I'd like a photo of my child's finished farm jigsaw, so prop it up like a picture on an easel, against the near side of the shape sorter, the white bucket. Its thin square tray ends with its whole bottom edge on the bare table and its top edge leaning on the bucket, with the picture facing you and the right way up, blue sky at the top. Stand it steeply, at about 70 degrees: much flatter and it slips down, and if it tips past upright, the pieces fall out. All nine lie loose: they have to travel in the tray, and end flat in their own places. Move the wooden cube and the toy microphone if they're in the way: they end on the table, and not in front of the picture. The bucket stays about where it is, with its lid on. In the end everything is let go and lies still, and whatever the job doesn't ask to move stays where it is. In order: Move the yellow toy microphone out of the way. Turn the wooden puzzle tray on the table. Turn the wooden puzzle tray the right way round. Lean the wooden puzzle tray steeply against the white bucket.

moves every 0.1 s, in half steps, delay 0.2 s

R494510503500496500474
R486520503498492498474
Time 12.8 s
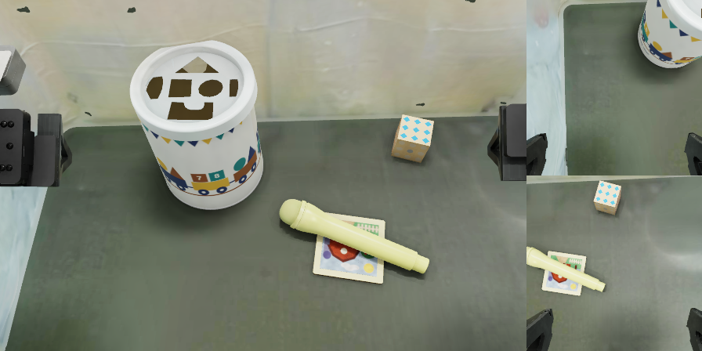C558 R569603322500587549600500499084 L433604321501589546600499499090

R470542507496482498486
R455556510496472496500
R463544509498476496500
R461542514500470496500
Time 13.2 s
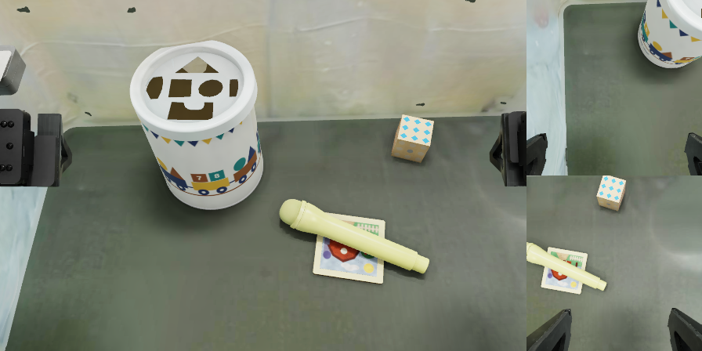C558 R566610322497589546600500505064 L433604321501589546600499499090

R457544516501464494500
R459544514500466496500
R453550514498460496500
R449552519496456496500
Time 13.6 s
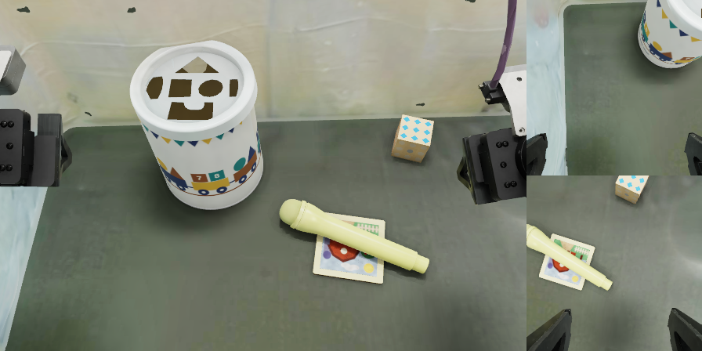C558 R560619324493591542598498522064 L433604321501589546600499499090

R457544514496464498500
R453552512494460499500
R451554513494456499500
R441566513492448497500
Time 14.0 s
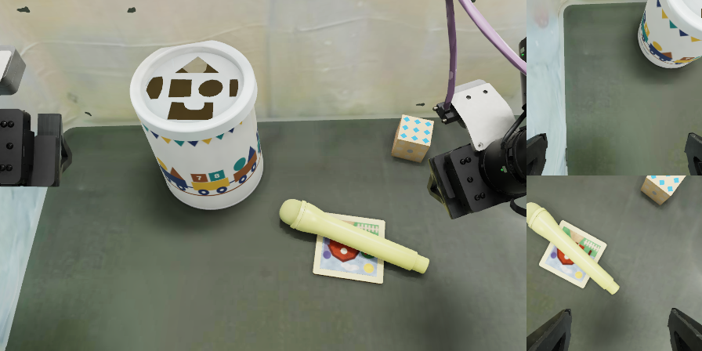C558 R555625326489592538593496536064 L433604321501589546600499499090

R439576514490444497500
R439576514490442497500
R439572514490442497500
R437572514492444497500
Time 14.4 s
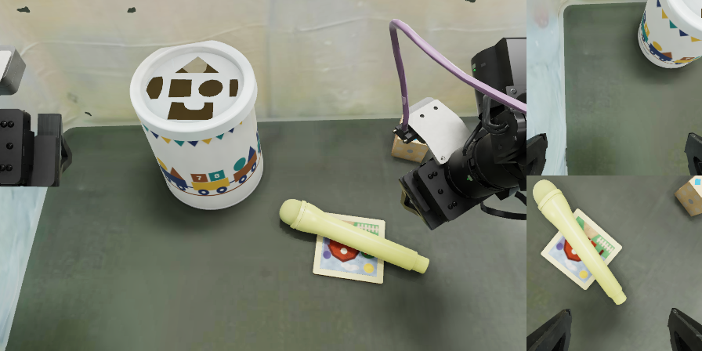C558 R547638328483595528579496561064 L433604321501589546600499499090

R437576510492446499500
R448558503492458501500
R454556504492462501500
R456552504494466501500
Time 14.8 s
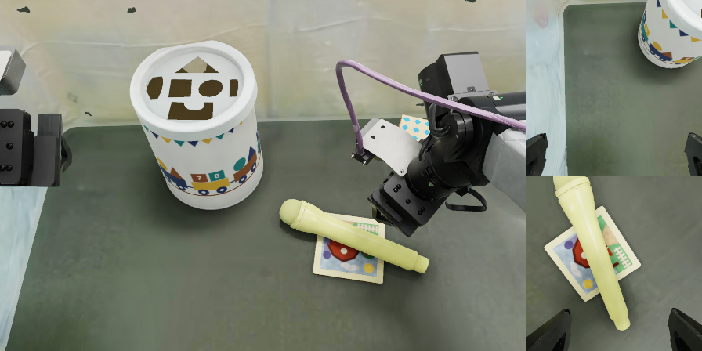C558 R540648331480596520564497577064 L433604321501589546600499499090

R456552502492468501500
R465540495492476503500
R473534492492482503500
R477530492494486503500
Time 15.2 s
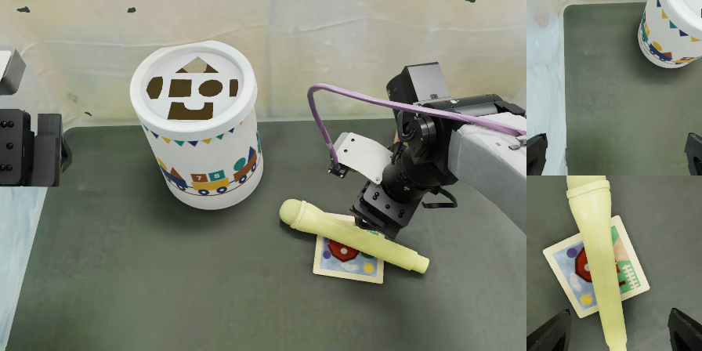C558 R535655333479597515552498585064 L433604321501589546600499499090

R477534490492486503500
R479536488492488503500
R481532488492490503500
R483526486492492503500
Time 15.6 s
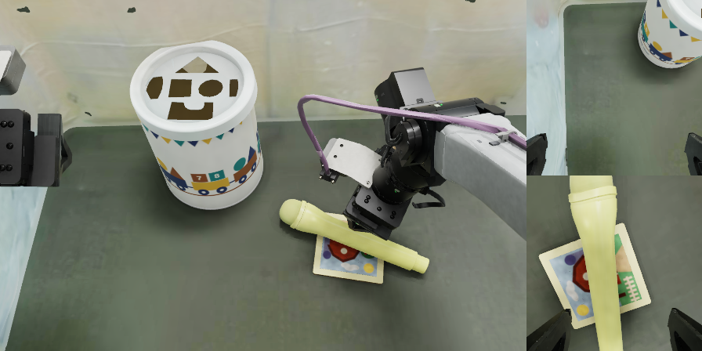C558 R533659334479597514548497588064 L433604321501589546600499499090

R483524486492492503500
R485526485492494503500
R484526483490494503500
R486522483490496503500
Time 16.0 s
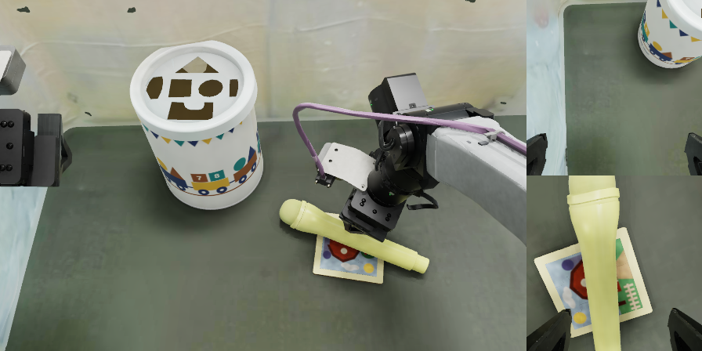C558 R532662335479597514546497589064 L433604321501589546600499499090

R486516483490496503500
R488512483492496503500
R488512481490496503500
R490512481490496503500
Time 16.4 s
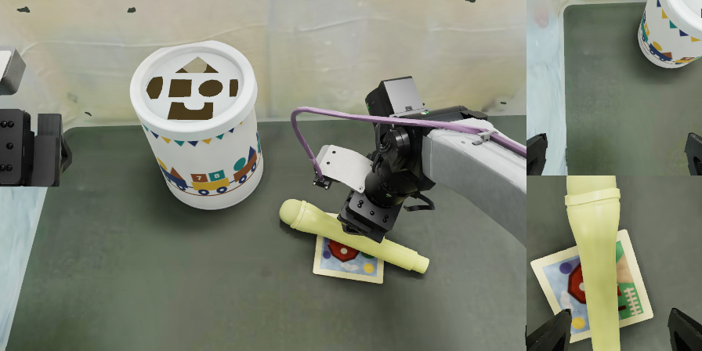C558 R532663335479597514546497589064 L433604321501589546600499499090

R490512479490496503500
R490512479490496503500
R490512479490496503500
R490512479490496503500
R490512479490496503500
R490510483490496503500
R493508487494498503500
R497504490
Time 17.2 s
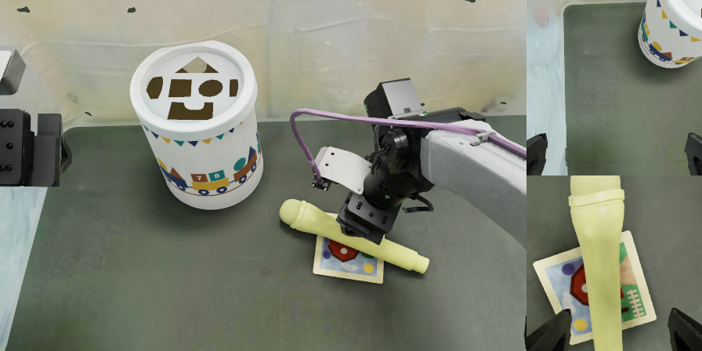C558 R531664334478597512545499589064 L433604321501589546600499499090

R497500494
R498498498
R498496498
R498496498
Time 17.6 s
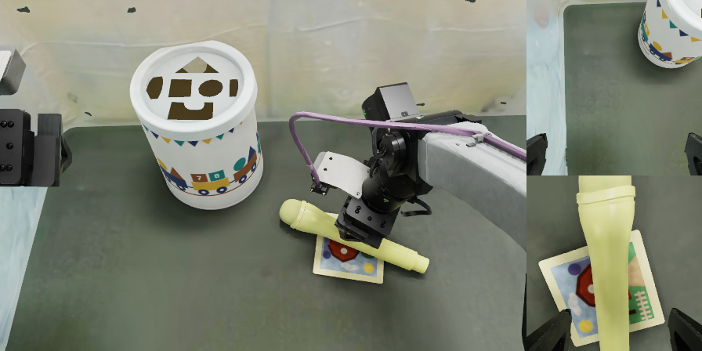C558 R530665333477597511544501590064 L433604321501589546600499499090

R498496500
R498496500
R498496500
R498496500
R498496500
R498496500
R498496500
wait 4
R492504497500498500500
R483510493500496500500
R480534496500494500500
R480556502
R484572503
R487574507
R489554511
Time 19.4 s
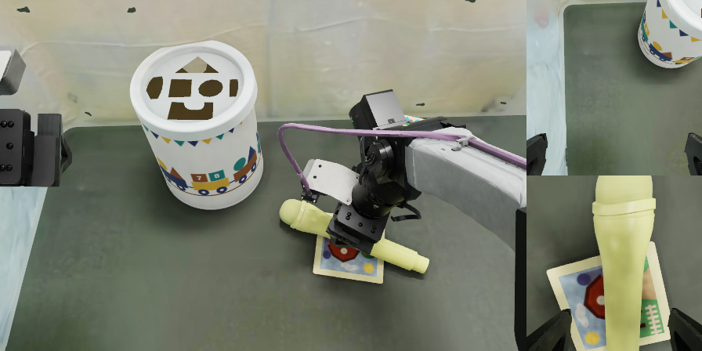C558 R527670332477597508541502591064 L433604321501589546600499499090

R493536513
R497522510504502500460
R501518506502502500460
R502518500500502500478
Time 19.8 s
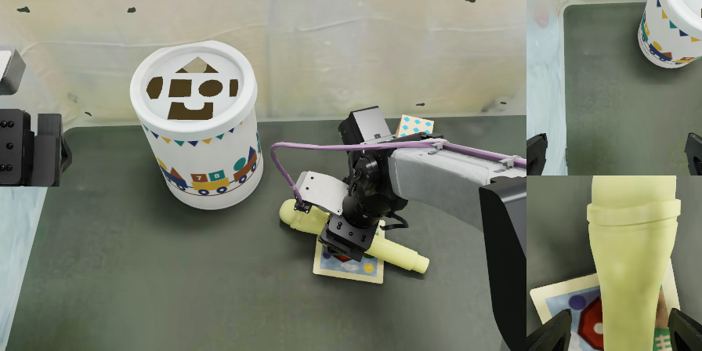C558 R525676333476597509540501591046 L433604321501589546600499499090

R504518498500502498491
R504518498500502498491
R504516498500502498491
R504506498
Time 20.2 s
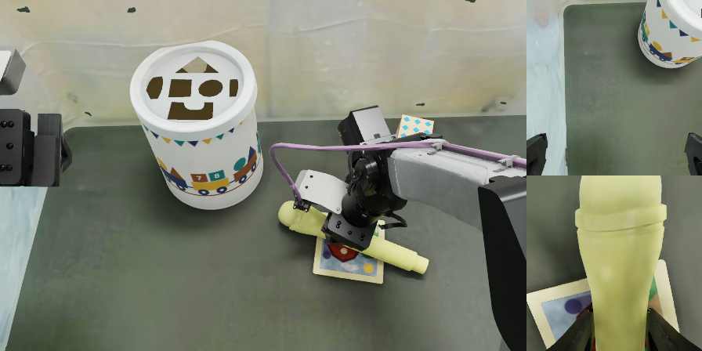C558 R525676333476597510540501591034 L433604321501589546600499499090

R504496498
R506472497
R510448499
R537440507
R564440518
R576452519504504500490
R588472516
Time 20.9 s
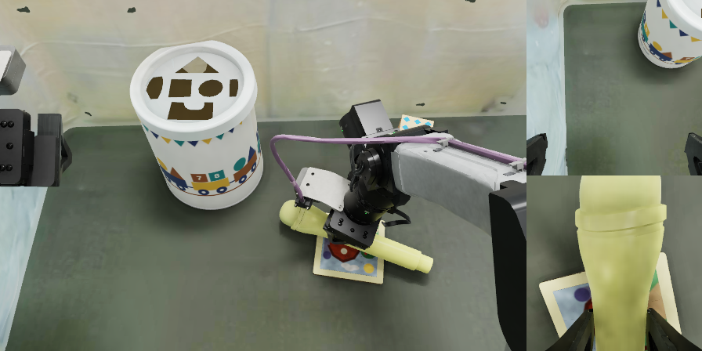C558 R528670333477597509541502591034 L433604321501589546600499499090

R584482514
R582484517504496502490
R584486520504496502490
R586490520504494502490
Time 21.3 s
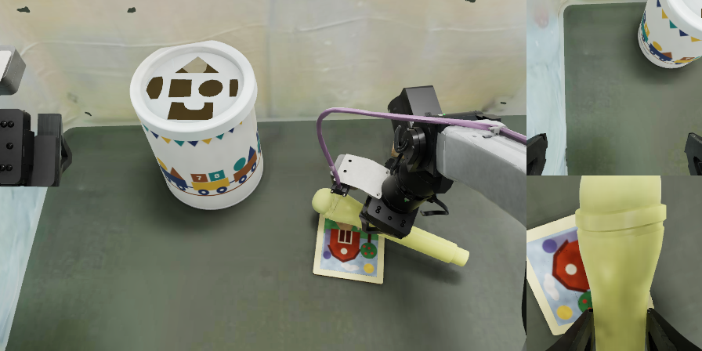C558 R542668335478597509544502590034 L433604321501589546600499499090

R584496518502494500490
R586502514500494500490
R587504512
R587504512
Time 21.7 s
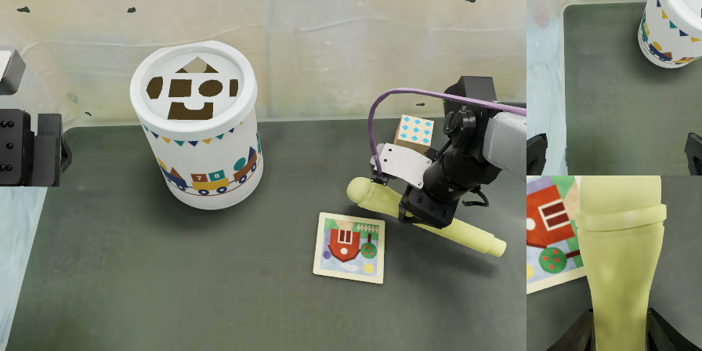C558 R558667339478597511545500589034 L433604321501589546600499499090

R589502512
R587502510
R583502508
R583506508498496502490
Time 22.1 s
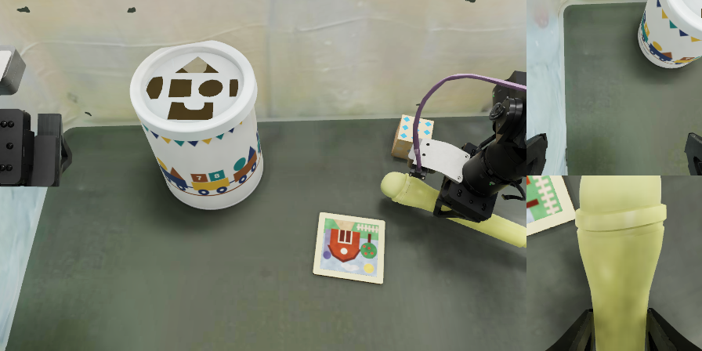C558 R570667341478597511545500589034 L433604321501589546600499499090

R581510507
R573512503
R556526499
R538534497
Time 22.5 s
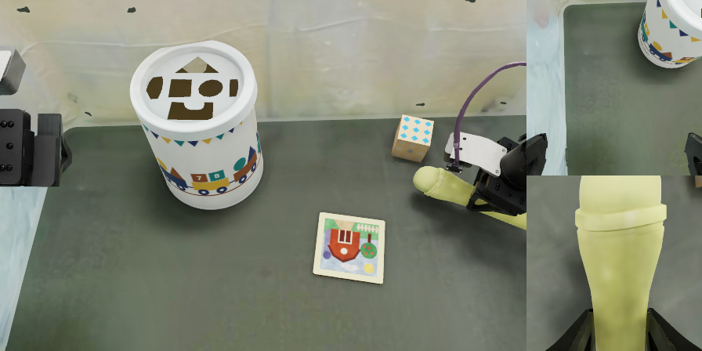C558 R585668344478597512546499589034 L433604321501589546600499499090

R526538496
R520530500
R516526505
R514522505
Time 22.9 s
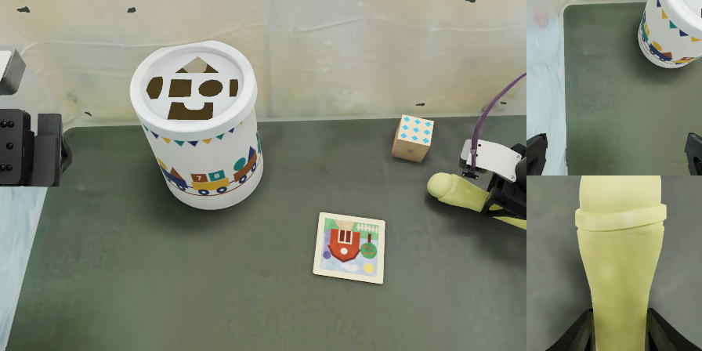C558 R588673343477597509544502590034 L433604321501589546600499499090

R512524505
R510528501
R508528497
R508528495
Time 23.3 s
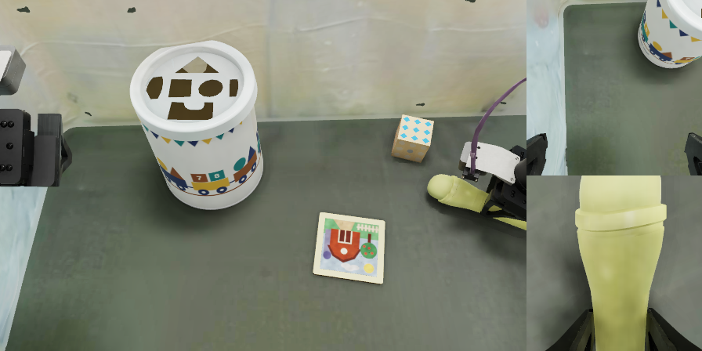C558 R589675344477597511543500590034 L433604321501589546600499499090

R505530491
R505528489
R505524488
R505524488
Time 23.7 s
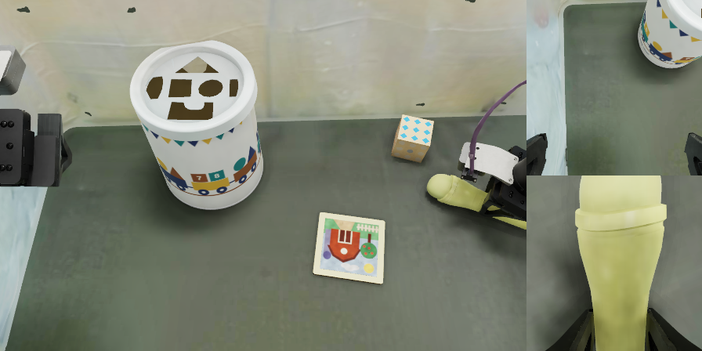C558 R589676345477597512543499590034 L433604321501589546600499499090

R505524486
R505524486
R505524486
R505522486494502503490
R505522486
R505522486
R505522486
R505522486
R505522486
R503522486
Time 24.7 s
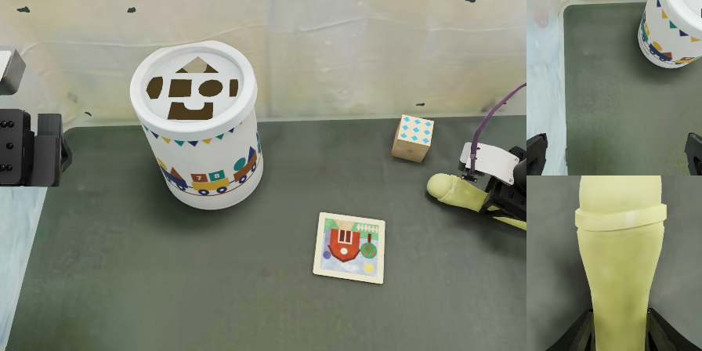C558 R589676345476596513544499590034 L433604321501589546600499499090

R503520488
R503520488494502499527
R503520488494502499527
R503518488494502499518
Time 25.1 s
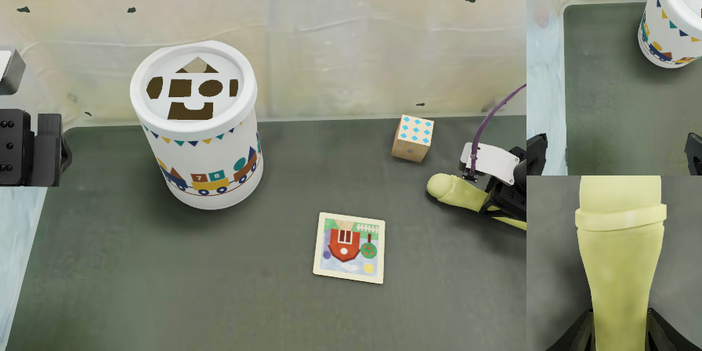C558 R589677345476596513544499590041 L433604321501589546600499499090

R508502495
R508494499
R508494499
R508486499 L510506497500500500460
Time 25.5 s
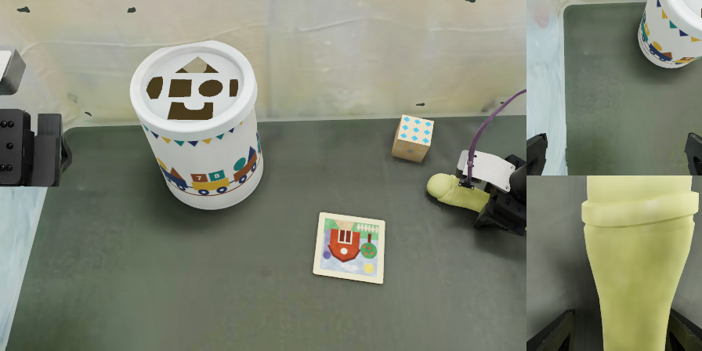C558 R589680344475596510544502590059 L433604321501589546600499499090

R506480499 L518514496500500500460
R508462497 L537532491500500500460
R510444497 L553540485502498500481
R512440499 L543530486504496502490
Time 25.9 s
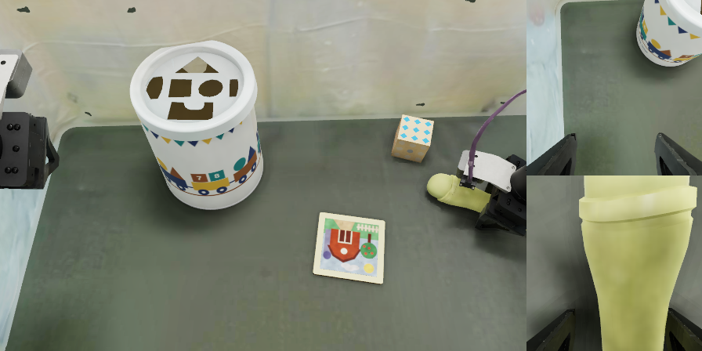C558 R589680343475596510544502590059 L436607321502590544600499497042

R512426503 L543526490506492501500
R510416501504502496500 L544530494508488501500
R510408499 L551542491506488501500
R498410496500512500500 L555544491506488501500
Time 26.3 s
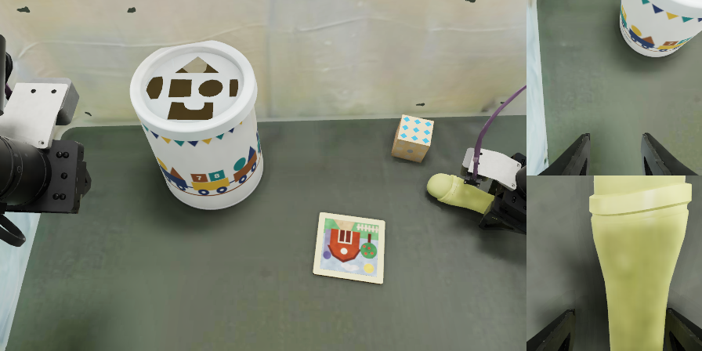C558 R590676342474596508545505589059 L446614318503590544600499494032

R485416489496520502500 L554542495506486501500
R472424484492526505500 L552540497508486501500
R460434484489532509500 L552542499508486499500
R449444487489536509500 L554542499508484499500
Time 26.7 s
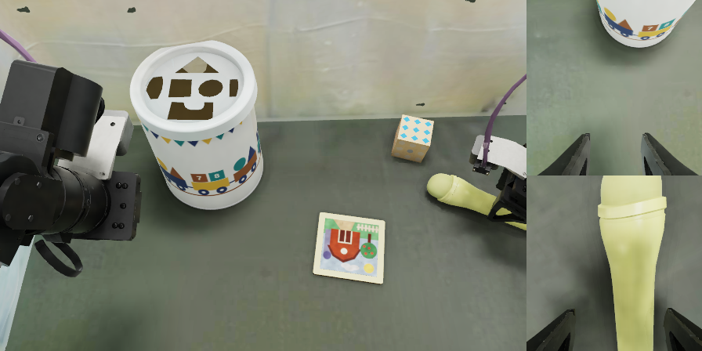C558 R589667340474596507552508585059 L459624314503591542600500492032

R449454491491532509500 L541530504510484499500
R441464489491534511500 L543532508506486497500
R438472484487540515500 L547540510502488496500
R449476487489534513500 L537534511500490498500
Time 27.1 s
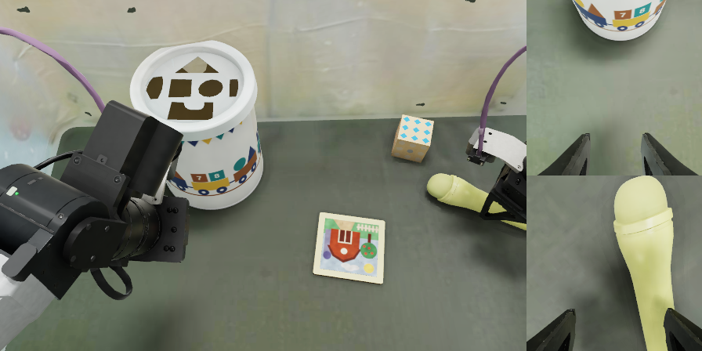C558 R584664339472596505562514577059 L468630313504590543600499493032

R447474489489536513500 L545538508495494494500
R443474489489540513500 L551540511493496489500
R451472492493532511500 L539534508493498491500
R447472495493534511473 L551540505487502487500
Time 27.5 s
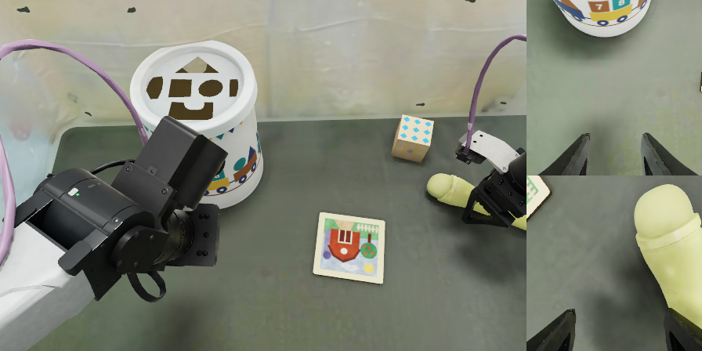C558 R577665336467594501573524564059 L475636314505591541600497494032

R448474499493540513473 L559542507484504483500
R437478494489546515485 L573550509478508480500
R433478494489548515500 L579552513476510476500
R433476496489550515500 L582548517475512472500
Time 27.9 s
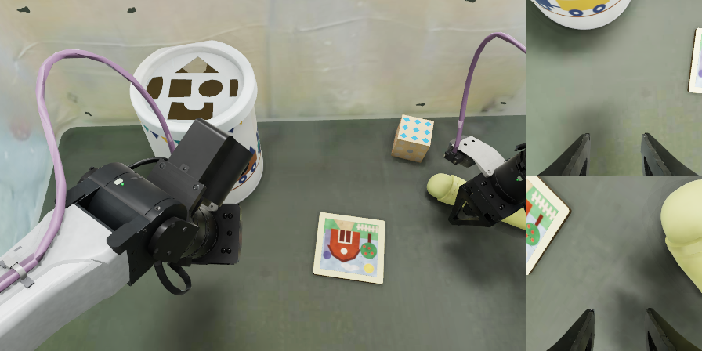C558 R570666333463593500581533548033 L483644315511594532599491492032

R434476498489550515500 L586540522477512470500
R436476500489550515500 L591534528477512468500
R436478500491548517500 L591534530477514468500
R450476505495538512500 L568522524484510473500
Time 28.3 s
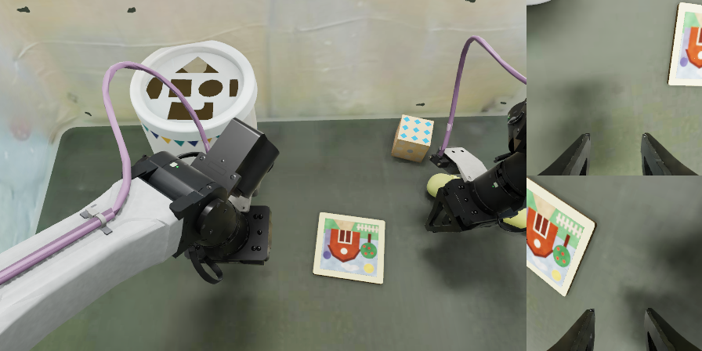C558 R561667330457590499587542525033 L494654317522596517597479489032

R450478505495536512500 L564524522484510475500
R446480507497536512500 L566526524482512476500
R446482503497534512500 L565528528482512478500
R448488505497532510500 L563534528482512480500
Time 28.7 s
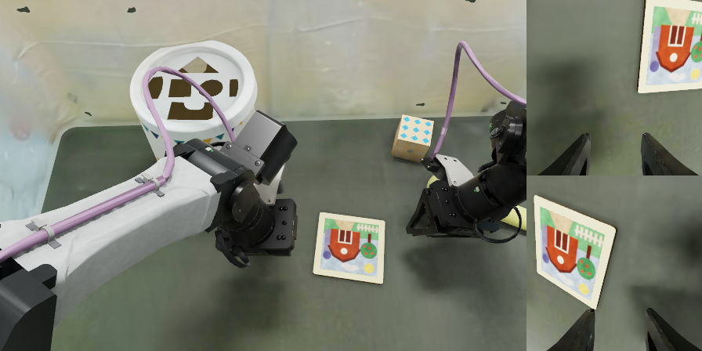C558 R554668327453588501588547506033 L504660320534594506594467488032

R455490510499528510500 L555530525484510481500
R461494512501526508500 L552526523486510481500
R467490511503520508500 L542520520491508485500
R477490516507516505500 L528516520493506489500
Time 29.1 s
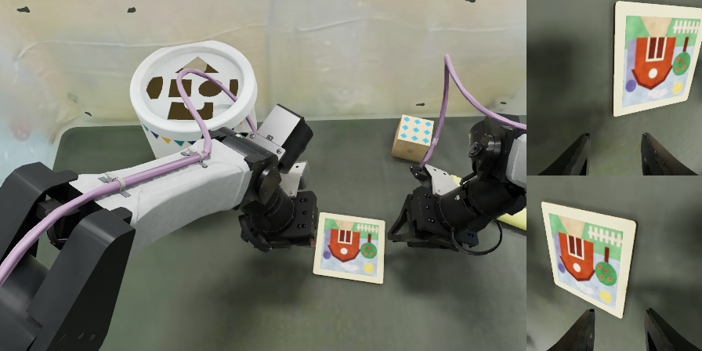C558 R548670325450586502586550491033 L513667324541591496590459487032

R484488520509510505500 L520514520495504490500
R488490517510506503500 L514512523495504492500
R487490515510504503500 L510512519495504494500
R489492513508502503500 L508512517495504494500
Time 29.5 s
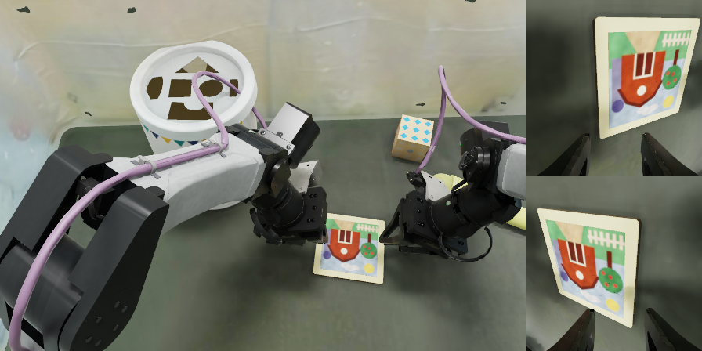C558 R546672325449586504585551485033 L516670326545589493588455487032

R489492513508500503500 L507510513496504496500
R489492513508500503500 L505510514
R489496511506500503500 L503510516
R489496507 L501508512
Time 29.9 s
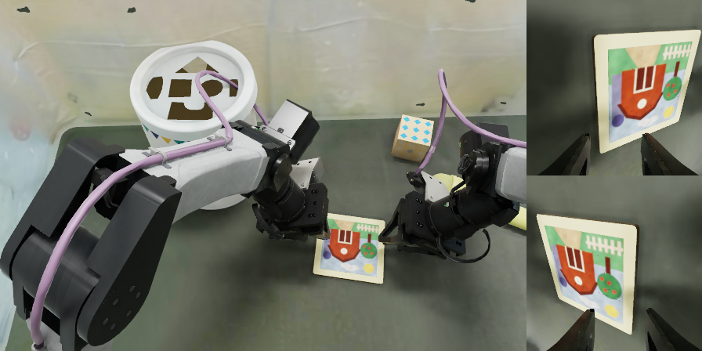C558 R546673326449586506585551485033 L517671329546588491587453487032

R489494507 L499506508
R489494507 L498504504
R488492505
R488492505
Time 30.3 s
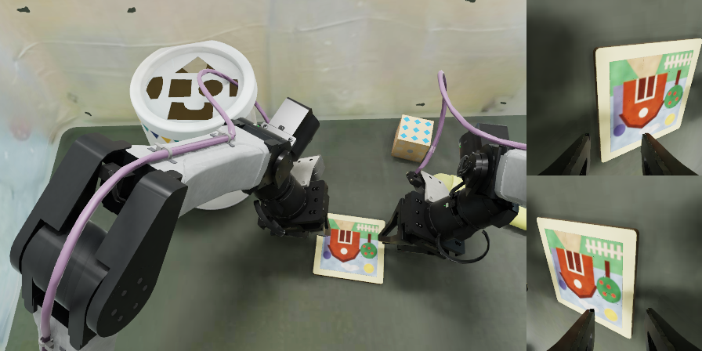C558 R546673326449586507585552486033 L517672330546588491587453486032

R488492505
R488492505
R488492505
R490492505 L499502494
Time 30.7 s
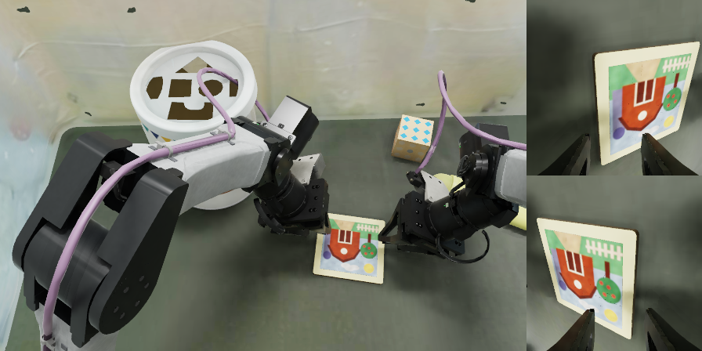C558 R545673326449585507584552486033 L518672331547588491587452486032

R494494505 L500500496
R498494504
R498496504
R498496504
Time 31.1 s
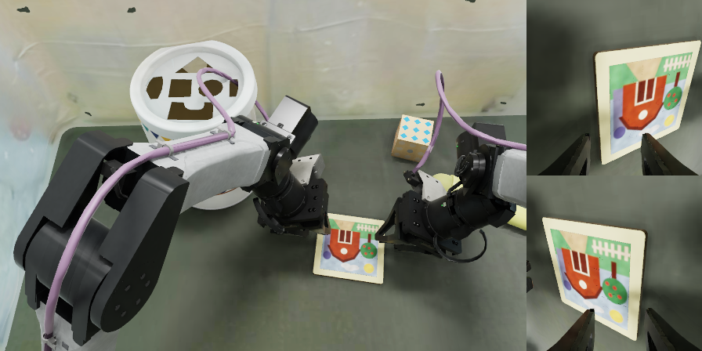C558 R545673327448585507584553486033 L518672331547588490587452486032

R500496502
R500496502
R500496502
R500496502
R500496502
R500496502
R500496502
R500496502
R500496502
R500496502
R500496502
R500496502
R500496502
R504510502504502500500 L502518498
R506524501506502497500 L504536496
R506534497502502498500 L501544494
R506536495 L497546490
R504534498 L495536490
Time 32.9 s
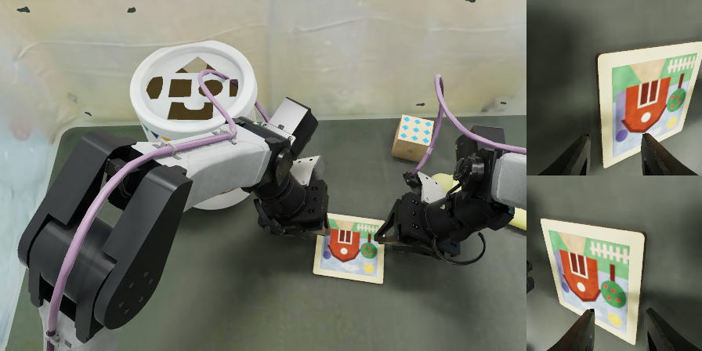C558 R544675326448585509584553487033 L518676331547588490587452487032

R503534494494502499500 L497530492500498500500
R499532492492502499500 L499528492498498502500
R497530492492502499500 L497534486496498504500
R497526492492502497500 L500534482495498509500
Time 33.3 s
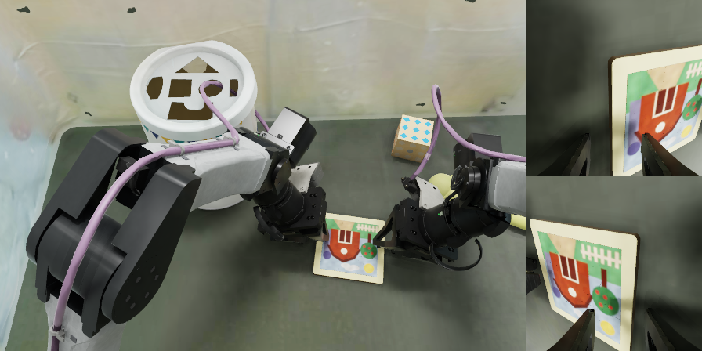C558 R544678326448585509584553487033 L518678331547588490586452486032

R495524488491502495500 L504536482497498508500
R497524488491502495500 L509536483497498510500
R497524488491502495500 L511536485497498510500
R499522488491500495500 L510536483497500510500
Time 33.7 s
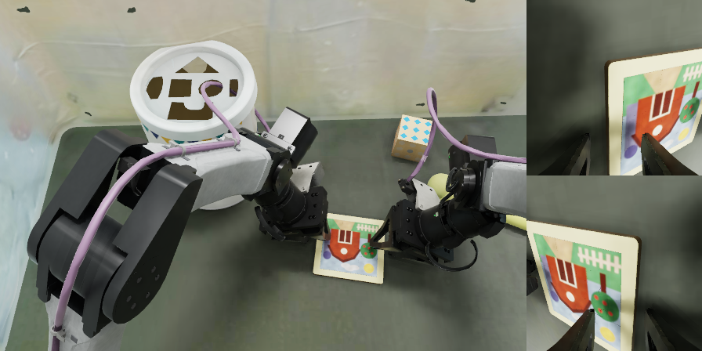C558 R543678326448585509584553486033 L519678331547588491587452487032

R495522486493500495500 L508538481495500511500
R500500500500500500500 L500500500500500500500
R500500500 L500500500
L496502496
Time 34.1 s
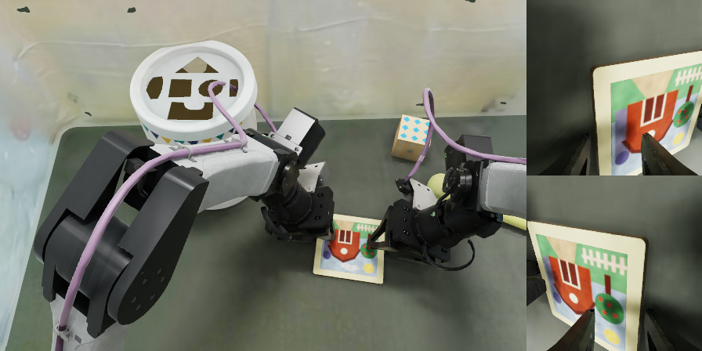C558 R542678326447585509583553486032 L521678331547588491587452487032

L499502494
R503516492496500496500 L496528478495500507500
R507530483491500493500 L493552463489500511500
R503528484491500495500 L499550466491500509500
R499526486492500497500 L505546465491502507500
R495524486492498499500 L509542465492504505500
R491522487492498501500 L513540465492506503500
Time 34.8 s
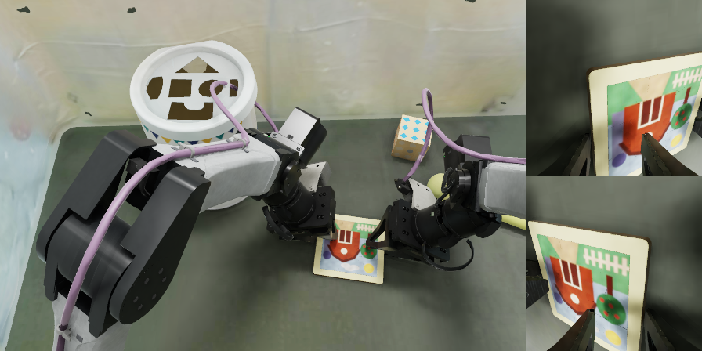C558 R542678326447585509583553486032 L521678331547588491587452487032

R487518487492496503500 L519534464492506499500
R481516488494496505500 L527528463494508497500
R479508490495496507500 L527514465493508495500
R475500492495498509500 L527502467493508493500
R473486494497498508500 L528486471495510490500
R472474497497496510500 L530470473497510488500
R472468497499496510500 L528460475497510488500
R472460503501496510500 L526452480499510486500
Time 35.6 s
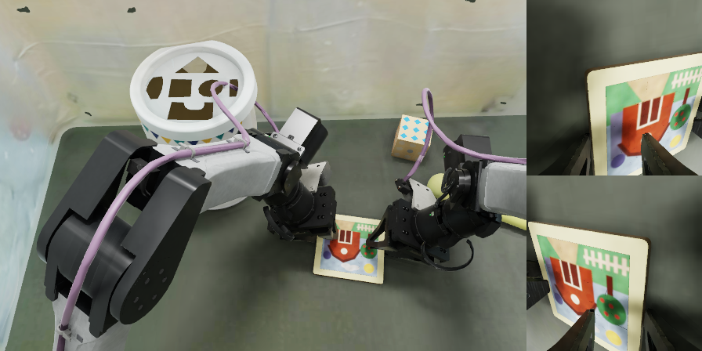C558 R542678326448585508583553485032 L521678331547588491587452487032

R476458506503502510500 L526442482501516484500
R483460508503506510500 L529434483502520482500
R487468511507514509500 L530444481500526480500
R491476513511522507500 L528460475498530480500
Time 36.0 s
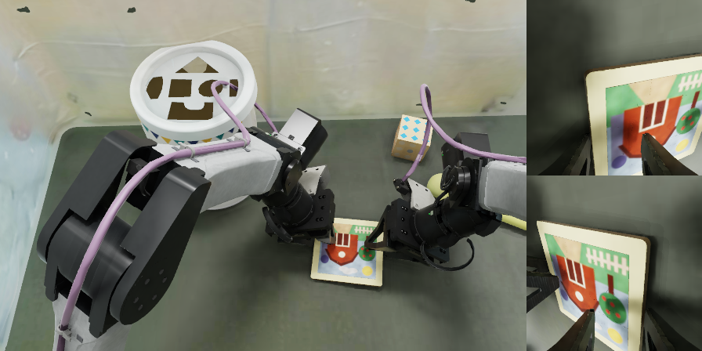C558 R541675325447585507583553483032 L520677329545588487587453486032

R494480505509530507500 L530462471496538480500
R498480504509536507500 L533466467494544480500
R501480506511540507500 L537468466492546481500
R503482506511542505500 L537474463488548479500
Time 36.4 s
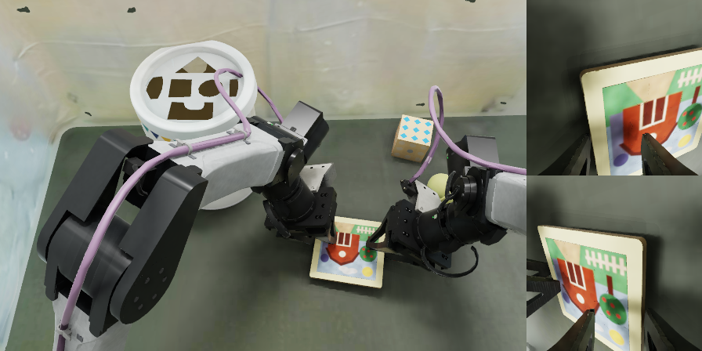C558 R541672322448584514580554474032 L520674328544588482585453475032

R501484506511542505500 L538476454486548479500
R501484508511540505500 L540478450486548481500
R501486510512540503500 L539482446484548481500
R501486512514540503500 L539486442484548483500
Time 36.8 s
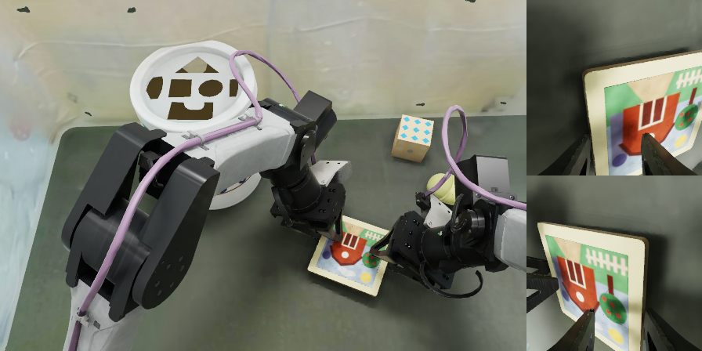C558 R541671318451584525573554458032 L523673329542587473577450460032

R501488512514538503500 L539488442483544486500
R501488516516534503500 L537488442483540486500
R500486522516528501500 L535488447483534486500
R498486524518522500500 L533488449483528488500
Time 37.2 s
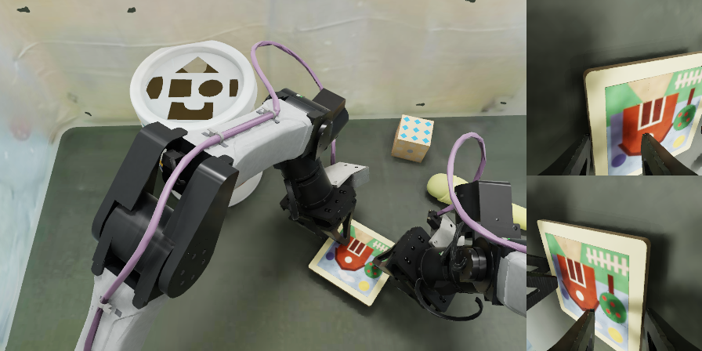C558 R541672313457584533564554445032 L526674328537586465567449446032

R495480533520514502500 L533484449481520486500
R494474539524506502500 L537482444479516486500
R490470545526500504500 L539480442478512484500
R488468547526498504500 L539480442478508484500
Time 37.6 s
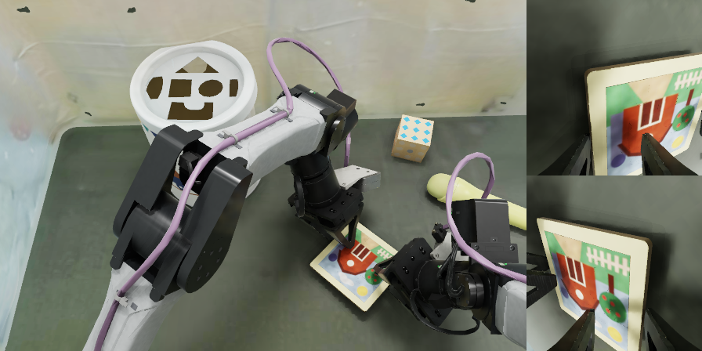C558 R541672311460584536559554440032 L527674327535585461561448440032

R488468547526496504500 L537480442478508484500
R488468547526496504500 L537480442479508486500
R490468547526496504500 L537480442479506486500
R488468547526496504500 L537480442479506486500
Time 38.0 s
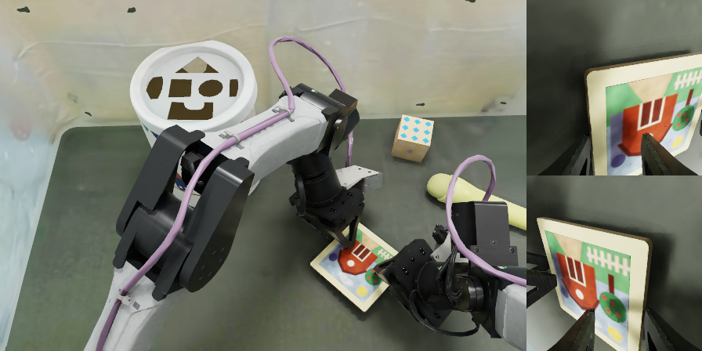C558 R541673311460584537558554439032 L527674327534585461560448439032

R488468547526496504500 L537480442479506486500
R488468547526496504500 L537480442479506486500
R490468549526496504500 L537480442479506486500
R490468547526496504500 L537480442479506486500
R494488545522498500500 L534496453483506486500
R498508540518498498500 L529512463487506487500
R497516538516498499500 L527518463487504487500
R497518534516498499500 L524520460485504489500
R499512530516500499500 L522514460485504489500
R498508526514500499500 L521510462485504491500
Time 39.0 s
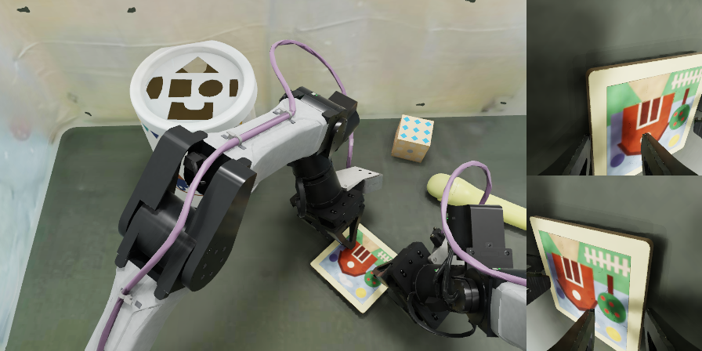C558 R541677311461585536559553439032 L528677328535585461560448439032

R500506524512500497500 L519506462487504491500
R502504520508500497500 L515506465487504493500
R507508505504500496500 L506506473489502495500
R511514493497500492500 L498506480492502499500
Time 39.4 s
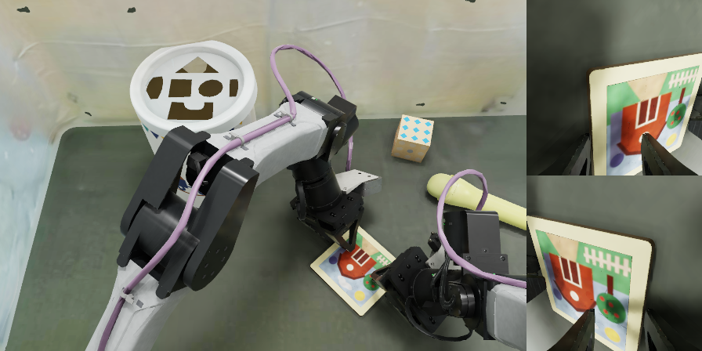C558 R541678311461585536558553439032 L528678328535585461560448439032

R516512482493500493500 L489500489492500501500
R521512470491498493500 L480494498492500503500
R521500470491498495500 L476484500492500501500
R518488472494498497500 L476474500492500501500
R513472485498496498500 L480462506494498499500
R510462495 L488450505498498498500
R509460505504488498500 L503452506502490496500
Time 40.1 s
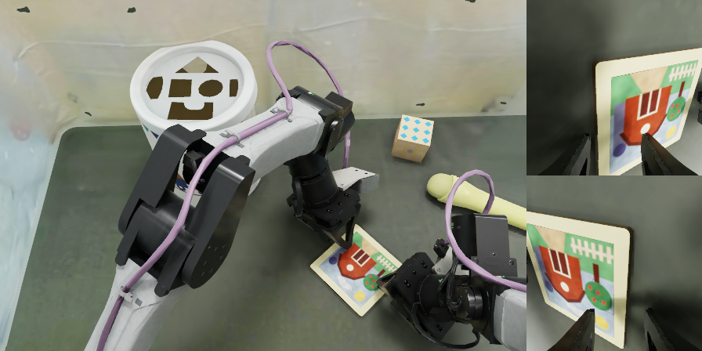C558 R543677307461586533559551438032 L526676329535585460560447440032

R507460511508482495500 L509458507503482494500
R509474511506468495500 L506462503503468494500
R511486511504458496500 L506462503505458491500
R515492515504454496500 L502464500505454491500
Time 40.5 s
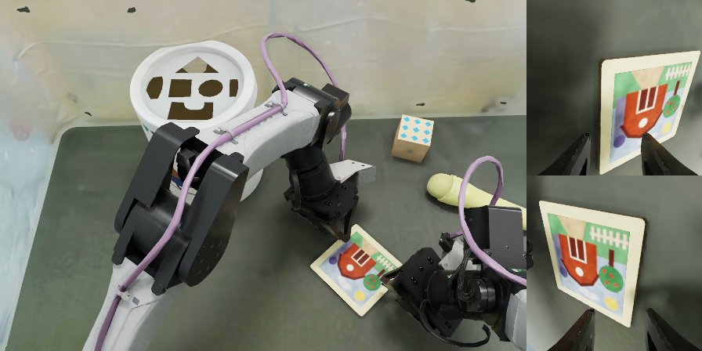C558 R543671307458585532563553443032 L525674330537585462564448444032

R515494513504452498500 L504466502505452491500
R513492513504450498500 L504466502505450491500
R513492515504450498500 L502468500505450493500
R511494515504450498500 L502466498505448493500
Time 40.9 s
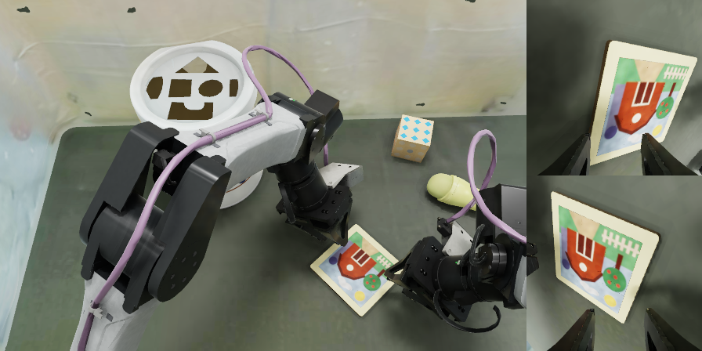C558 R546670310453585523573552457032 L524673327543585471575448458032

R511496513502452500500 L502466500507448493500
R511496511500452500500 L502470500508448495500
R511496511500452500500 L504472500508448495500
R509498509500452500500 L506476497508450495500
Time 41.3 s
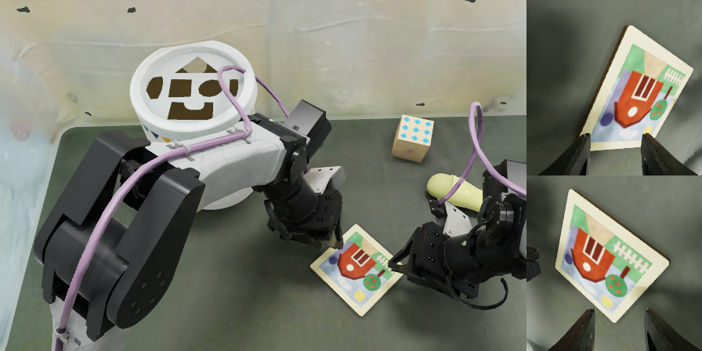C558 R547669314449585514581552475032 L521671324549585481583448478032

R507498507498452502500 L504476498508448495500
R507500505496450502500 L504476500510446495500
R505502506496450500500 L502476500510446495500
R505502506496450500500 L504478500510446495500
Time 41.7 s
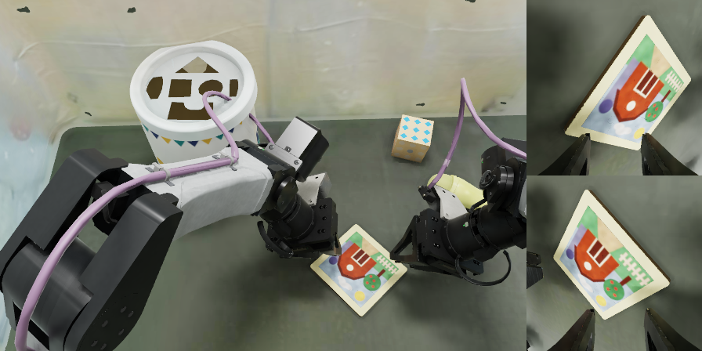C558 R548668318447585503585553494032 L521671320551586492586449497032

R504504502496450498500 L504478500508446495500
R502506500494450499500 L504480500508446497500
R502508498494450499500 L502482500508446497500
R502508498492450497500 L502482500510444497500
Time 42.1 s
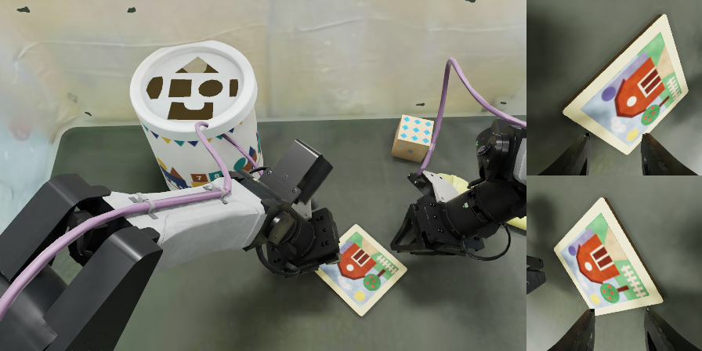C558 R549668322447584493583554513032 L521671317550587504585450517032

R502508498492448497500 L500484498510444495500
R500508496492448497500 L502484498510444495500
R499510494492448497500 L500484500510444495500
R499510492490450497500 L502484502510444495500
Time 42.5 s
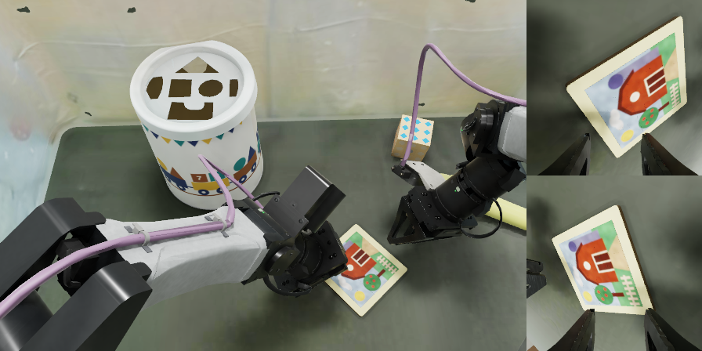C558 R548668326450585481577553534032 L522671313545588516579452537032

R499510492490450497500 L500484502510444495500
R499512494490452497500 L502486498508446495500
R497512494490454497500 L502486498508452495500
R501510488490466497500 L498484502508462495500
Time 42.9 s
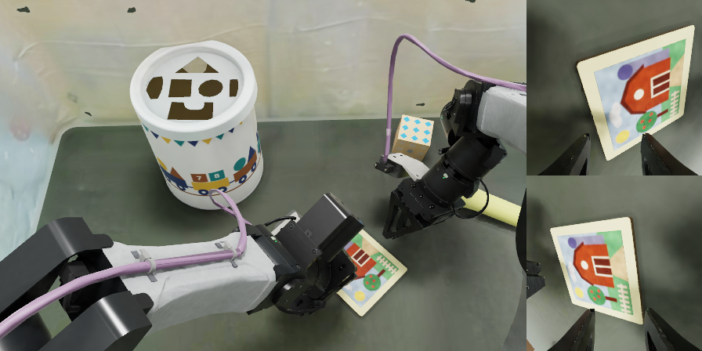C558 R546669329455585473570552549032 L523672311540588525571452551032

R503510488490476497500 L498484504510474495500
R505510488489482495500 L499484506510482495500
R505510491491488495500 L500484504510488495500
R505516489490490497500 L498492504508494497500
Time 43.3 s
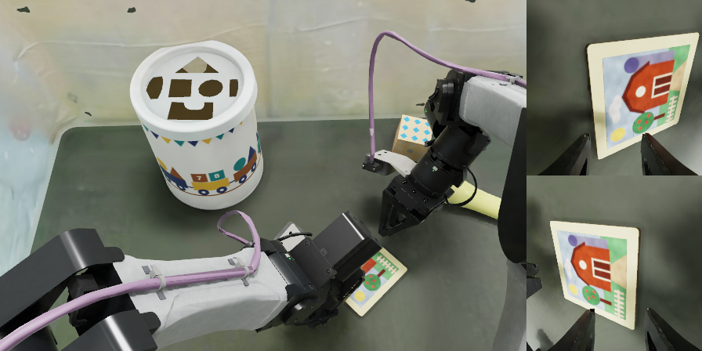C558 R545669331459585468563552558032 L525672309537588531565452559032

R505520486490492497500 L496498504508496497500
R507524485490494497500 L494504503506498499500
R507522485490496497500 L492506503506498499500
R507518487492496497500 L492506503506496499500
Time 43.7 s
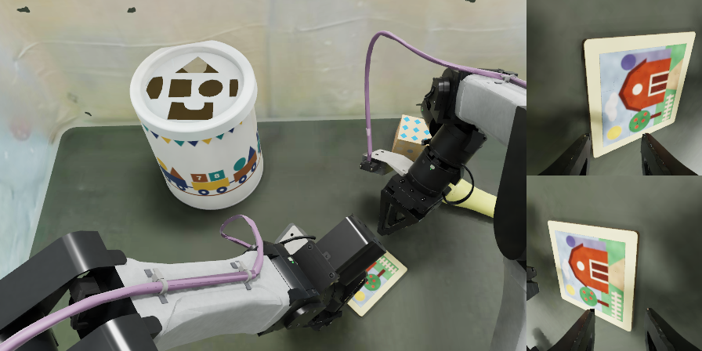C558 R545670331459585467562552558032 L525671309538587532563451559032

R507518485490494497500 L490506501
R507518485490494497500 L490504501
R507518485490496497500 L490504501
R507516485490496497500 L492504503
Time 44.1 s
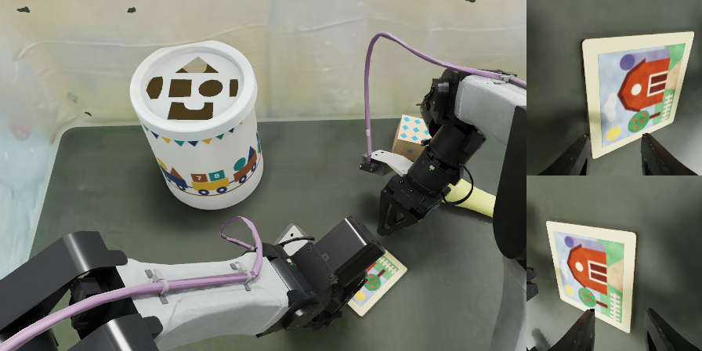C558 R545671331459585467562552558032 L525672309538587532563450559032

R507514485492496497500 L492502503
R507514485492496497500 L492502503
R507514485492496497500 L492504501
R507514485492496497500 L492504501
R507514485490496497500 L490504503
R507514485490496497500 L490504503
R507512485492496497500 L490504503
R505510488492496497500 L490504503
R505508488492496497500 L490504503
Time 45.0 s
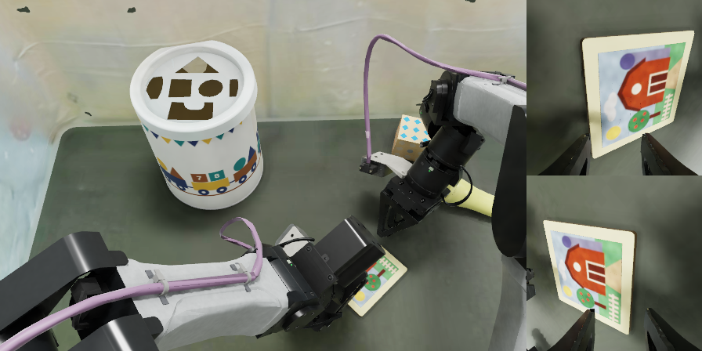C558 R545672331460585466562552558032 L526672309539586532563450559032

R505508488492496497500 L490504503
R505508488492496497500 L492502501
R505508488492496497500 L496498502
R505508488492496497500 L500496502
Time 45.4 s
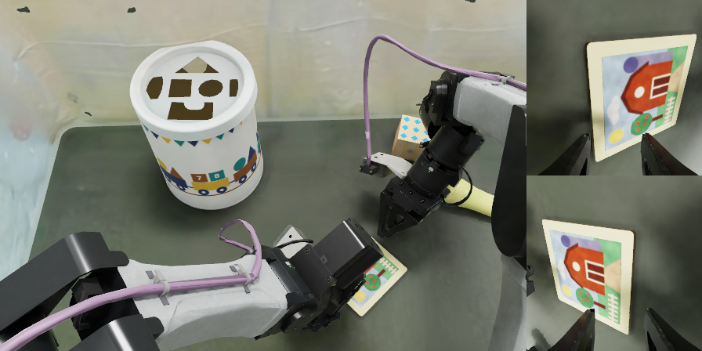C558 R545672331460585466562552558032 L524673309537587533563450559032

R503506490494496499500 L500494502
R501502492 L500496502
L500496500
L500496500
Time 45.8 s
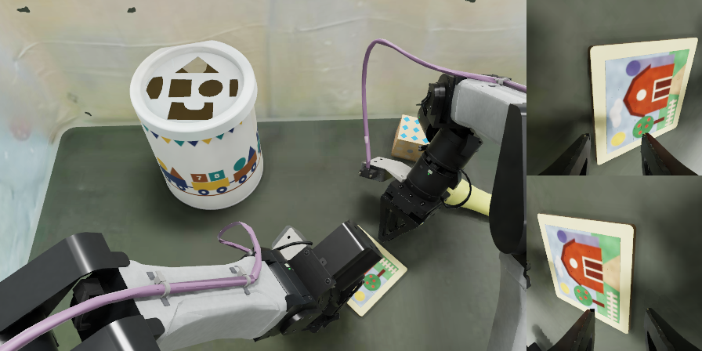C558 R546673329461585463562553557032 L524673309537586534563450559032

L500496500
hold
hold
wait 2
L500496500
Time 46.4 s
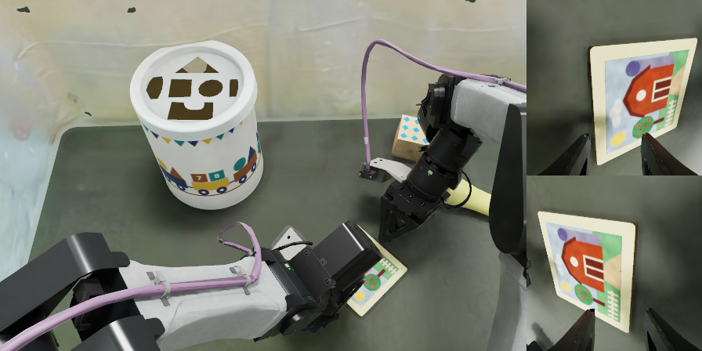C558 R546673329461584463562554558032 L524673309537586534563450559032

L500494500
R490502503504506502500 L498494500502504496500
R480504502508510501500 L498492500501508494500
R482520500504508502500 L496506500502508496500
R486528501502508502500 L502516500500506496500
R493528511506508503500 L504522502
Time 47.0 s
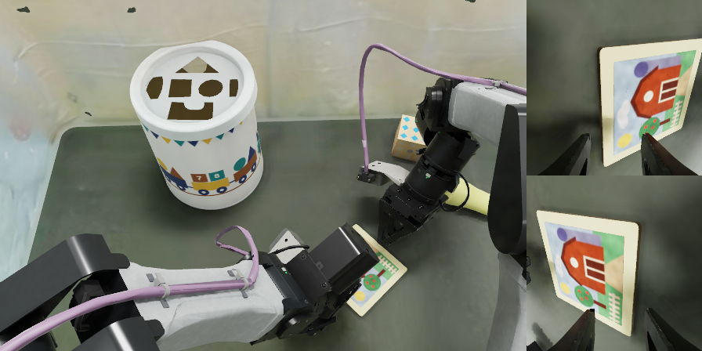C558 R544675327462584461562554557032 L523674308537586534563450559032

R495532509504508504500 L504528502
R494532503500508504500 L500532500
R494530503500508504500 L498532500496504502500
R492526501500508504500 L500526500496504502500
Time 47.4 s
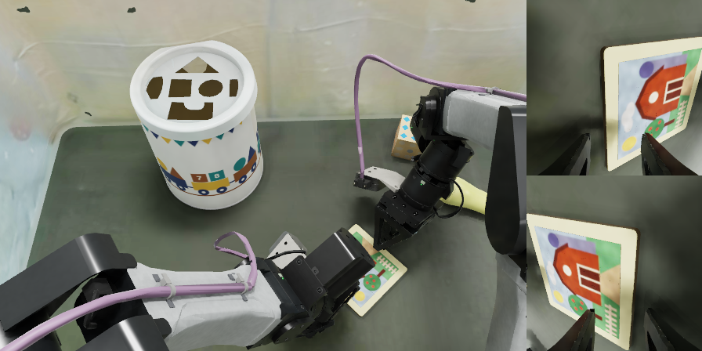C558 R544678328462585463562553558032 L523677308539586534563448558032

R492526501500508502500 L500524500494504505500
R488522501502508502500 L500522500495504507500
R486518501506506501500 L498524500493504509500
R482518498506506501500 L496528498491504509500
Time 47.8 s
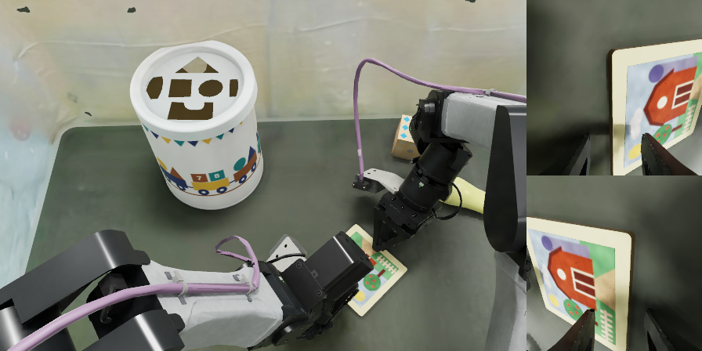C558 R544678328462585463563553557032 L524678309539585535563448558032

R479520494506504501500 L489530495489504511500
R475520490 L487530493489504511500
R473518486 L487530493489504511500
R472518482498504502500 L490526497491504509500
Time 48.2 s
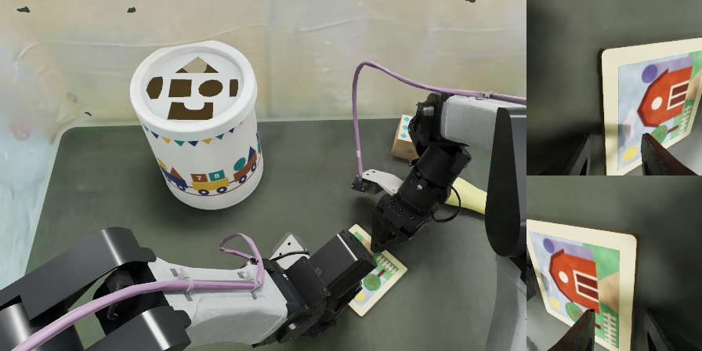C558 R543679327462586465563551558032 L525678309539585535563448558032

R474516478496504504500 L492522499495504507500
R476514478492504505500 L498516502496504504500
R478512474491504507500 L503510508498502500500
R477508472489504507500 L511502513502502496500
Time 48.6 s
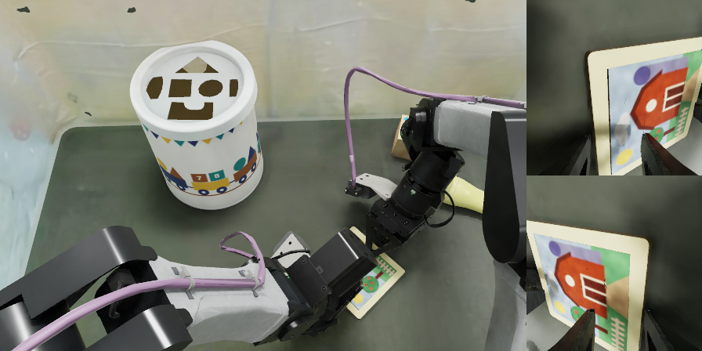C558 R540679325462586465563552558032 L525678309539585534563448557032

R475504464485504509500 L518494518503502494500
R475494464483504510500 L524484524505502491500
R477484464481504510500 L529476528507502491500
R481474466481504512500 L533462531509502487500
R483466469481506512500 L539448535511502485500
R487458473481506512500 L541438536510502483500
R492454477483506512500 L544428538512504483500
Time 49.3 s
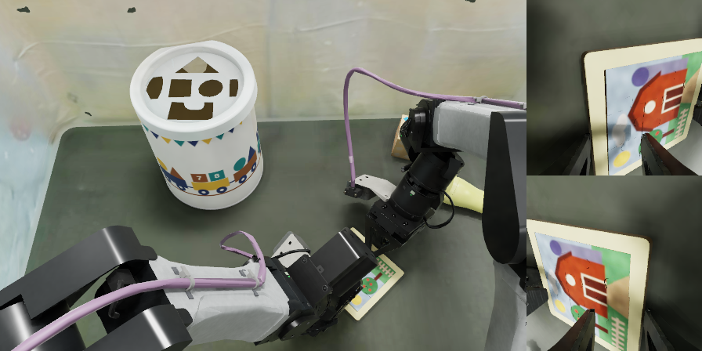C558 R540678325462585464563552558032 L525678309538586534564449558032

R492454481485510511500 L546422538514508481500
R491456485487516511500 L545418536514512481500
R487468487491526511500 L543424534514522479500
R483478490495534511500 L543430534516530478500
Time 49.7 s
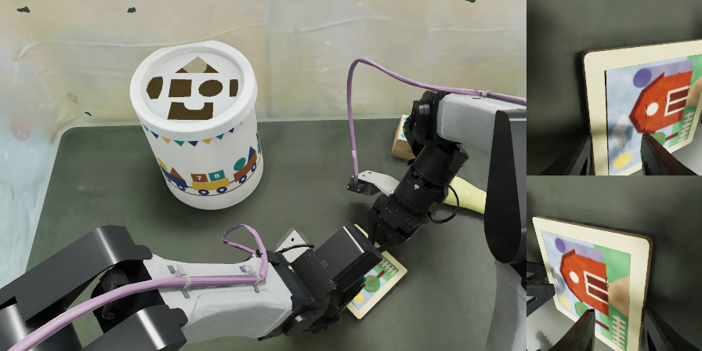C558 R541675325461584462563554556032 L526675310538586532565450557032

R483478490497542512500 L541434534516540480500
R483480491497546512500 L541436532516546480500
R483478493497548514500 L541442532516550480500
R484476497499550514500 L539446533514552481500
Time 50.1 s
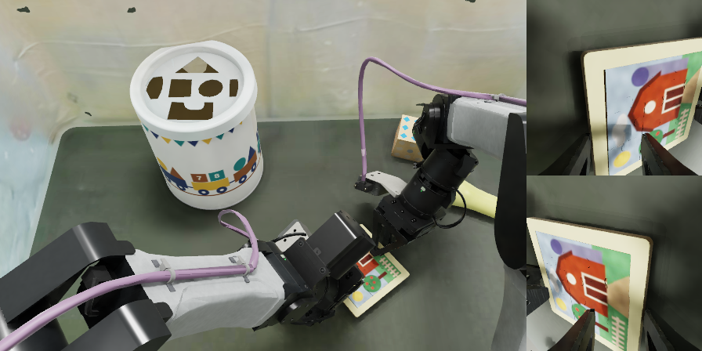C558 R543675323457584467570554547032 L525674310543587526572450548032

R484476497501550514500 L539452529512552483500
R484474499501550514500 L537460527510552483500
R482476502501550514500 L536466525509552483500
R482476504501550516500 L536470523509554483500
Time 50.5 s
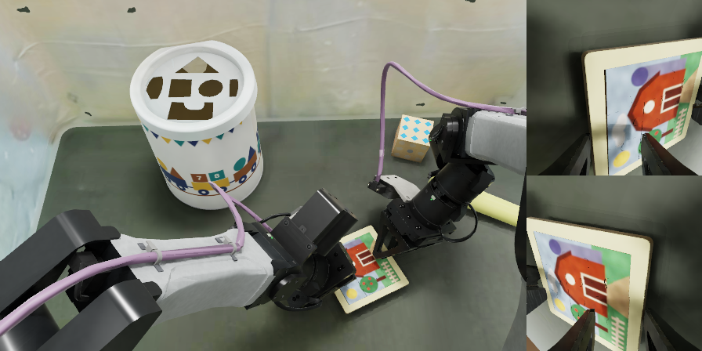C558 R544674321452585478579553530032 L524672313548586517580449531032

R480478504503550516500 L534472519507554485500
R480476506506550518500 L534472515507554483500
R481474508506550518500 L533472513505554484500
R481474512508550517500 L533474511503554484500
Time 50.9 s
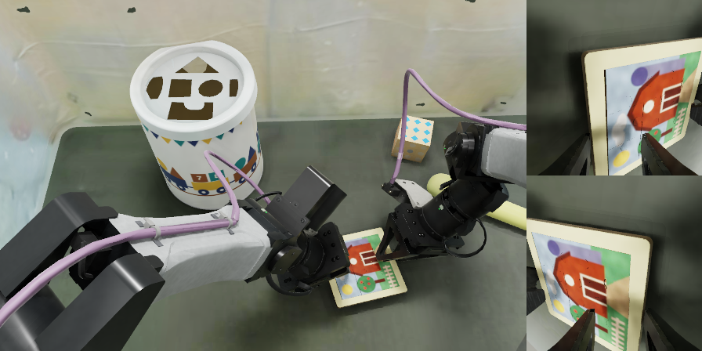C558 R545673320449585487584552515032 L523672315550586508585449516032

R481474514508548517500 L531476509501554484500
R481476516510548517500 L531478505501554484500
R481476516510548519500 L528480503498554482500
R482476518512548519500 L526480500496554482500
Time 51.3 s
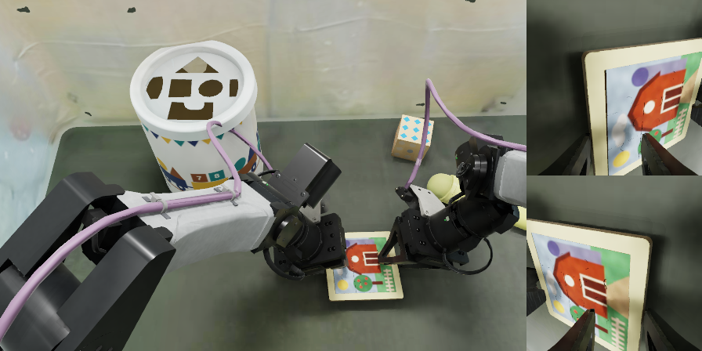C558 R545673318448586498586552498032 L523672317551586497586449500032

R484476520512548517500 L526482498494552482500
R484474522514546517500 L526482496495552484500
R484476524513546515500 L526482494493550485500
R486478525515546511500 L523484490491550485500
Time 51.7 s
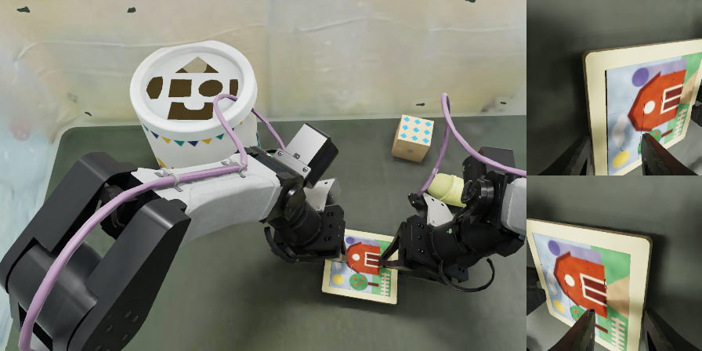C558 R545673316449586509583552480032 L523672320549586486584449482032

R484478528515544511500 L523486488488550483500
R485478530517544509500 L523486484486550483500
R485478532519544508500 L522486482486548483500
R487476533519544508500 L522486480484548483500
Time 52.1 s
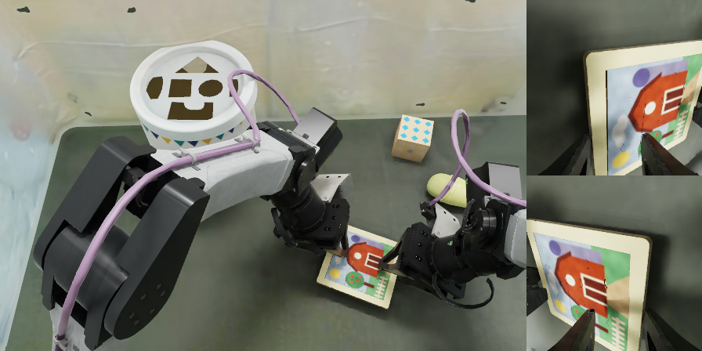C558 R544672314452586519577552463032 L524672322545586476579450466032

R489474537521546508500 L522486478482548484500
R492472539521546508500 L522486476480546484500
R492472541523546510500 L520486472481546486500
R492470541525546510500 L519486468479544488500
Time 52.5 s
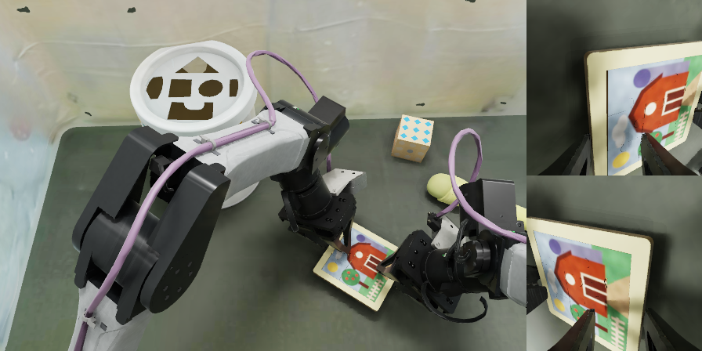C558 R543673312458586528569551448032 L525672325539586467570449450032

R490470543525544508500 L519488468479542490500
R490468543527540508500 L517492468479540492500
R490468545527534508500 L519494466481534494500
R490468545527528508500 L519496464482528496500
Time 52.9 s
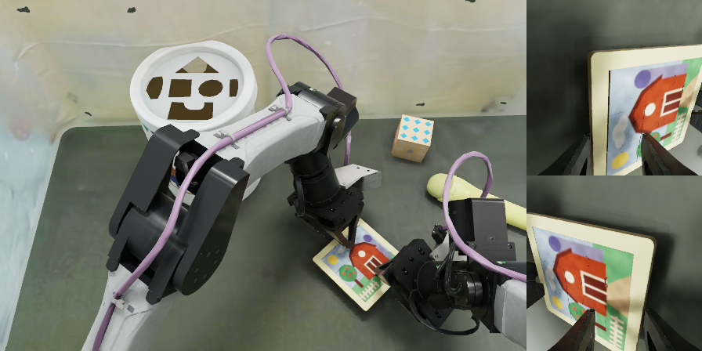C558 R541673310464586536558551437032 L527672327533585460559448438032

R492466547527518506500 L514496461482518496500
R491460553529512507500 L514494457480512496500
R489454559533506509500 L514492453477508494500
R488450563537504509500 L520492452477508494500
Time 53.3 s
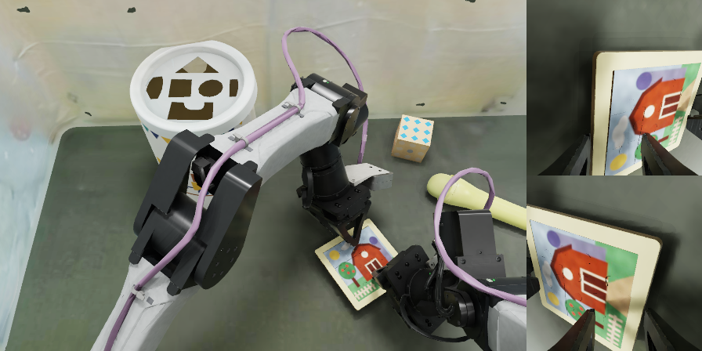C558 R540674309467587538553550431032 L529673328530585458553448433032

R484444566539500508500 L524492450477508492500
R484446566539500508500 L524492450477506494500
R484446566539500510500 L524492450475506494500
R484446566539500510500 L524492450475506494500
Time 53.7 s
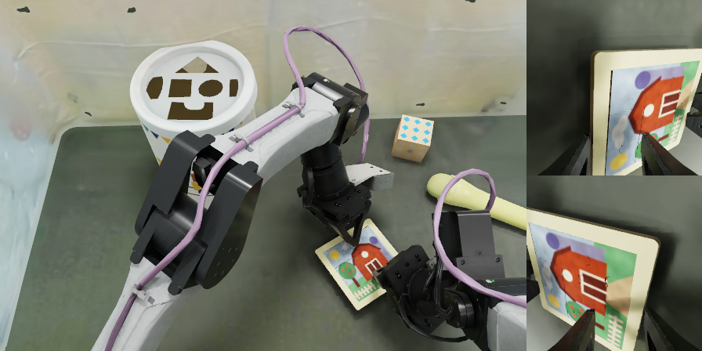C558 R540674310468587539552550431032 L529672328530585458552448432032

R484446566539500510500 L524492450475506494500
R484446566539500510500 L521492448475504494500
R484446566539500510500 L521492448477504494500
R484444566539500510500 L521492448477504492500
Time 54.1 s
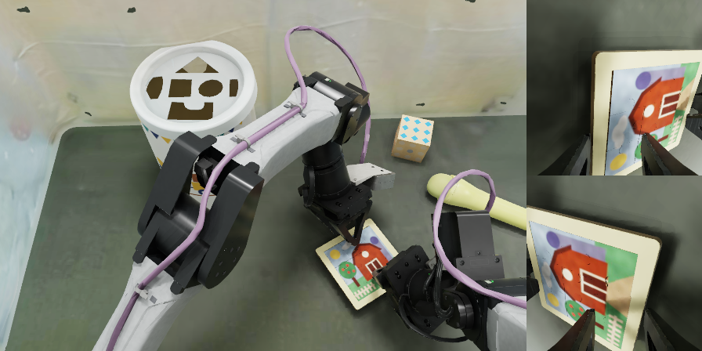C558 R540674310468587539552550431032 L529672328530585457552448432032

R484444566539500510500 L519492448477504492500
R484444566539498510500 L519492448475504492500
R484444566539498510500 L521490448477504492500
R484444566539498510500 L521488448477504492500
R484444566539500510500 L521488448477504492500
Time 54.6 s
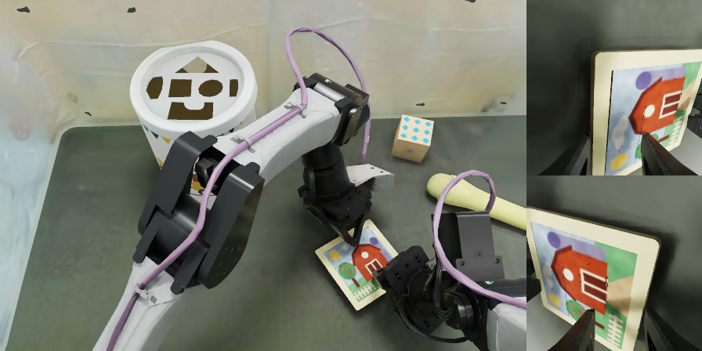C558 R540674309468586539552550431032 L529673328529585457552448432032

R484444566539500510500 L522488450477504492500
R484446566537498509500 L522488450477504492500
R484448566537498509500 L521488448477504492500
R484448566537498509500 L521488448477504492500
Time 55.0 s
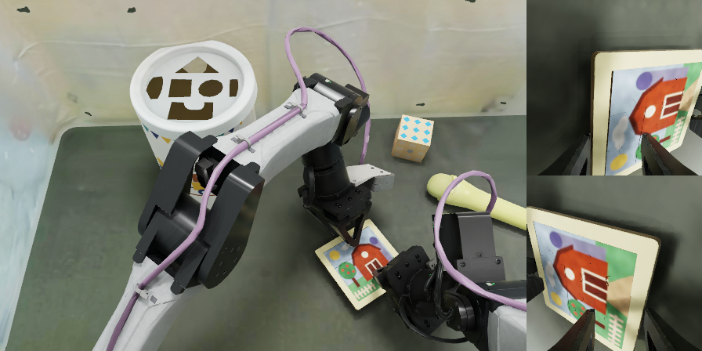C558 R540673310468586540551551431032 L529673328529585457552448432032

R487468559533500507500 L520506460481504492500
R491490555527500506500 L517524470487504491500
R493498551525500506500 L515528470485504493500
R492500545522502504500 L513530469485504493500
R494494543524502504500 L513522471485502493500
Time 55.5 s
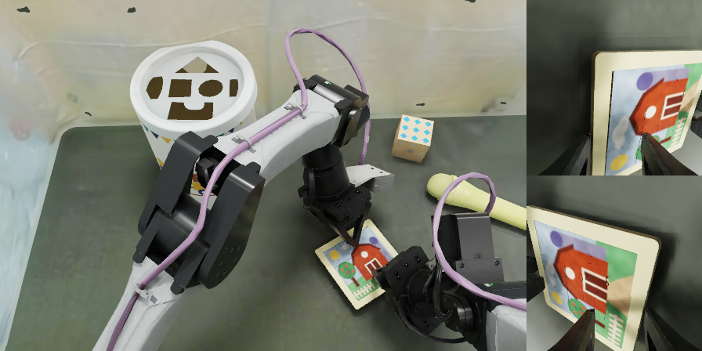C558 R540676310468586539552550431032 L529675328529586458552449431032

R495494537520502504500 L509520469486502495500
R497494534518502504500 L507514471484502497500
R499492528516502503500 L506510473486502497500
R503496514510502501500 L498506482488502499500
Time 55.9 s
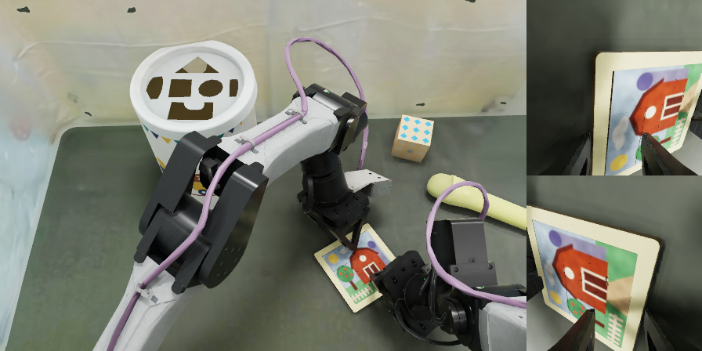C558 R540678310468586539552551431032 L529678328530586459551449431032

R508504497502504500500 L491506491490502501500
R513504485498502498500 L482500500490500503500
R518504472496502498500 L474494506490500505500
R516494472 L474486504488500503500
R514482479500500502500 L472480503486500503500
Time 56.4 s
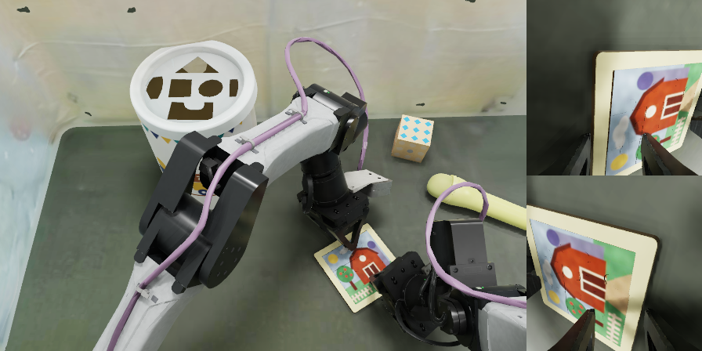C558 R540678308468587538552550430032 L529677329529586459551450431032

R509468493 L478474500488498501500
R508458503506498501500 L486470499488498501500
R503456512508488499500 L500468502494490497500
R502456518512480499500 L511464509497482492500
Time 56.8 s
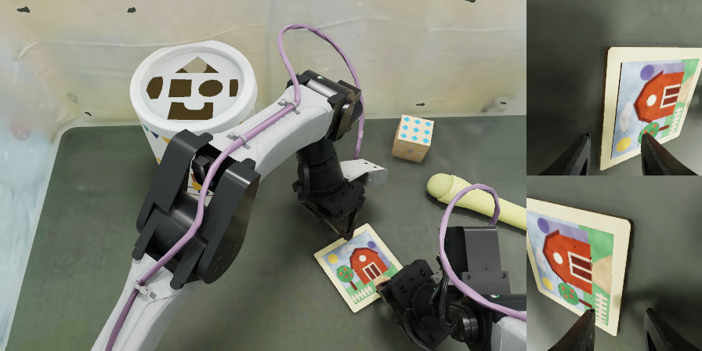C558 R542675305467587536552549430032 L527674331529586459552450431032

R506470518510468499500 L508474503497468492500
R509484515510458499500 L508468501499458488500
R514490517508454499500 L506460497499454486500
R512492519508452499500 L508458503503452486500
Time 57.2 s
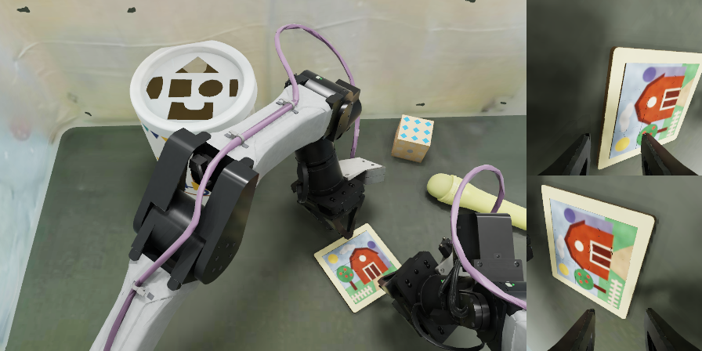C558 R543671306462586533561550439032 L526674330532587462562451439032

R512488521510452499500 L509462505501450486500
R512486523510452501500 L506468501499448488500
R512488521510452501500 L506468501499448486500
R512490521508452501500 L506466501499448486500
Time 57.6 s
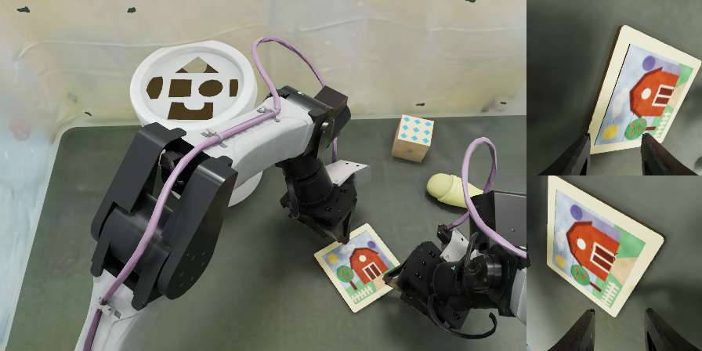C558 R545670308456586525571550451032 L524672327539587470572451451032

R510490519508452501500 L508466503501450486500
R510492517506452501500 L508466503501450488500
R510492517506454503500 L510470501501450488500
R509494515504454504500 L508472499501450490500
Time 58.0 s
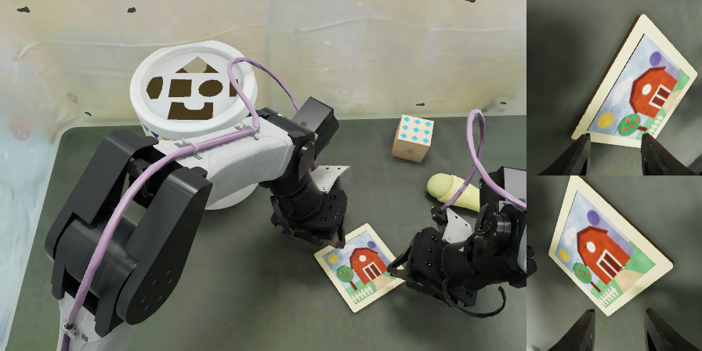C558 R547669312451586515580551469032 L522671325546587480581450470032

R507496515502454504500 L508474497503450492500
R505496514502452504500 L510474497503450492500
R505498514502454504500 L512476497503450492500
R505498512500454504500 L510478499503448492500
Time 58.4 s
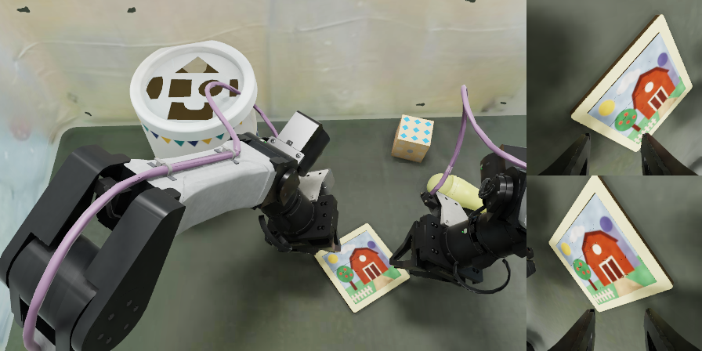C558 R548669316448586504585552489032 L521670321549587491586450491032

R503500510500456502500 L510480499503448492500
R503502510500454502500 L510482497503448494500
R501504506498454500500 L510482499503450494500
R501506506498452500500 L510482499503450492500
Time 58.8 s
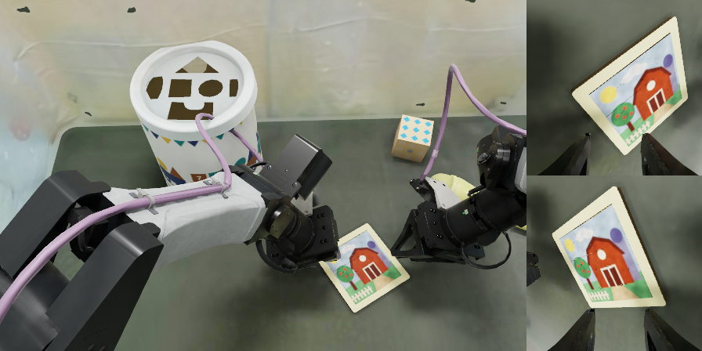C558 R549668320447585495584553508032 L520670318549587504586451511032

R500506504496452498500 L510484499503448492500
R500508502496452498500 L508484497501448494500
R500508502496454498500 L510486497503448494500
R500508500494454499500 L510486499503448494500
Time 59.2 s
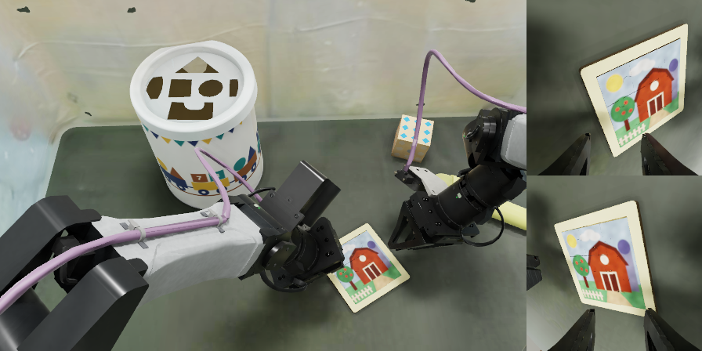C558 R548668324449585483580553527032 L521671314547587515582451530032

R500508502494456499500 L510490495503452494500
R498508502494458499500 L510490495501456494500
R500508496494470499500 L508488499501468494500
R502508496496480498500 L508486503504478496500
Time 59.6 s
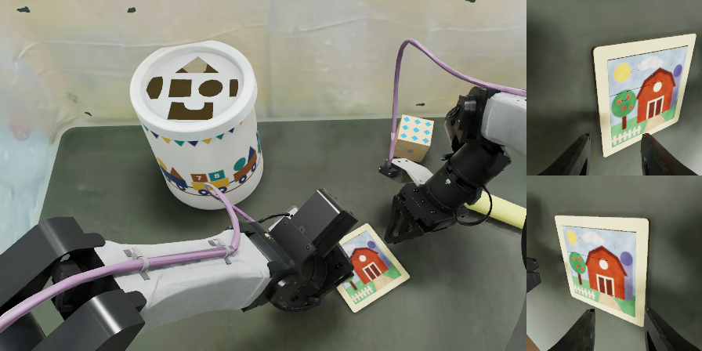C558 R547669327454585474573553544032 L523671311542587525574451546032

R502510496496488498500 L508484503504488496500
R504510500496492498500 L508486501504494496500
R502514498496494498500 L508492501
R503518494494496499500 L504498502
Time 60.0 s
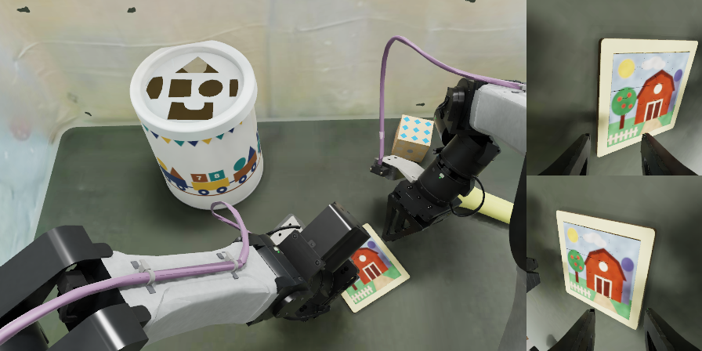C558 R546670328456585471569553550032 L523671311540587529570450551032

R503520492494498499500 L502504500500502498500
R503520494494498499500 L502504500
R503518494 L504502500
R503514494 L504502500
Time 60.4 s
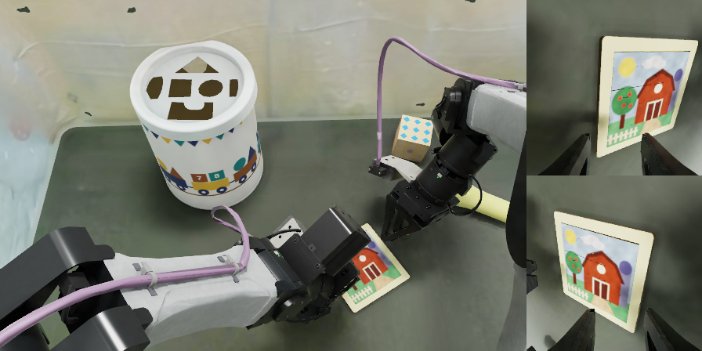C558 R546671328456585470568553550032 L523672311541586529569450551032

R504512496
R504512496
R504512496
R504512496
R504512496
R504512496
R504508498
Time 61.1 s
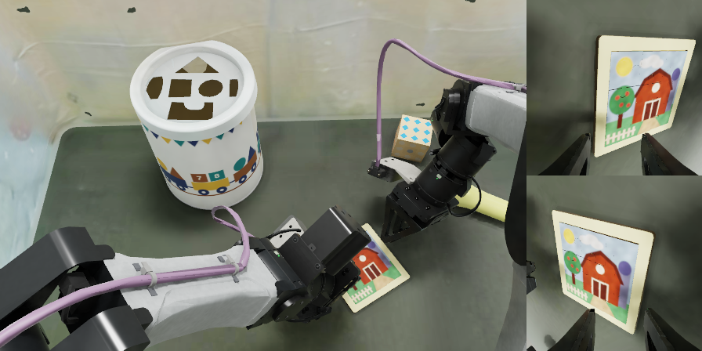C558 R546671328456584469568554550032 L524671311542586529569449551032

R502504498
hold
hold
hold
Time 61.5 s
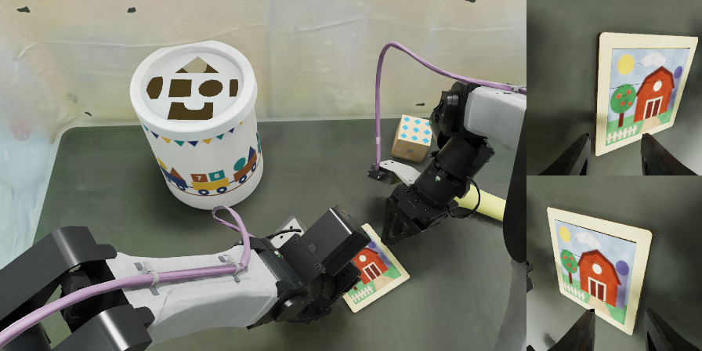C558 R546672328457584468568554550032 L524672310542586529570449551032

hold
R502506504504516500500 L499504510502514498500
R505510508506534501500 L500508518504530496500
R504522502502530502500 L495518516502524496500
R504522504502520504500 L489526509500512498500
R503516514504512504500 L494530499
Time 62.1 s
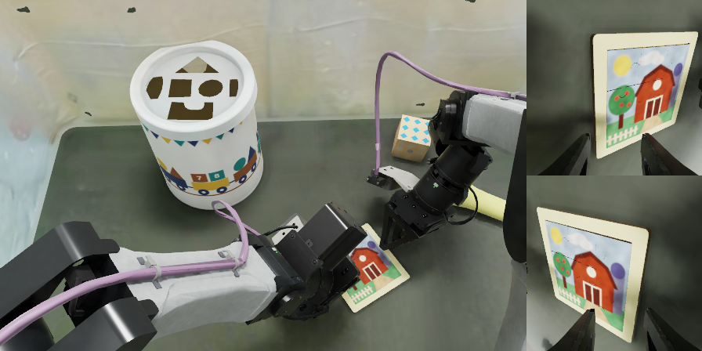C558 R547676325456584468572554544032 L524673312545586526573448545032

R501518510502510504500 L498528496
R498518502500510504500 L500522500500500500500
R496520498496510504500 L500518502
R493520495496508504500 L498516502500498502500
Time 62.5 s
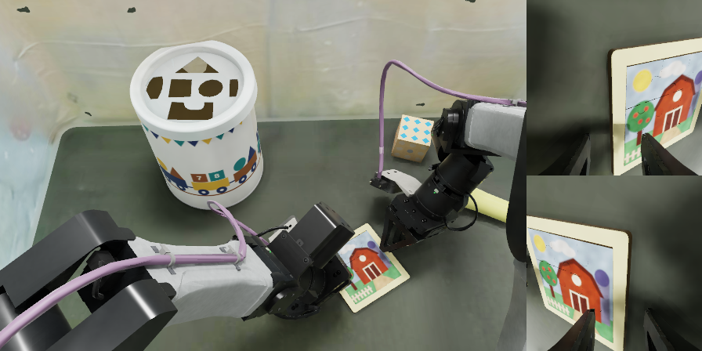C558 R547678327456585472572552545032 L523678312545586524574449543032

R493526495496506502500 L496522498496498504500
R487522493498506500500 L493522495495498507500
R481518494502504500500 L493524495493498509500
R477518492 L489528491491498511500
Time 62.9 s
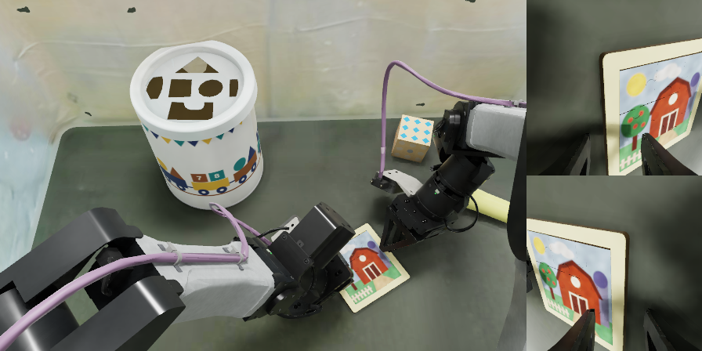C558 R547678327455585473573553543032 L524678313547585525573447543032

R473518490502502500500 L485532489489498513500
R471518487 L483532488489498513500
R470518483 L483532486489498513500
R472516478496502502500 L485528487491498511500
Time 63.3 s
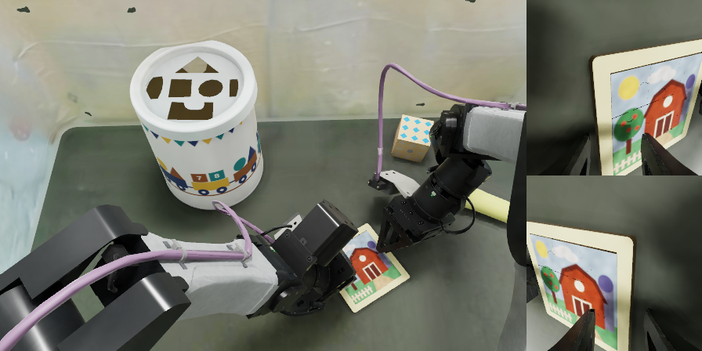C558 R545679326455586474573552544032 L525678314547585525573447543032

R472516474492502505500 L487524489493498509500
R474514474490502505500 L491518495495498507500
R473512470489502507500 L498512500496498502500
R471508465485502509500 L507504505500498500500
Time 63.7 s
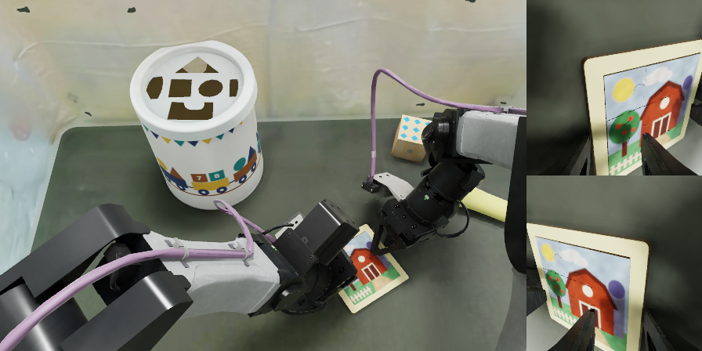C558 R543679326455586475573551545032 L525678314547585525573447543032

R466504459483502512500 L515494511504498496500
R466496459481502512500 L519486512503498494500
R468486457479502514500 L526476518505498491500
R472476460479502514500 L530462521507498489500
R475468464479502516500 L536446525509498487500
R479460468479502516500 L536438525511498485500
R484454473483502516500 L539428527512498483500
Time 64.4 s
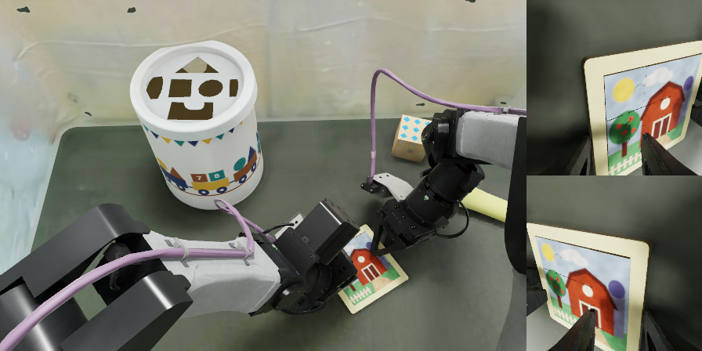C558 R543678325455586474573552544032 L525678313545586524574449543032

R478452484490506517500 L533418535519500484500
R473452490494512519500 L528410542525502486500
R458456500504516522500 L512414545533506489500
R444460507512520523500 L500422546537508493500
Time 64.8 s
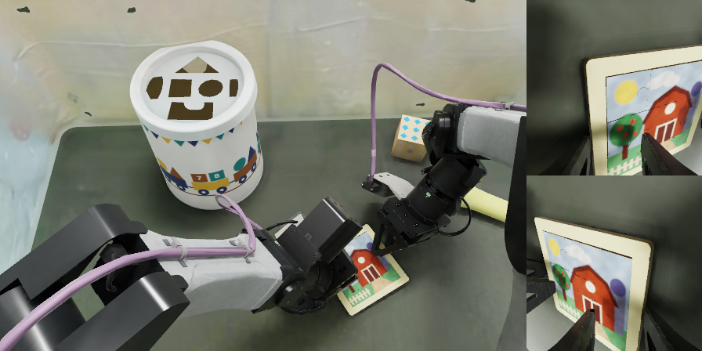C558 R543676324454584472572554543032 L524676313544587523576450543032

R431456510520522526500 L492420549546514494500
R419452513525524530500 L483418554550516493500
R413446518529524531500 L477414554554518493500
R414442522533524531500 L479412556556520493500
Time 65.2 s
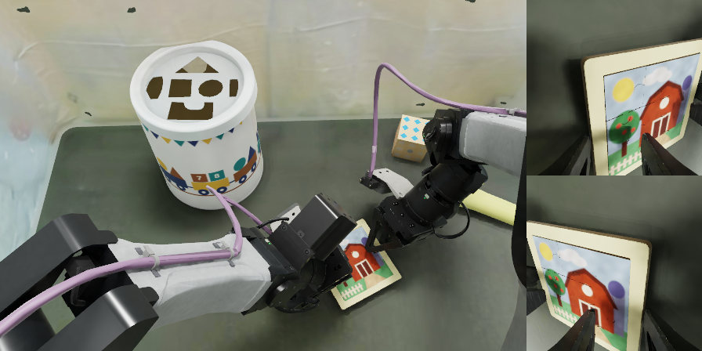C558 R538674325450585483573552544032 L519673315542586530580450532032

R414440524535522531500 L481410554555520491500
R416442526535522531500 L481412552555522491500
R416442526535522533500 L480414550557524491500
R416442528537520531500 L482414548557526491500
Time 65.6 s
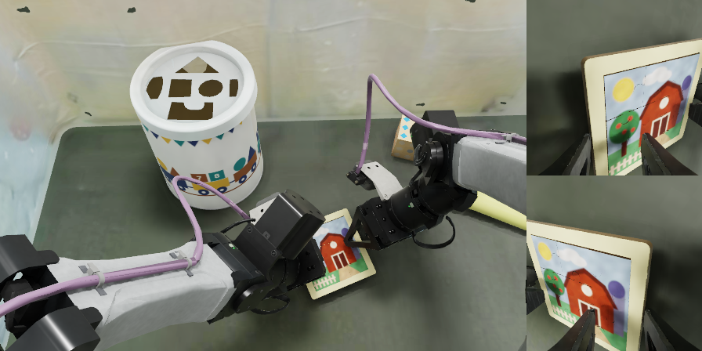C558 R529669327444583504575548546032 L509668318540582541586450514032

R419440532541520528500 L486416543557528489500
R421436535545520526500 L488414541555532487500
R421436535547520526500 L489416537557534487500
R423434535547520526500 L491416535557536487500
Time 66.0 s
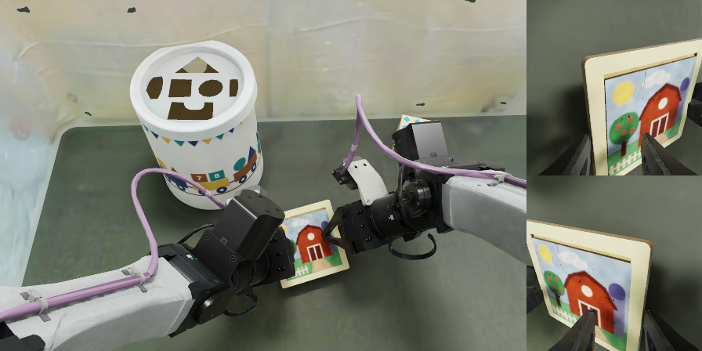C558 R521666328441578520576545546032 L500665321541577549588453499032

R423432537549520526500 L493418533557536485500
R425430539550520524500 L493418533557536485500
R425428541552522523500 L495418531559538485500
R425428541552522523500 L495418529561540486500
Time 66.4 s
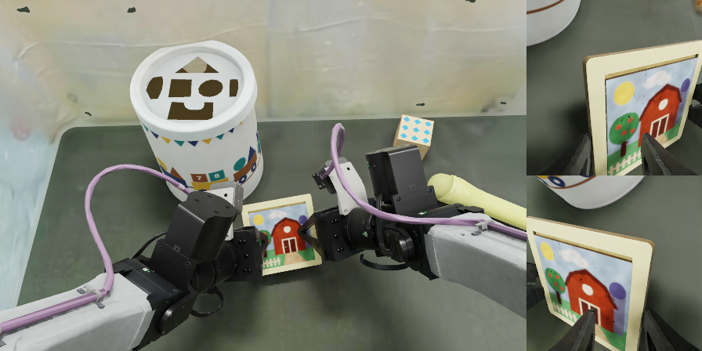C558 R512664329441571538579540547032 L491663324545569557589457483032

R427430541552522523500 L494426527559542487500
R427434539553522525500 L492434523559544487500
R425434537553522525500 L492436519559546487500
R427434533553522525500 L491440515559548489500
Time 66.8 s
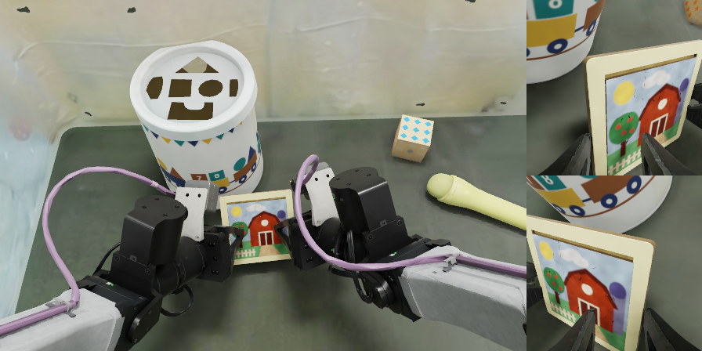C558 R502663330445561557583531546032 L480662327551558564586462466032

R427428533553522525500 L491440513559548489500
R425422533555522527500 L491438513561548488500
R423420533555520527500 L491442509559546489500
R419418532553518529500 L489446507557546489500
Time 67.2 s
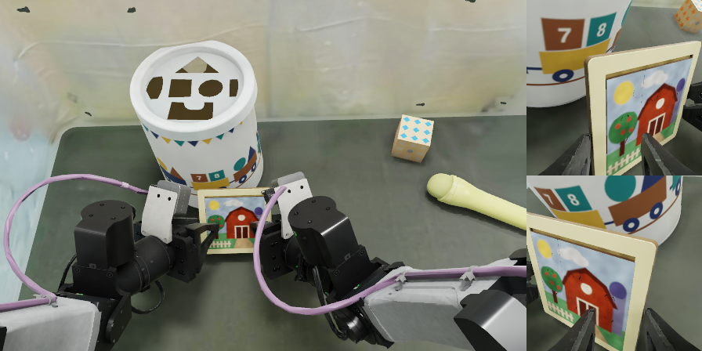C558 R494664331451552570587523545032 L472662330557548567582467454032

R418418530551514527500 L489446511555542491500
R422416529549512526500 L489450513551538491500
R434416526543508526500 L503448510544536494500
R442422519536504525500 L507454507535532493500
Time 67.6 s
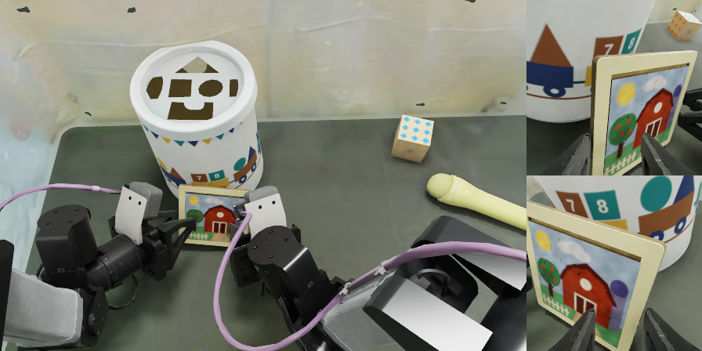C558 R486666332457542580590514541032 L464663333563536569578473443032

R443428513530500525500 L508460503530528493500
R442436507524496524500 L510474497521524492500
R444438503520492524500 L515478491515522493500
R444436501518488526500 L521476488511522493500
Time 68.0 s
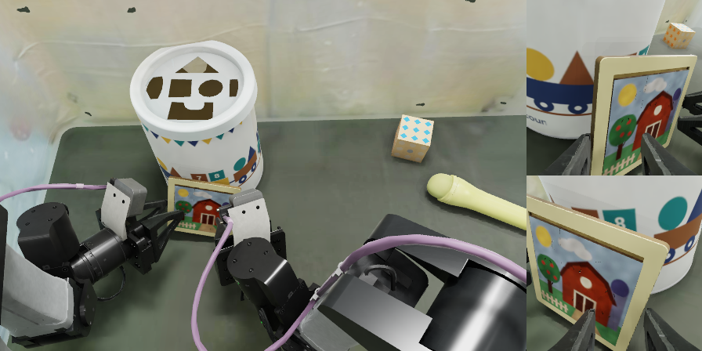C558 R482665334460535585592509539032 L461661336566528570575479437032

R442434499516486527500 L525476488509524493500
R438434498516484527500 L527480486507524491500
R435436494516482527500 L527484484505524489500
R437436496514482527500 L530488479503524490500
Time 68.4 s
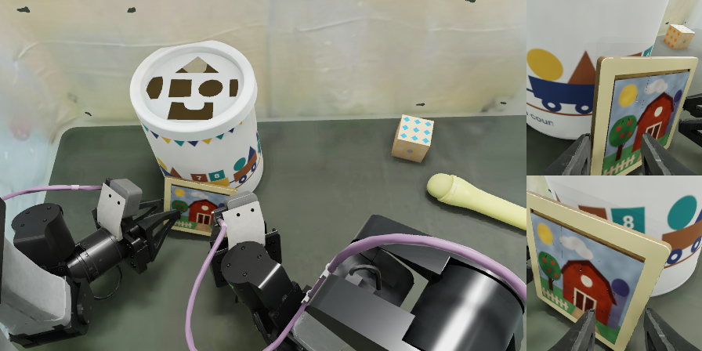C558 R481665334460534585592509539032 L459661337566526570575481436032

R439434496515484529500 L532484479503524490500
R442430497515484529500 L532480481505524491500
R442428497517484529500 L532480481505524491500
R442428497517484529500 L532480481505524491500
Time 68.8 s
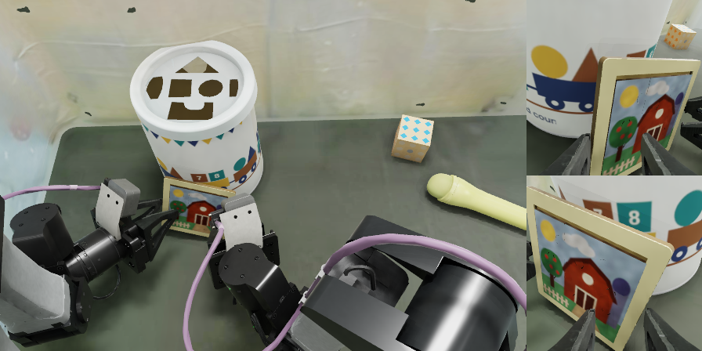C558 R481666333460534585592508539032 L459662336567527570575480437032

R442428497515484529500 L532480479505524489500
R442428499515484529500 L534480479503524490500
R442428497515484531500 L532482479503522490500
R442428497515484531500 L532482479503522490500
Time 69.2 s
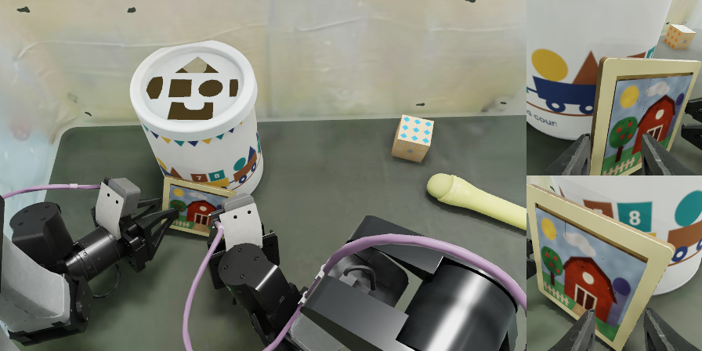C558 R481666333460534585592508539032 L459661337567526570574481436032

R442428497515484529500 L532484479503522490500
R449430511511484527500 L527494484503520492500
R456430520508484525500 L523504488503516494500
R458430522508484525500 L523504488503516494500
R458434520509486527500 L525504490499516494500
R457438518509488527500 L525498492499514494500
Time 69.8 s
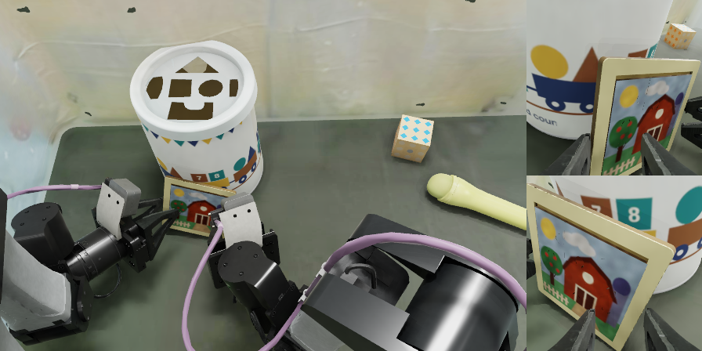C558 R481667334460537584591508540032 L459663337567527569574480436032

R459442516509488527500 L526500496499514494500
R461448516509490527500 L526504494495512494500
R459446512509488527500 L523502492497512494500
R457450512509488527500 L524500494495512494500
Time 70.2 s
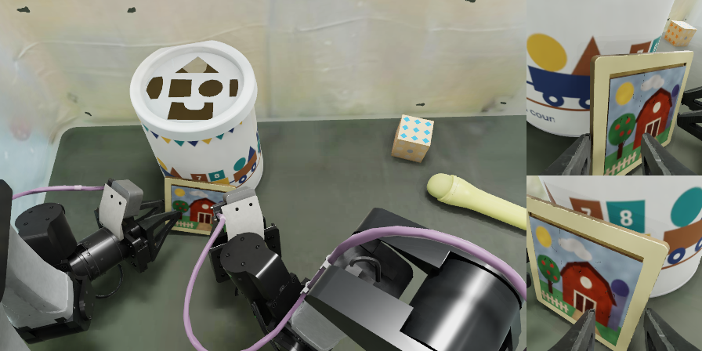C558 R482667336461537584592508539032 L460665337568527568573479435032

R457452514509488527500 L524504496495512494500
R453450512509488529500 L528506493493512495500
R449448509509486529500 L531506489493514493500
R448446505509484529500 L529502485495514492500
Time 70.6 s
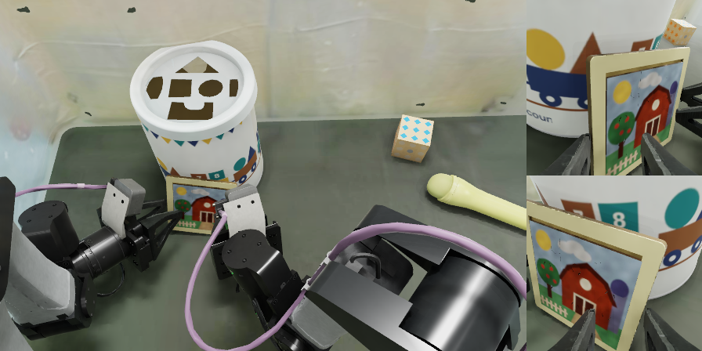C558 R482668337462537584592508538032 L460665338568528568573478435032

R448446505509484529500 L527500486495514492500
R448446503509484529500 L527498486497514492500
R448444503509484529500 L527496486497514492500
R448446503509484529500 L527496486497514492500
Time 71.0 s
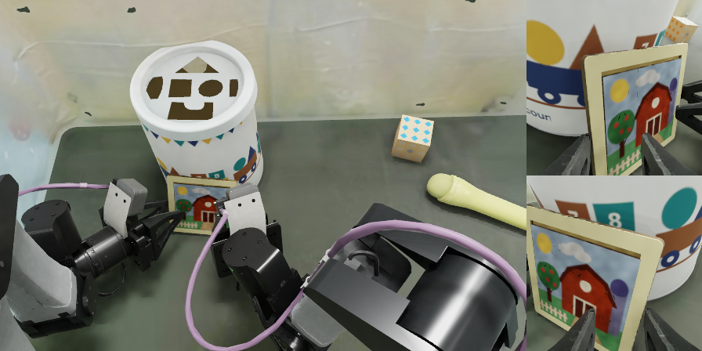C558 R482668338462537584592509538032 L460666338568529567573477436032

R448446503509484527500 L527494486497514494500
R448446503509484527500 L527494486497514494500
R448446503509484527500 L527494487497514494500
R448444503509484529500 L527492487499514494500
R448444503509484529500 L527490489501514494500
R450446503509484527500 L527488487501514494500
R450448501508484525500 L527488487501514494500
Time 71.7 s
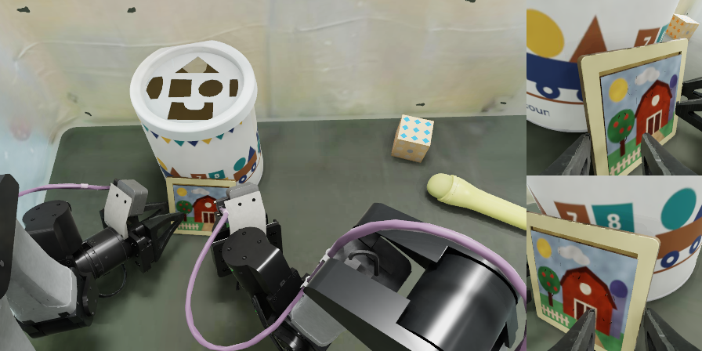C558 R482668338462537585592510537032 L460667338568530567573476436032

R450448501510482525500 L527488487501514494500
R452434502518484526500 L527476489509514493500
R454420504526484526500 L527464489517514492500
R456418506532486525500 L527460489523516492500
R460422506534488521500 L529464485523516490500
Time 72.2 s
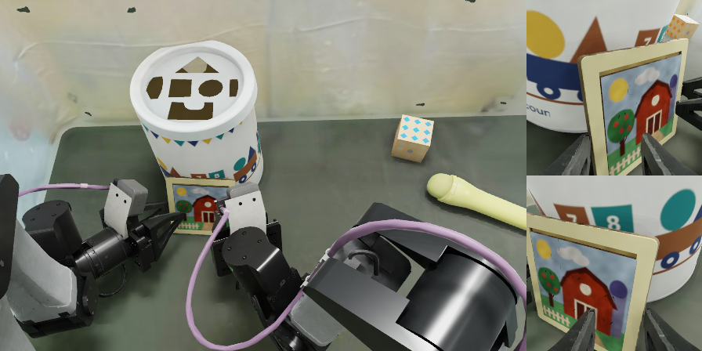C558 R482667338461535585592511537032 L460666339568528568574478436032

R460434504532486519500 L529476483519518490500
R462442501530486519500 L531482483517520490500
R462446501526486520500 L529486483511520491500
R460450502520486520500 L529490483507520491500
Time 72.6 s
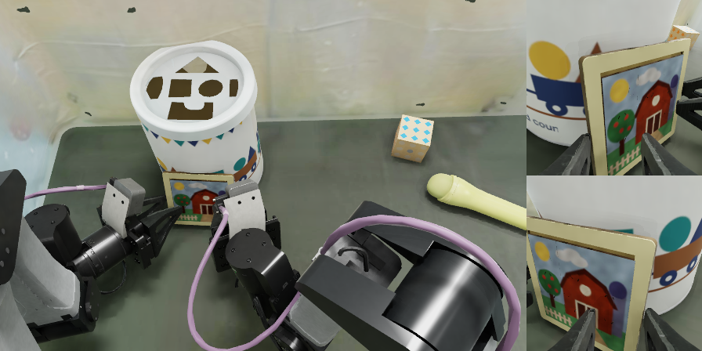C558 R481665340461528588592507538032 L460665340567522571574483435032

R460448500516486521500 L531488483505522491500
R458450498516484519500 L532490481503524492500
R458450498514484519500 L532490481503524492500
R458448498514484519500 L532488479503522492500
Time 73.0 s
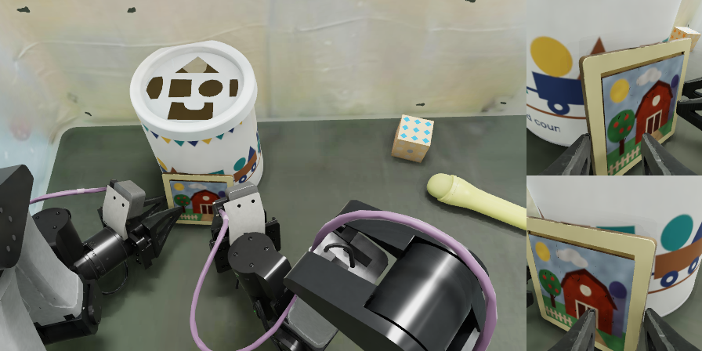C558 R481666340461526588592507539032 L460665340567521571574484435032

R458448498514486519500 L534488479503522492500
R458448498514486519500 L532488477503522492500
R458448498514486519500 L532488477503522492500
R458448498514486519500 L534488477501522492500
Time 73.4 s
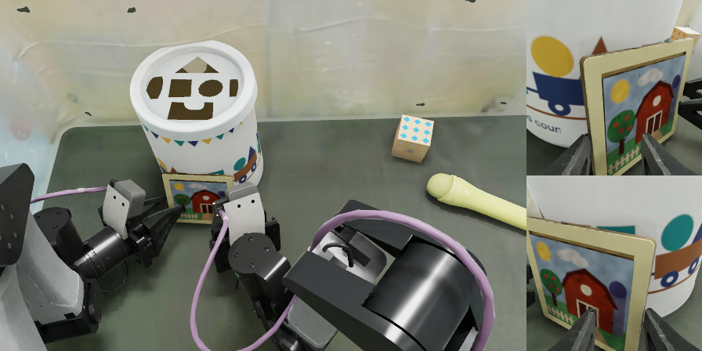C558 R481666340461526588592506539032 L460666340567520571574484435032

R458448498514484519500 L534488477501522492500
R458448498514484519500 L532488477501522492500
R459450494506486522500 L532492473495522494500
R459454490498486522500 L531496471489522495500
R457452488496484522500 L531492471489520495500
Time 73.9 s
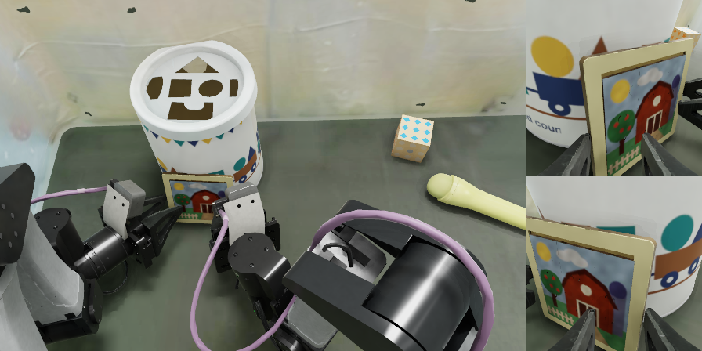C558 R481666340461526588592506539032 L460666340567521571574484435032

R455444488498484524500 L530486473493520495500
R451444488502482524500 L530490475495518494500
R451450488504482524500 L530496475497520494500
R451448490506482524500 L530494477499518494500
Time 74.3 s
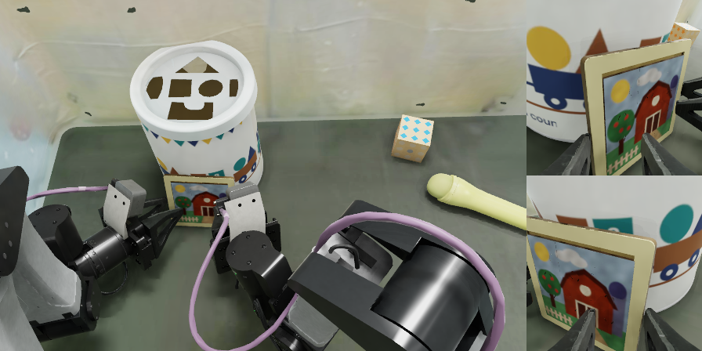C558 R482667340462530587592509538032 L460666339568525569574480435032

R451446490508482523500 L530492477499518494500
R451446490508482523500 L530492477499518494500
R451446490508482523500 L530492477499518494500
R451446490508482523500 L530492477499518494500
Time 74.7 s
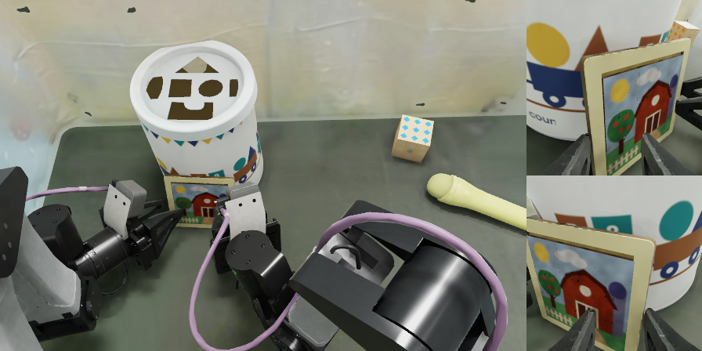C558 R482667340462531587592509537032 L460667339568525569574481435032

R451446490508482521500 L530492477499518494500
R451446490508482521500 L530492477499518494500
R451448490508482521500 L528492477499518494500
R461456494508486519500 L523492484499514494500
R470466497508490517500 L515492491500510496500
R476468498510494517500 L512490497502506498500
R482472500509496515500 L506486503502504498500
R492478501509500513500 L501484506504502500500
R500484500507502509500 L495482511504500502500
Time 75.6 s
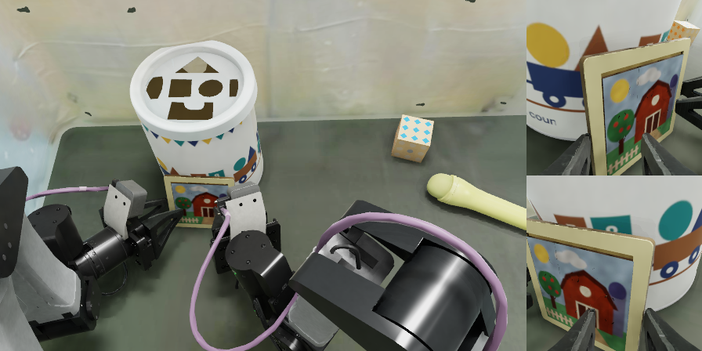C558 R482667340461530587592510537032 L460667339568525569574481435032

R512486501507504507500 L487482509
R522488500505504506500 L477484510506498501500
R532488499505502506500 L470492505500498500500
R540486498502502502500 L468500499496500498500
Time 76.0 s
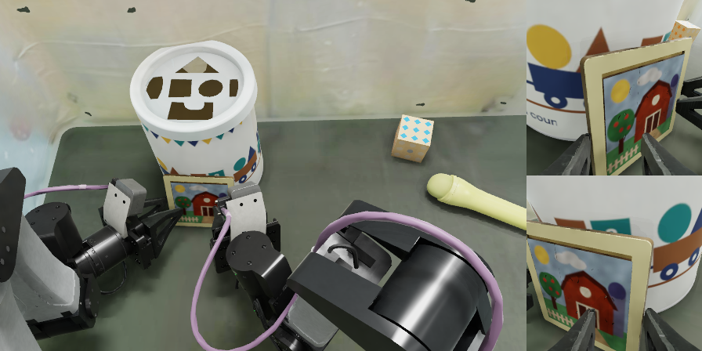C558 R481667340461529588592511537032 L460666340568525569573481435032

R553496489490504497500 L466502483482500496500
R562506478477506492500 L467502469467502493500
R562496474471510491500 L472488460465502495500
R560496472469512489500 L478480460463500495500
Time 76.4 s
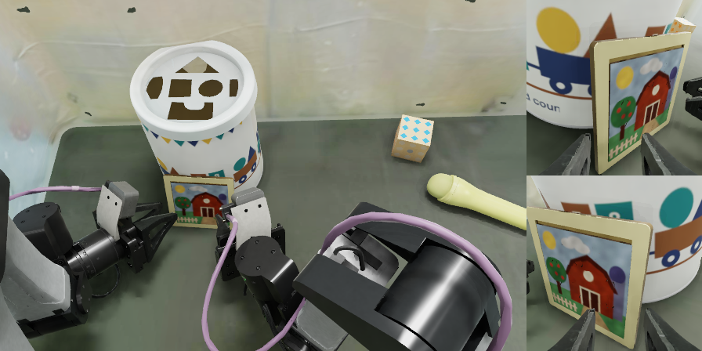C558 R484667336457533584590512541032 L457667337570529565571473435032

R562498472467514489500 L484480455461500495500
R566506470465514487500 L486482453459498496500
R567488462463514489500 L476458454462498499500
R564464458463516491500 L468436455466496503500
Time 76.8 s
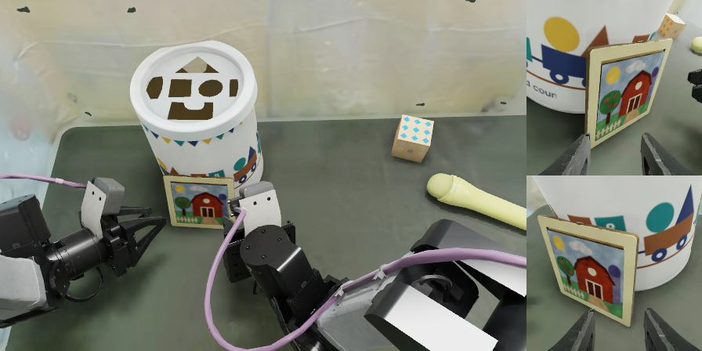C558 R487661332457544579590517540032 L454661332572536560570464438032

R548430472476514502500 L458420478481494510500
R527408491491514509500 L455420496493492513500
R522446502495512507500 L468460497493494509500
R525486506496512498500 L478488496491494507500
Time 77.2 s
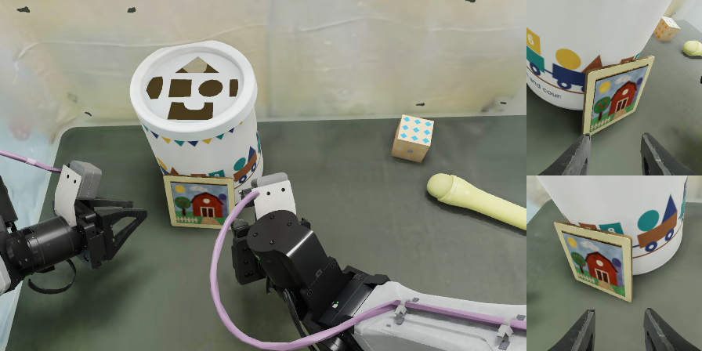C558 R489646327455549574589526537032 L449646330570541558571464440032

R528512503495512494500 L483504493490494505500
R527510508497512494500 L482502498495492507500
R525502510500512498500 L480498504499492508500
R523500512502512498500 L480498506501492508500
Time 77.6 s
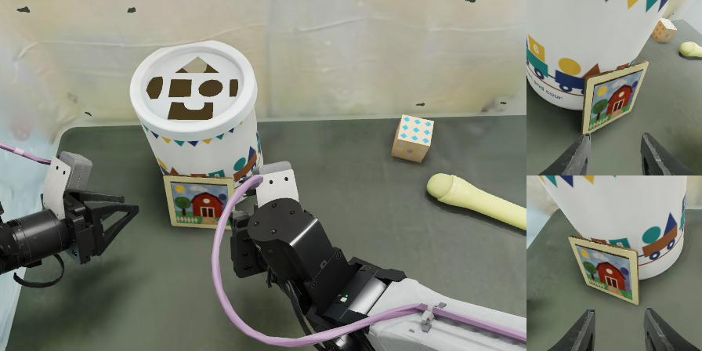C558 R490646326455552573589526536032 L449646329570543556571461441032

R521496512502512500500 L480496506501492508500
R521496512504512500500 L480496506501492508500
R521496512504512500500 L480496506501492508500
R521496514504510500500 L480496506501492508500
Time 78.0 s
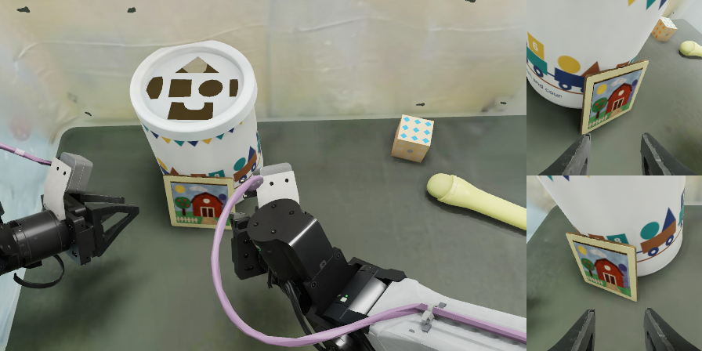C558 R490646325456552573590526536032 L449646329570544557571462441032

R521496514504510500500 L480496506501492506500
R521496514504510500500 L482496506501494506500
R521494514504512500500 L486496505
R521494514504512498500 L490498505
R519496512504512498500 L490496505
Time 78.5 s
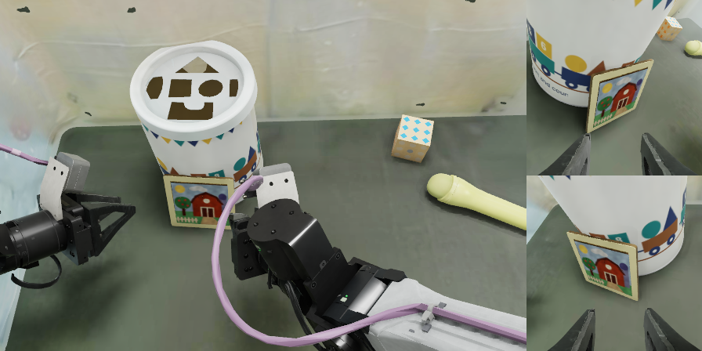C558 R490646325455553572589527536032 L448646329568545558573463443032

R521496512504512498500 L490496505
R521494514504512500500 L490496505
R521494514504512500500 L492494505
R521494514504512500500 L492494505
R521494512504512498500 L492494505
R519494512504512498500 L494496505
R517496510504510500500 L494496505
R515494511504508500500 L494496505
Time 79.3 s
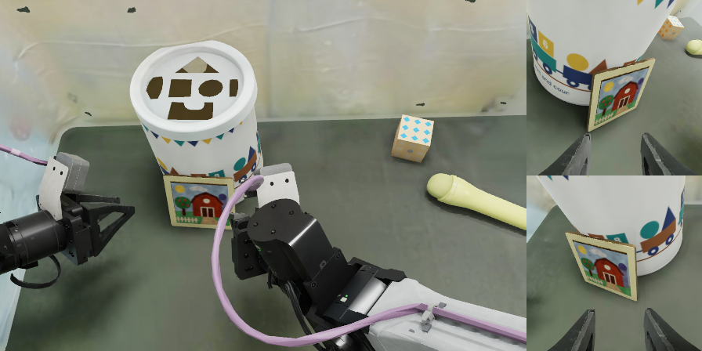C558 R490646326456553573590526535032 L447646329568545558573463443032

R515494509504508500500 L494496505
R515494509504508500500 L494496505
R515496509504508500500 L494496505
R515494509504508500500 L494496505
R513496509504508500500 L494496505
R513496509504506500500 L496498502
R515496509504506500500
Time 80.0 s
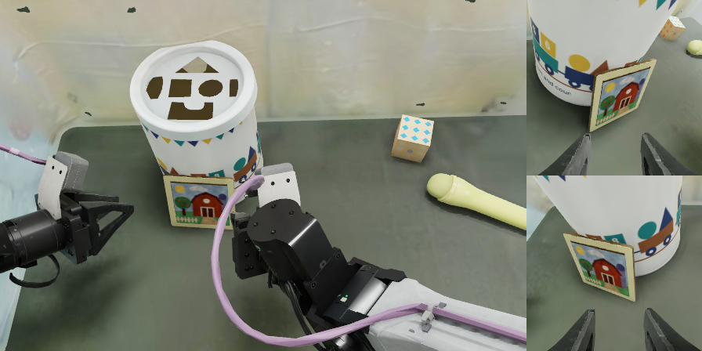C558 R491646326457553573590526535032 L447646330567545558574464443032

R513494509504506500500
R513494509504506500500
R513496509504506500500
R513494509504506500500
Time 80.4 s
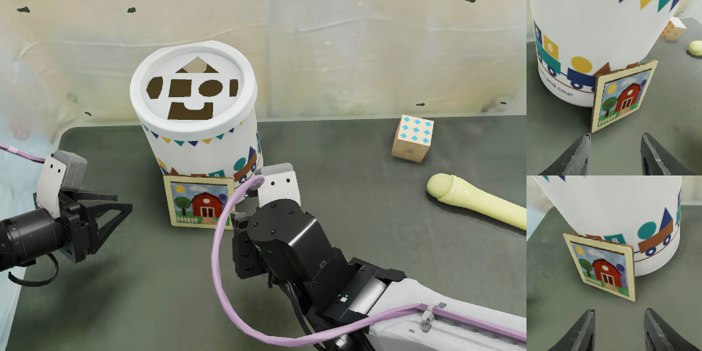C558 R491646326457553573590526535032 L447646330567545559574464443032

R513494509504506500500
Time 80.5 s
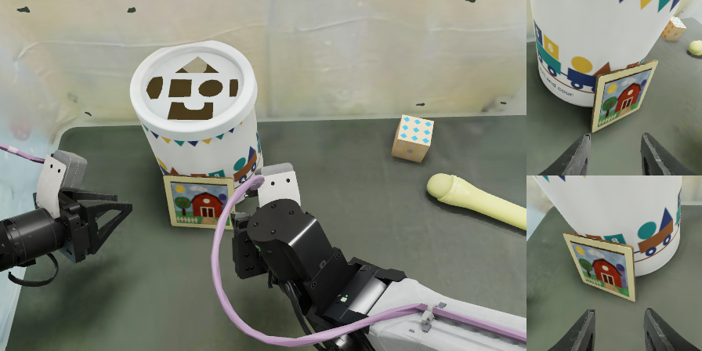C558 R491646326457553573590526535032 L447646330567545559574464443032

done
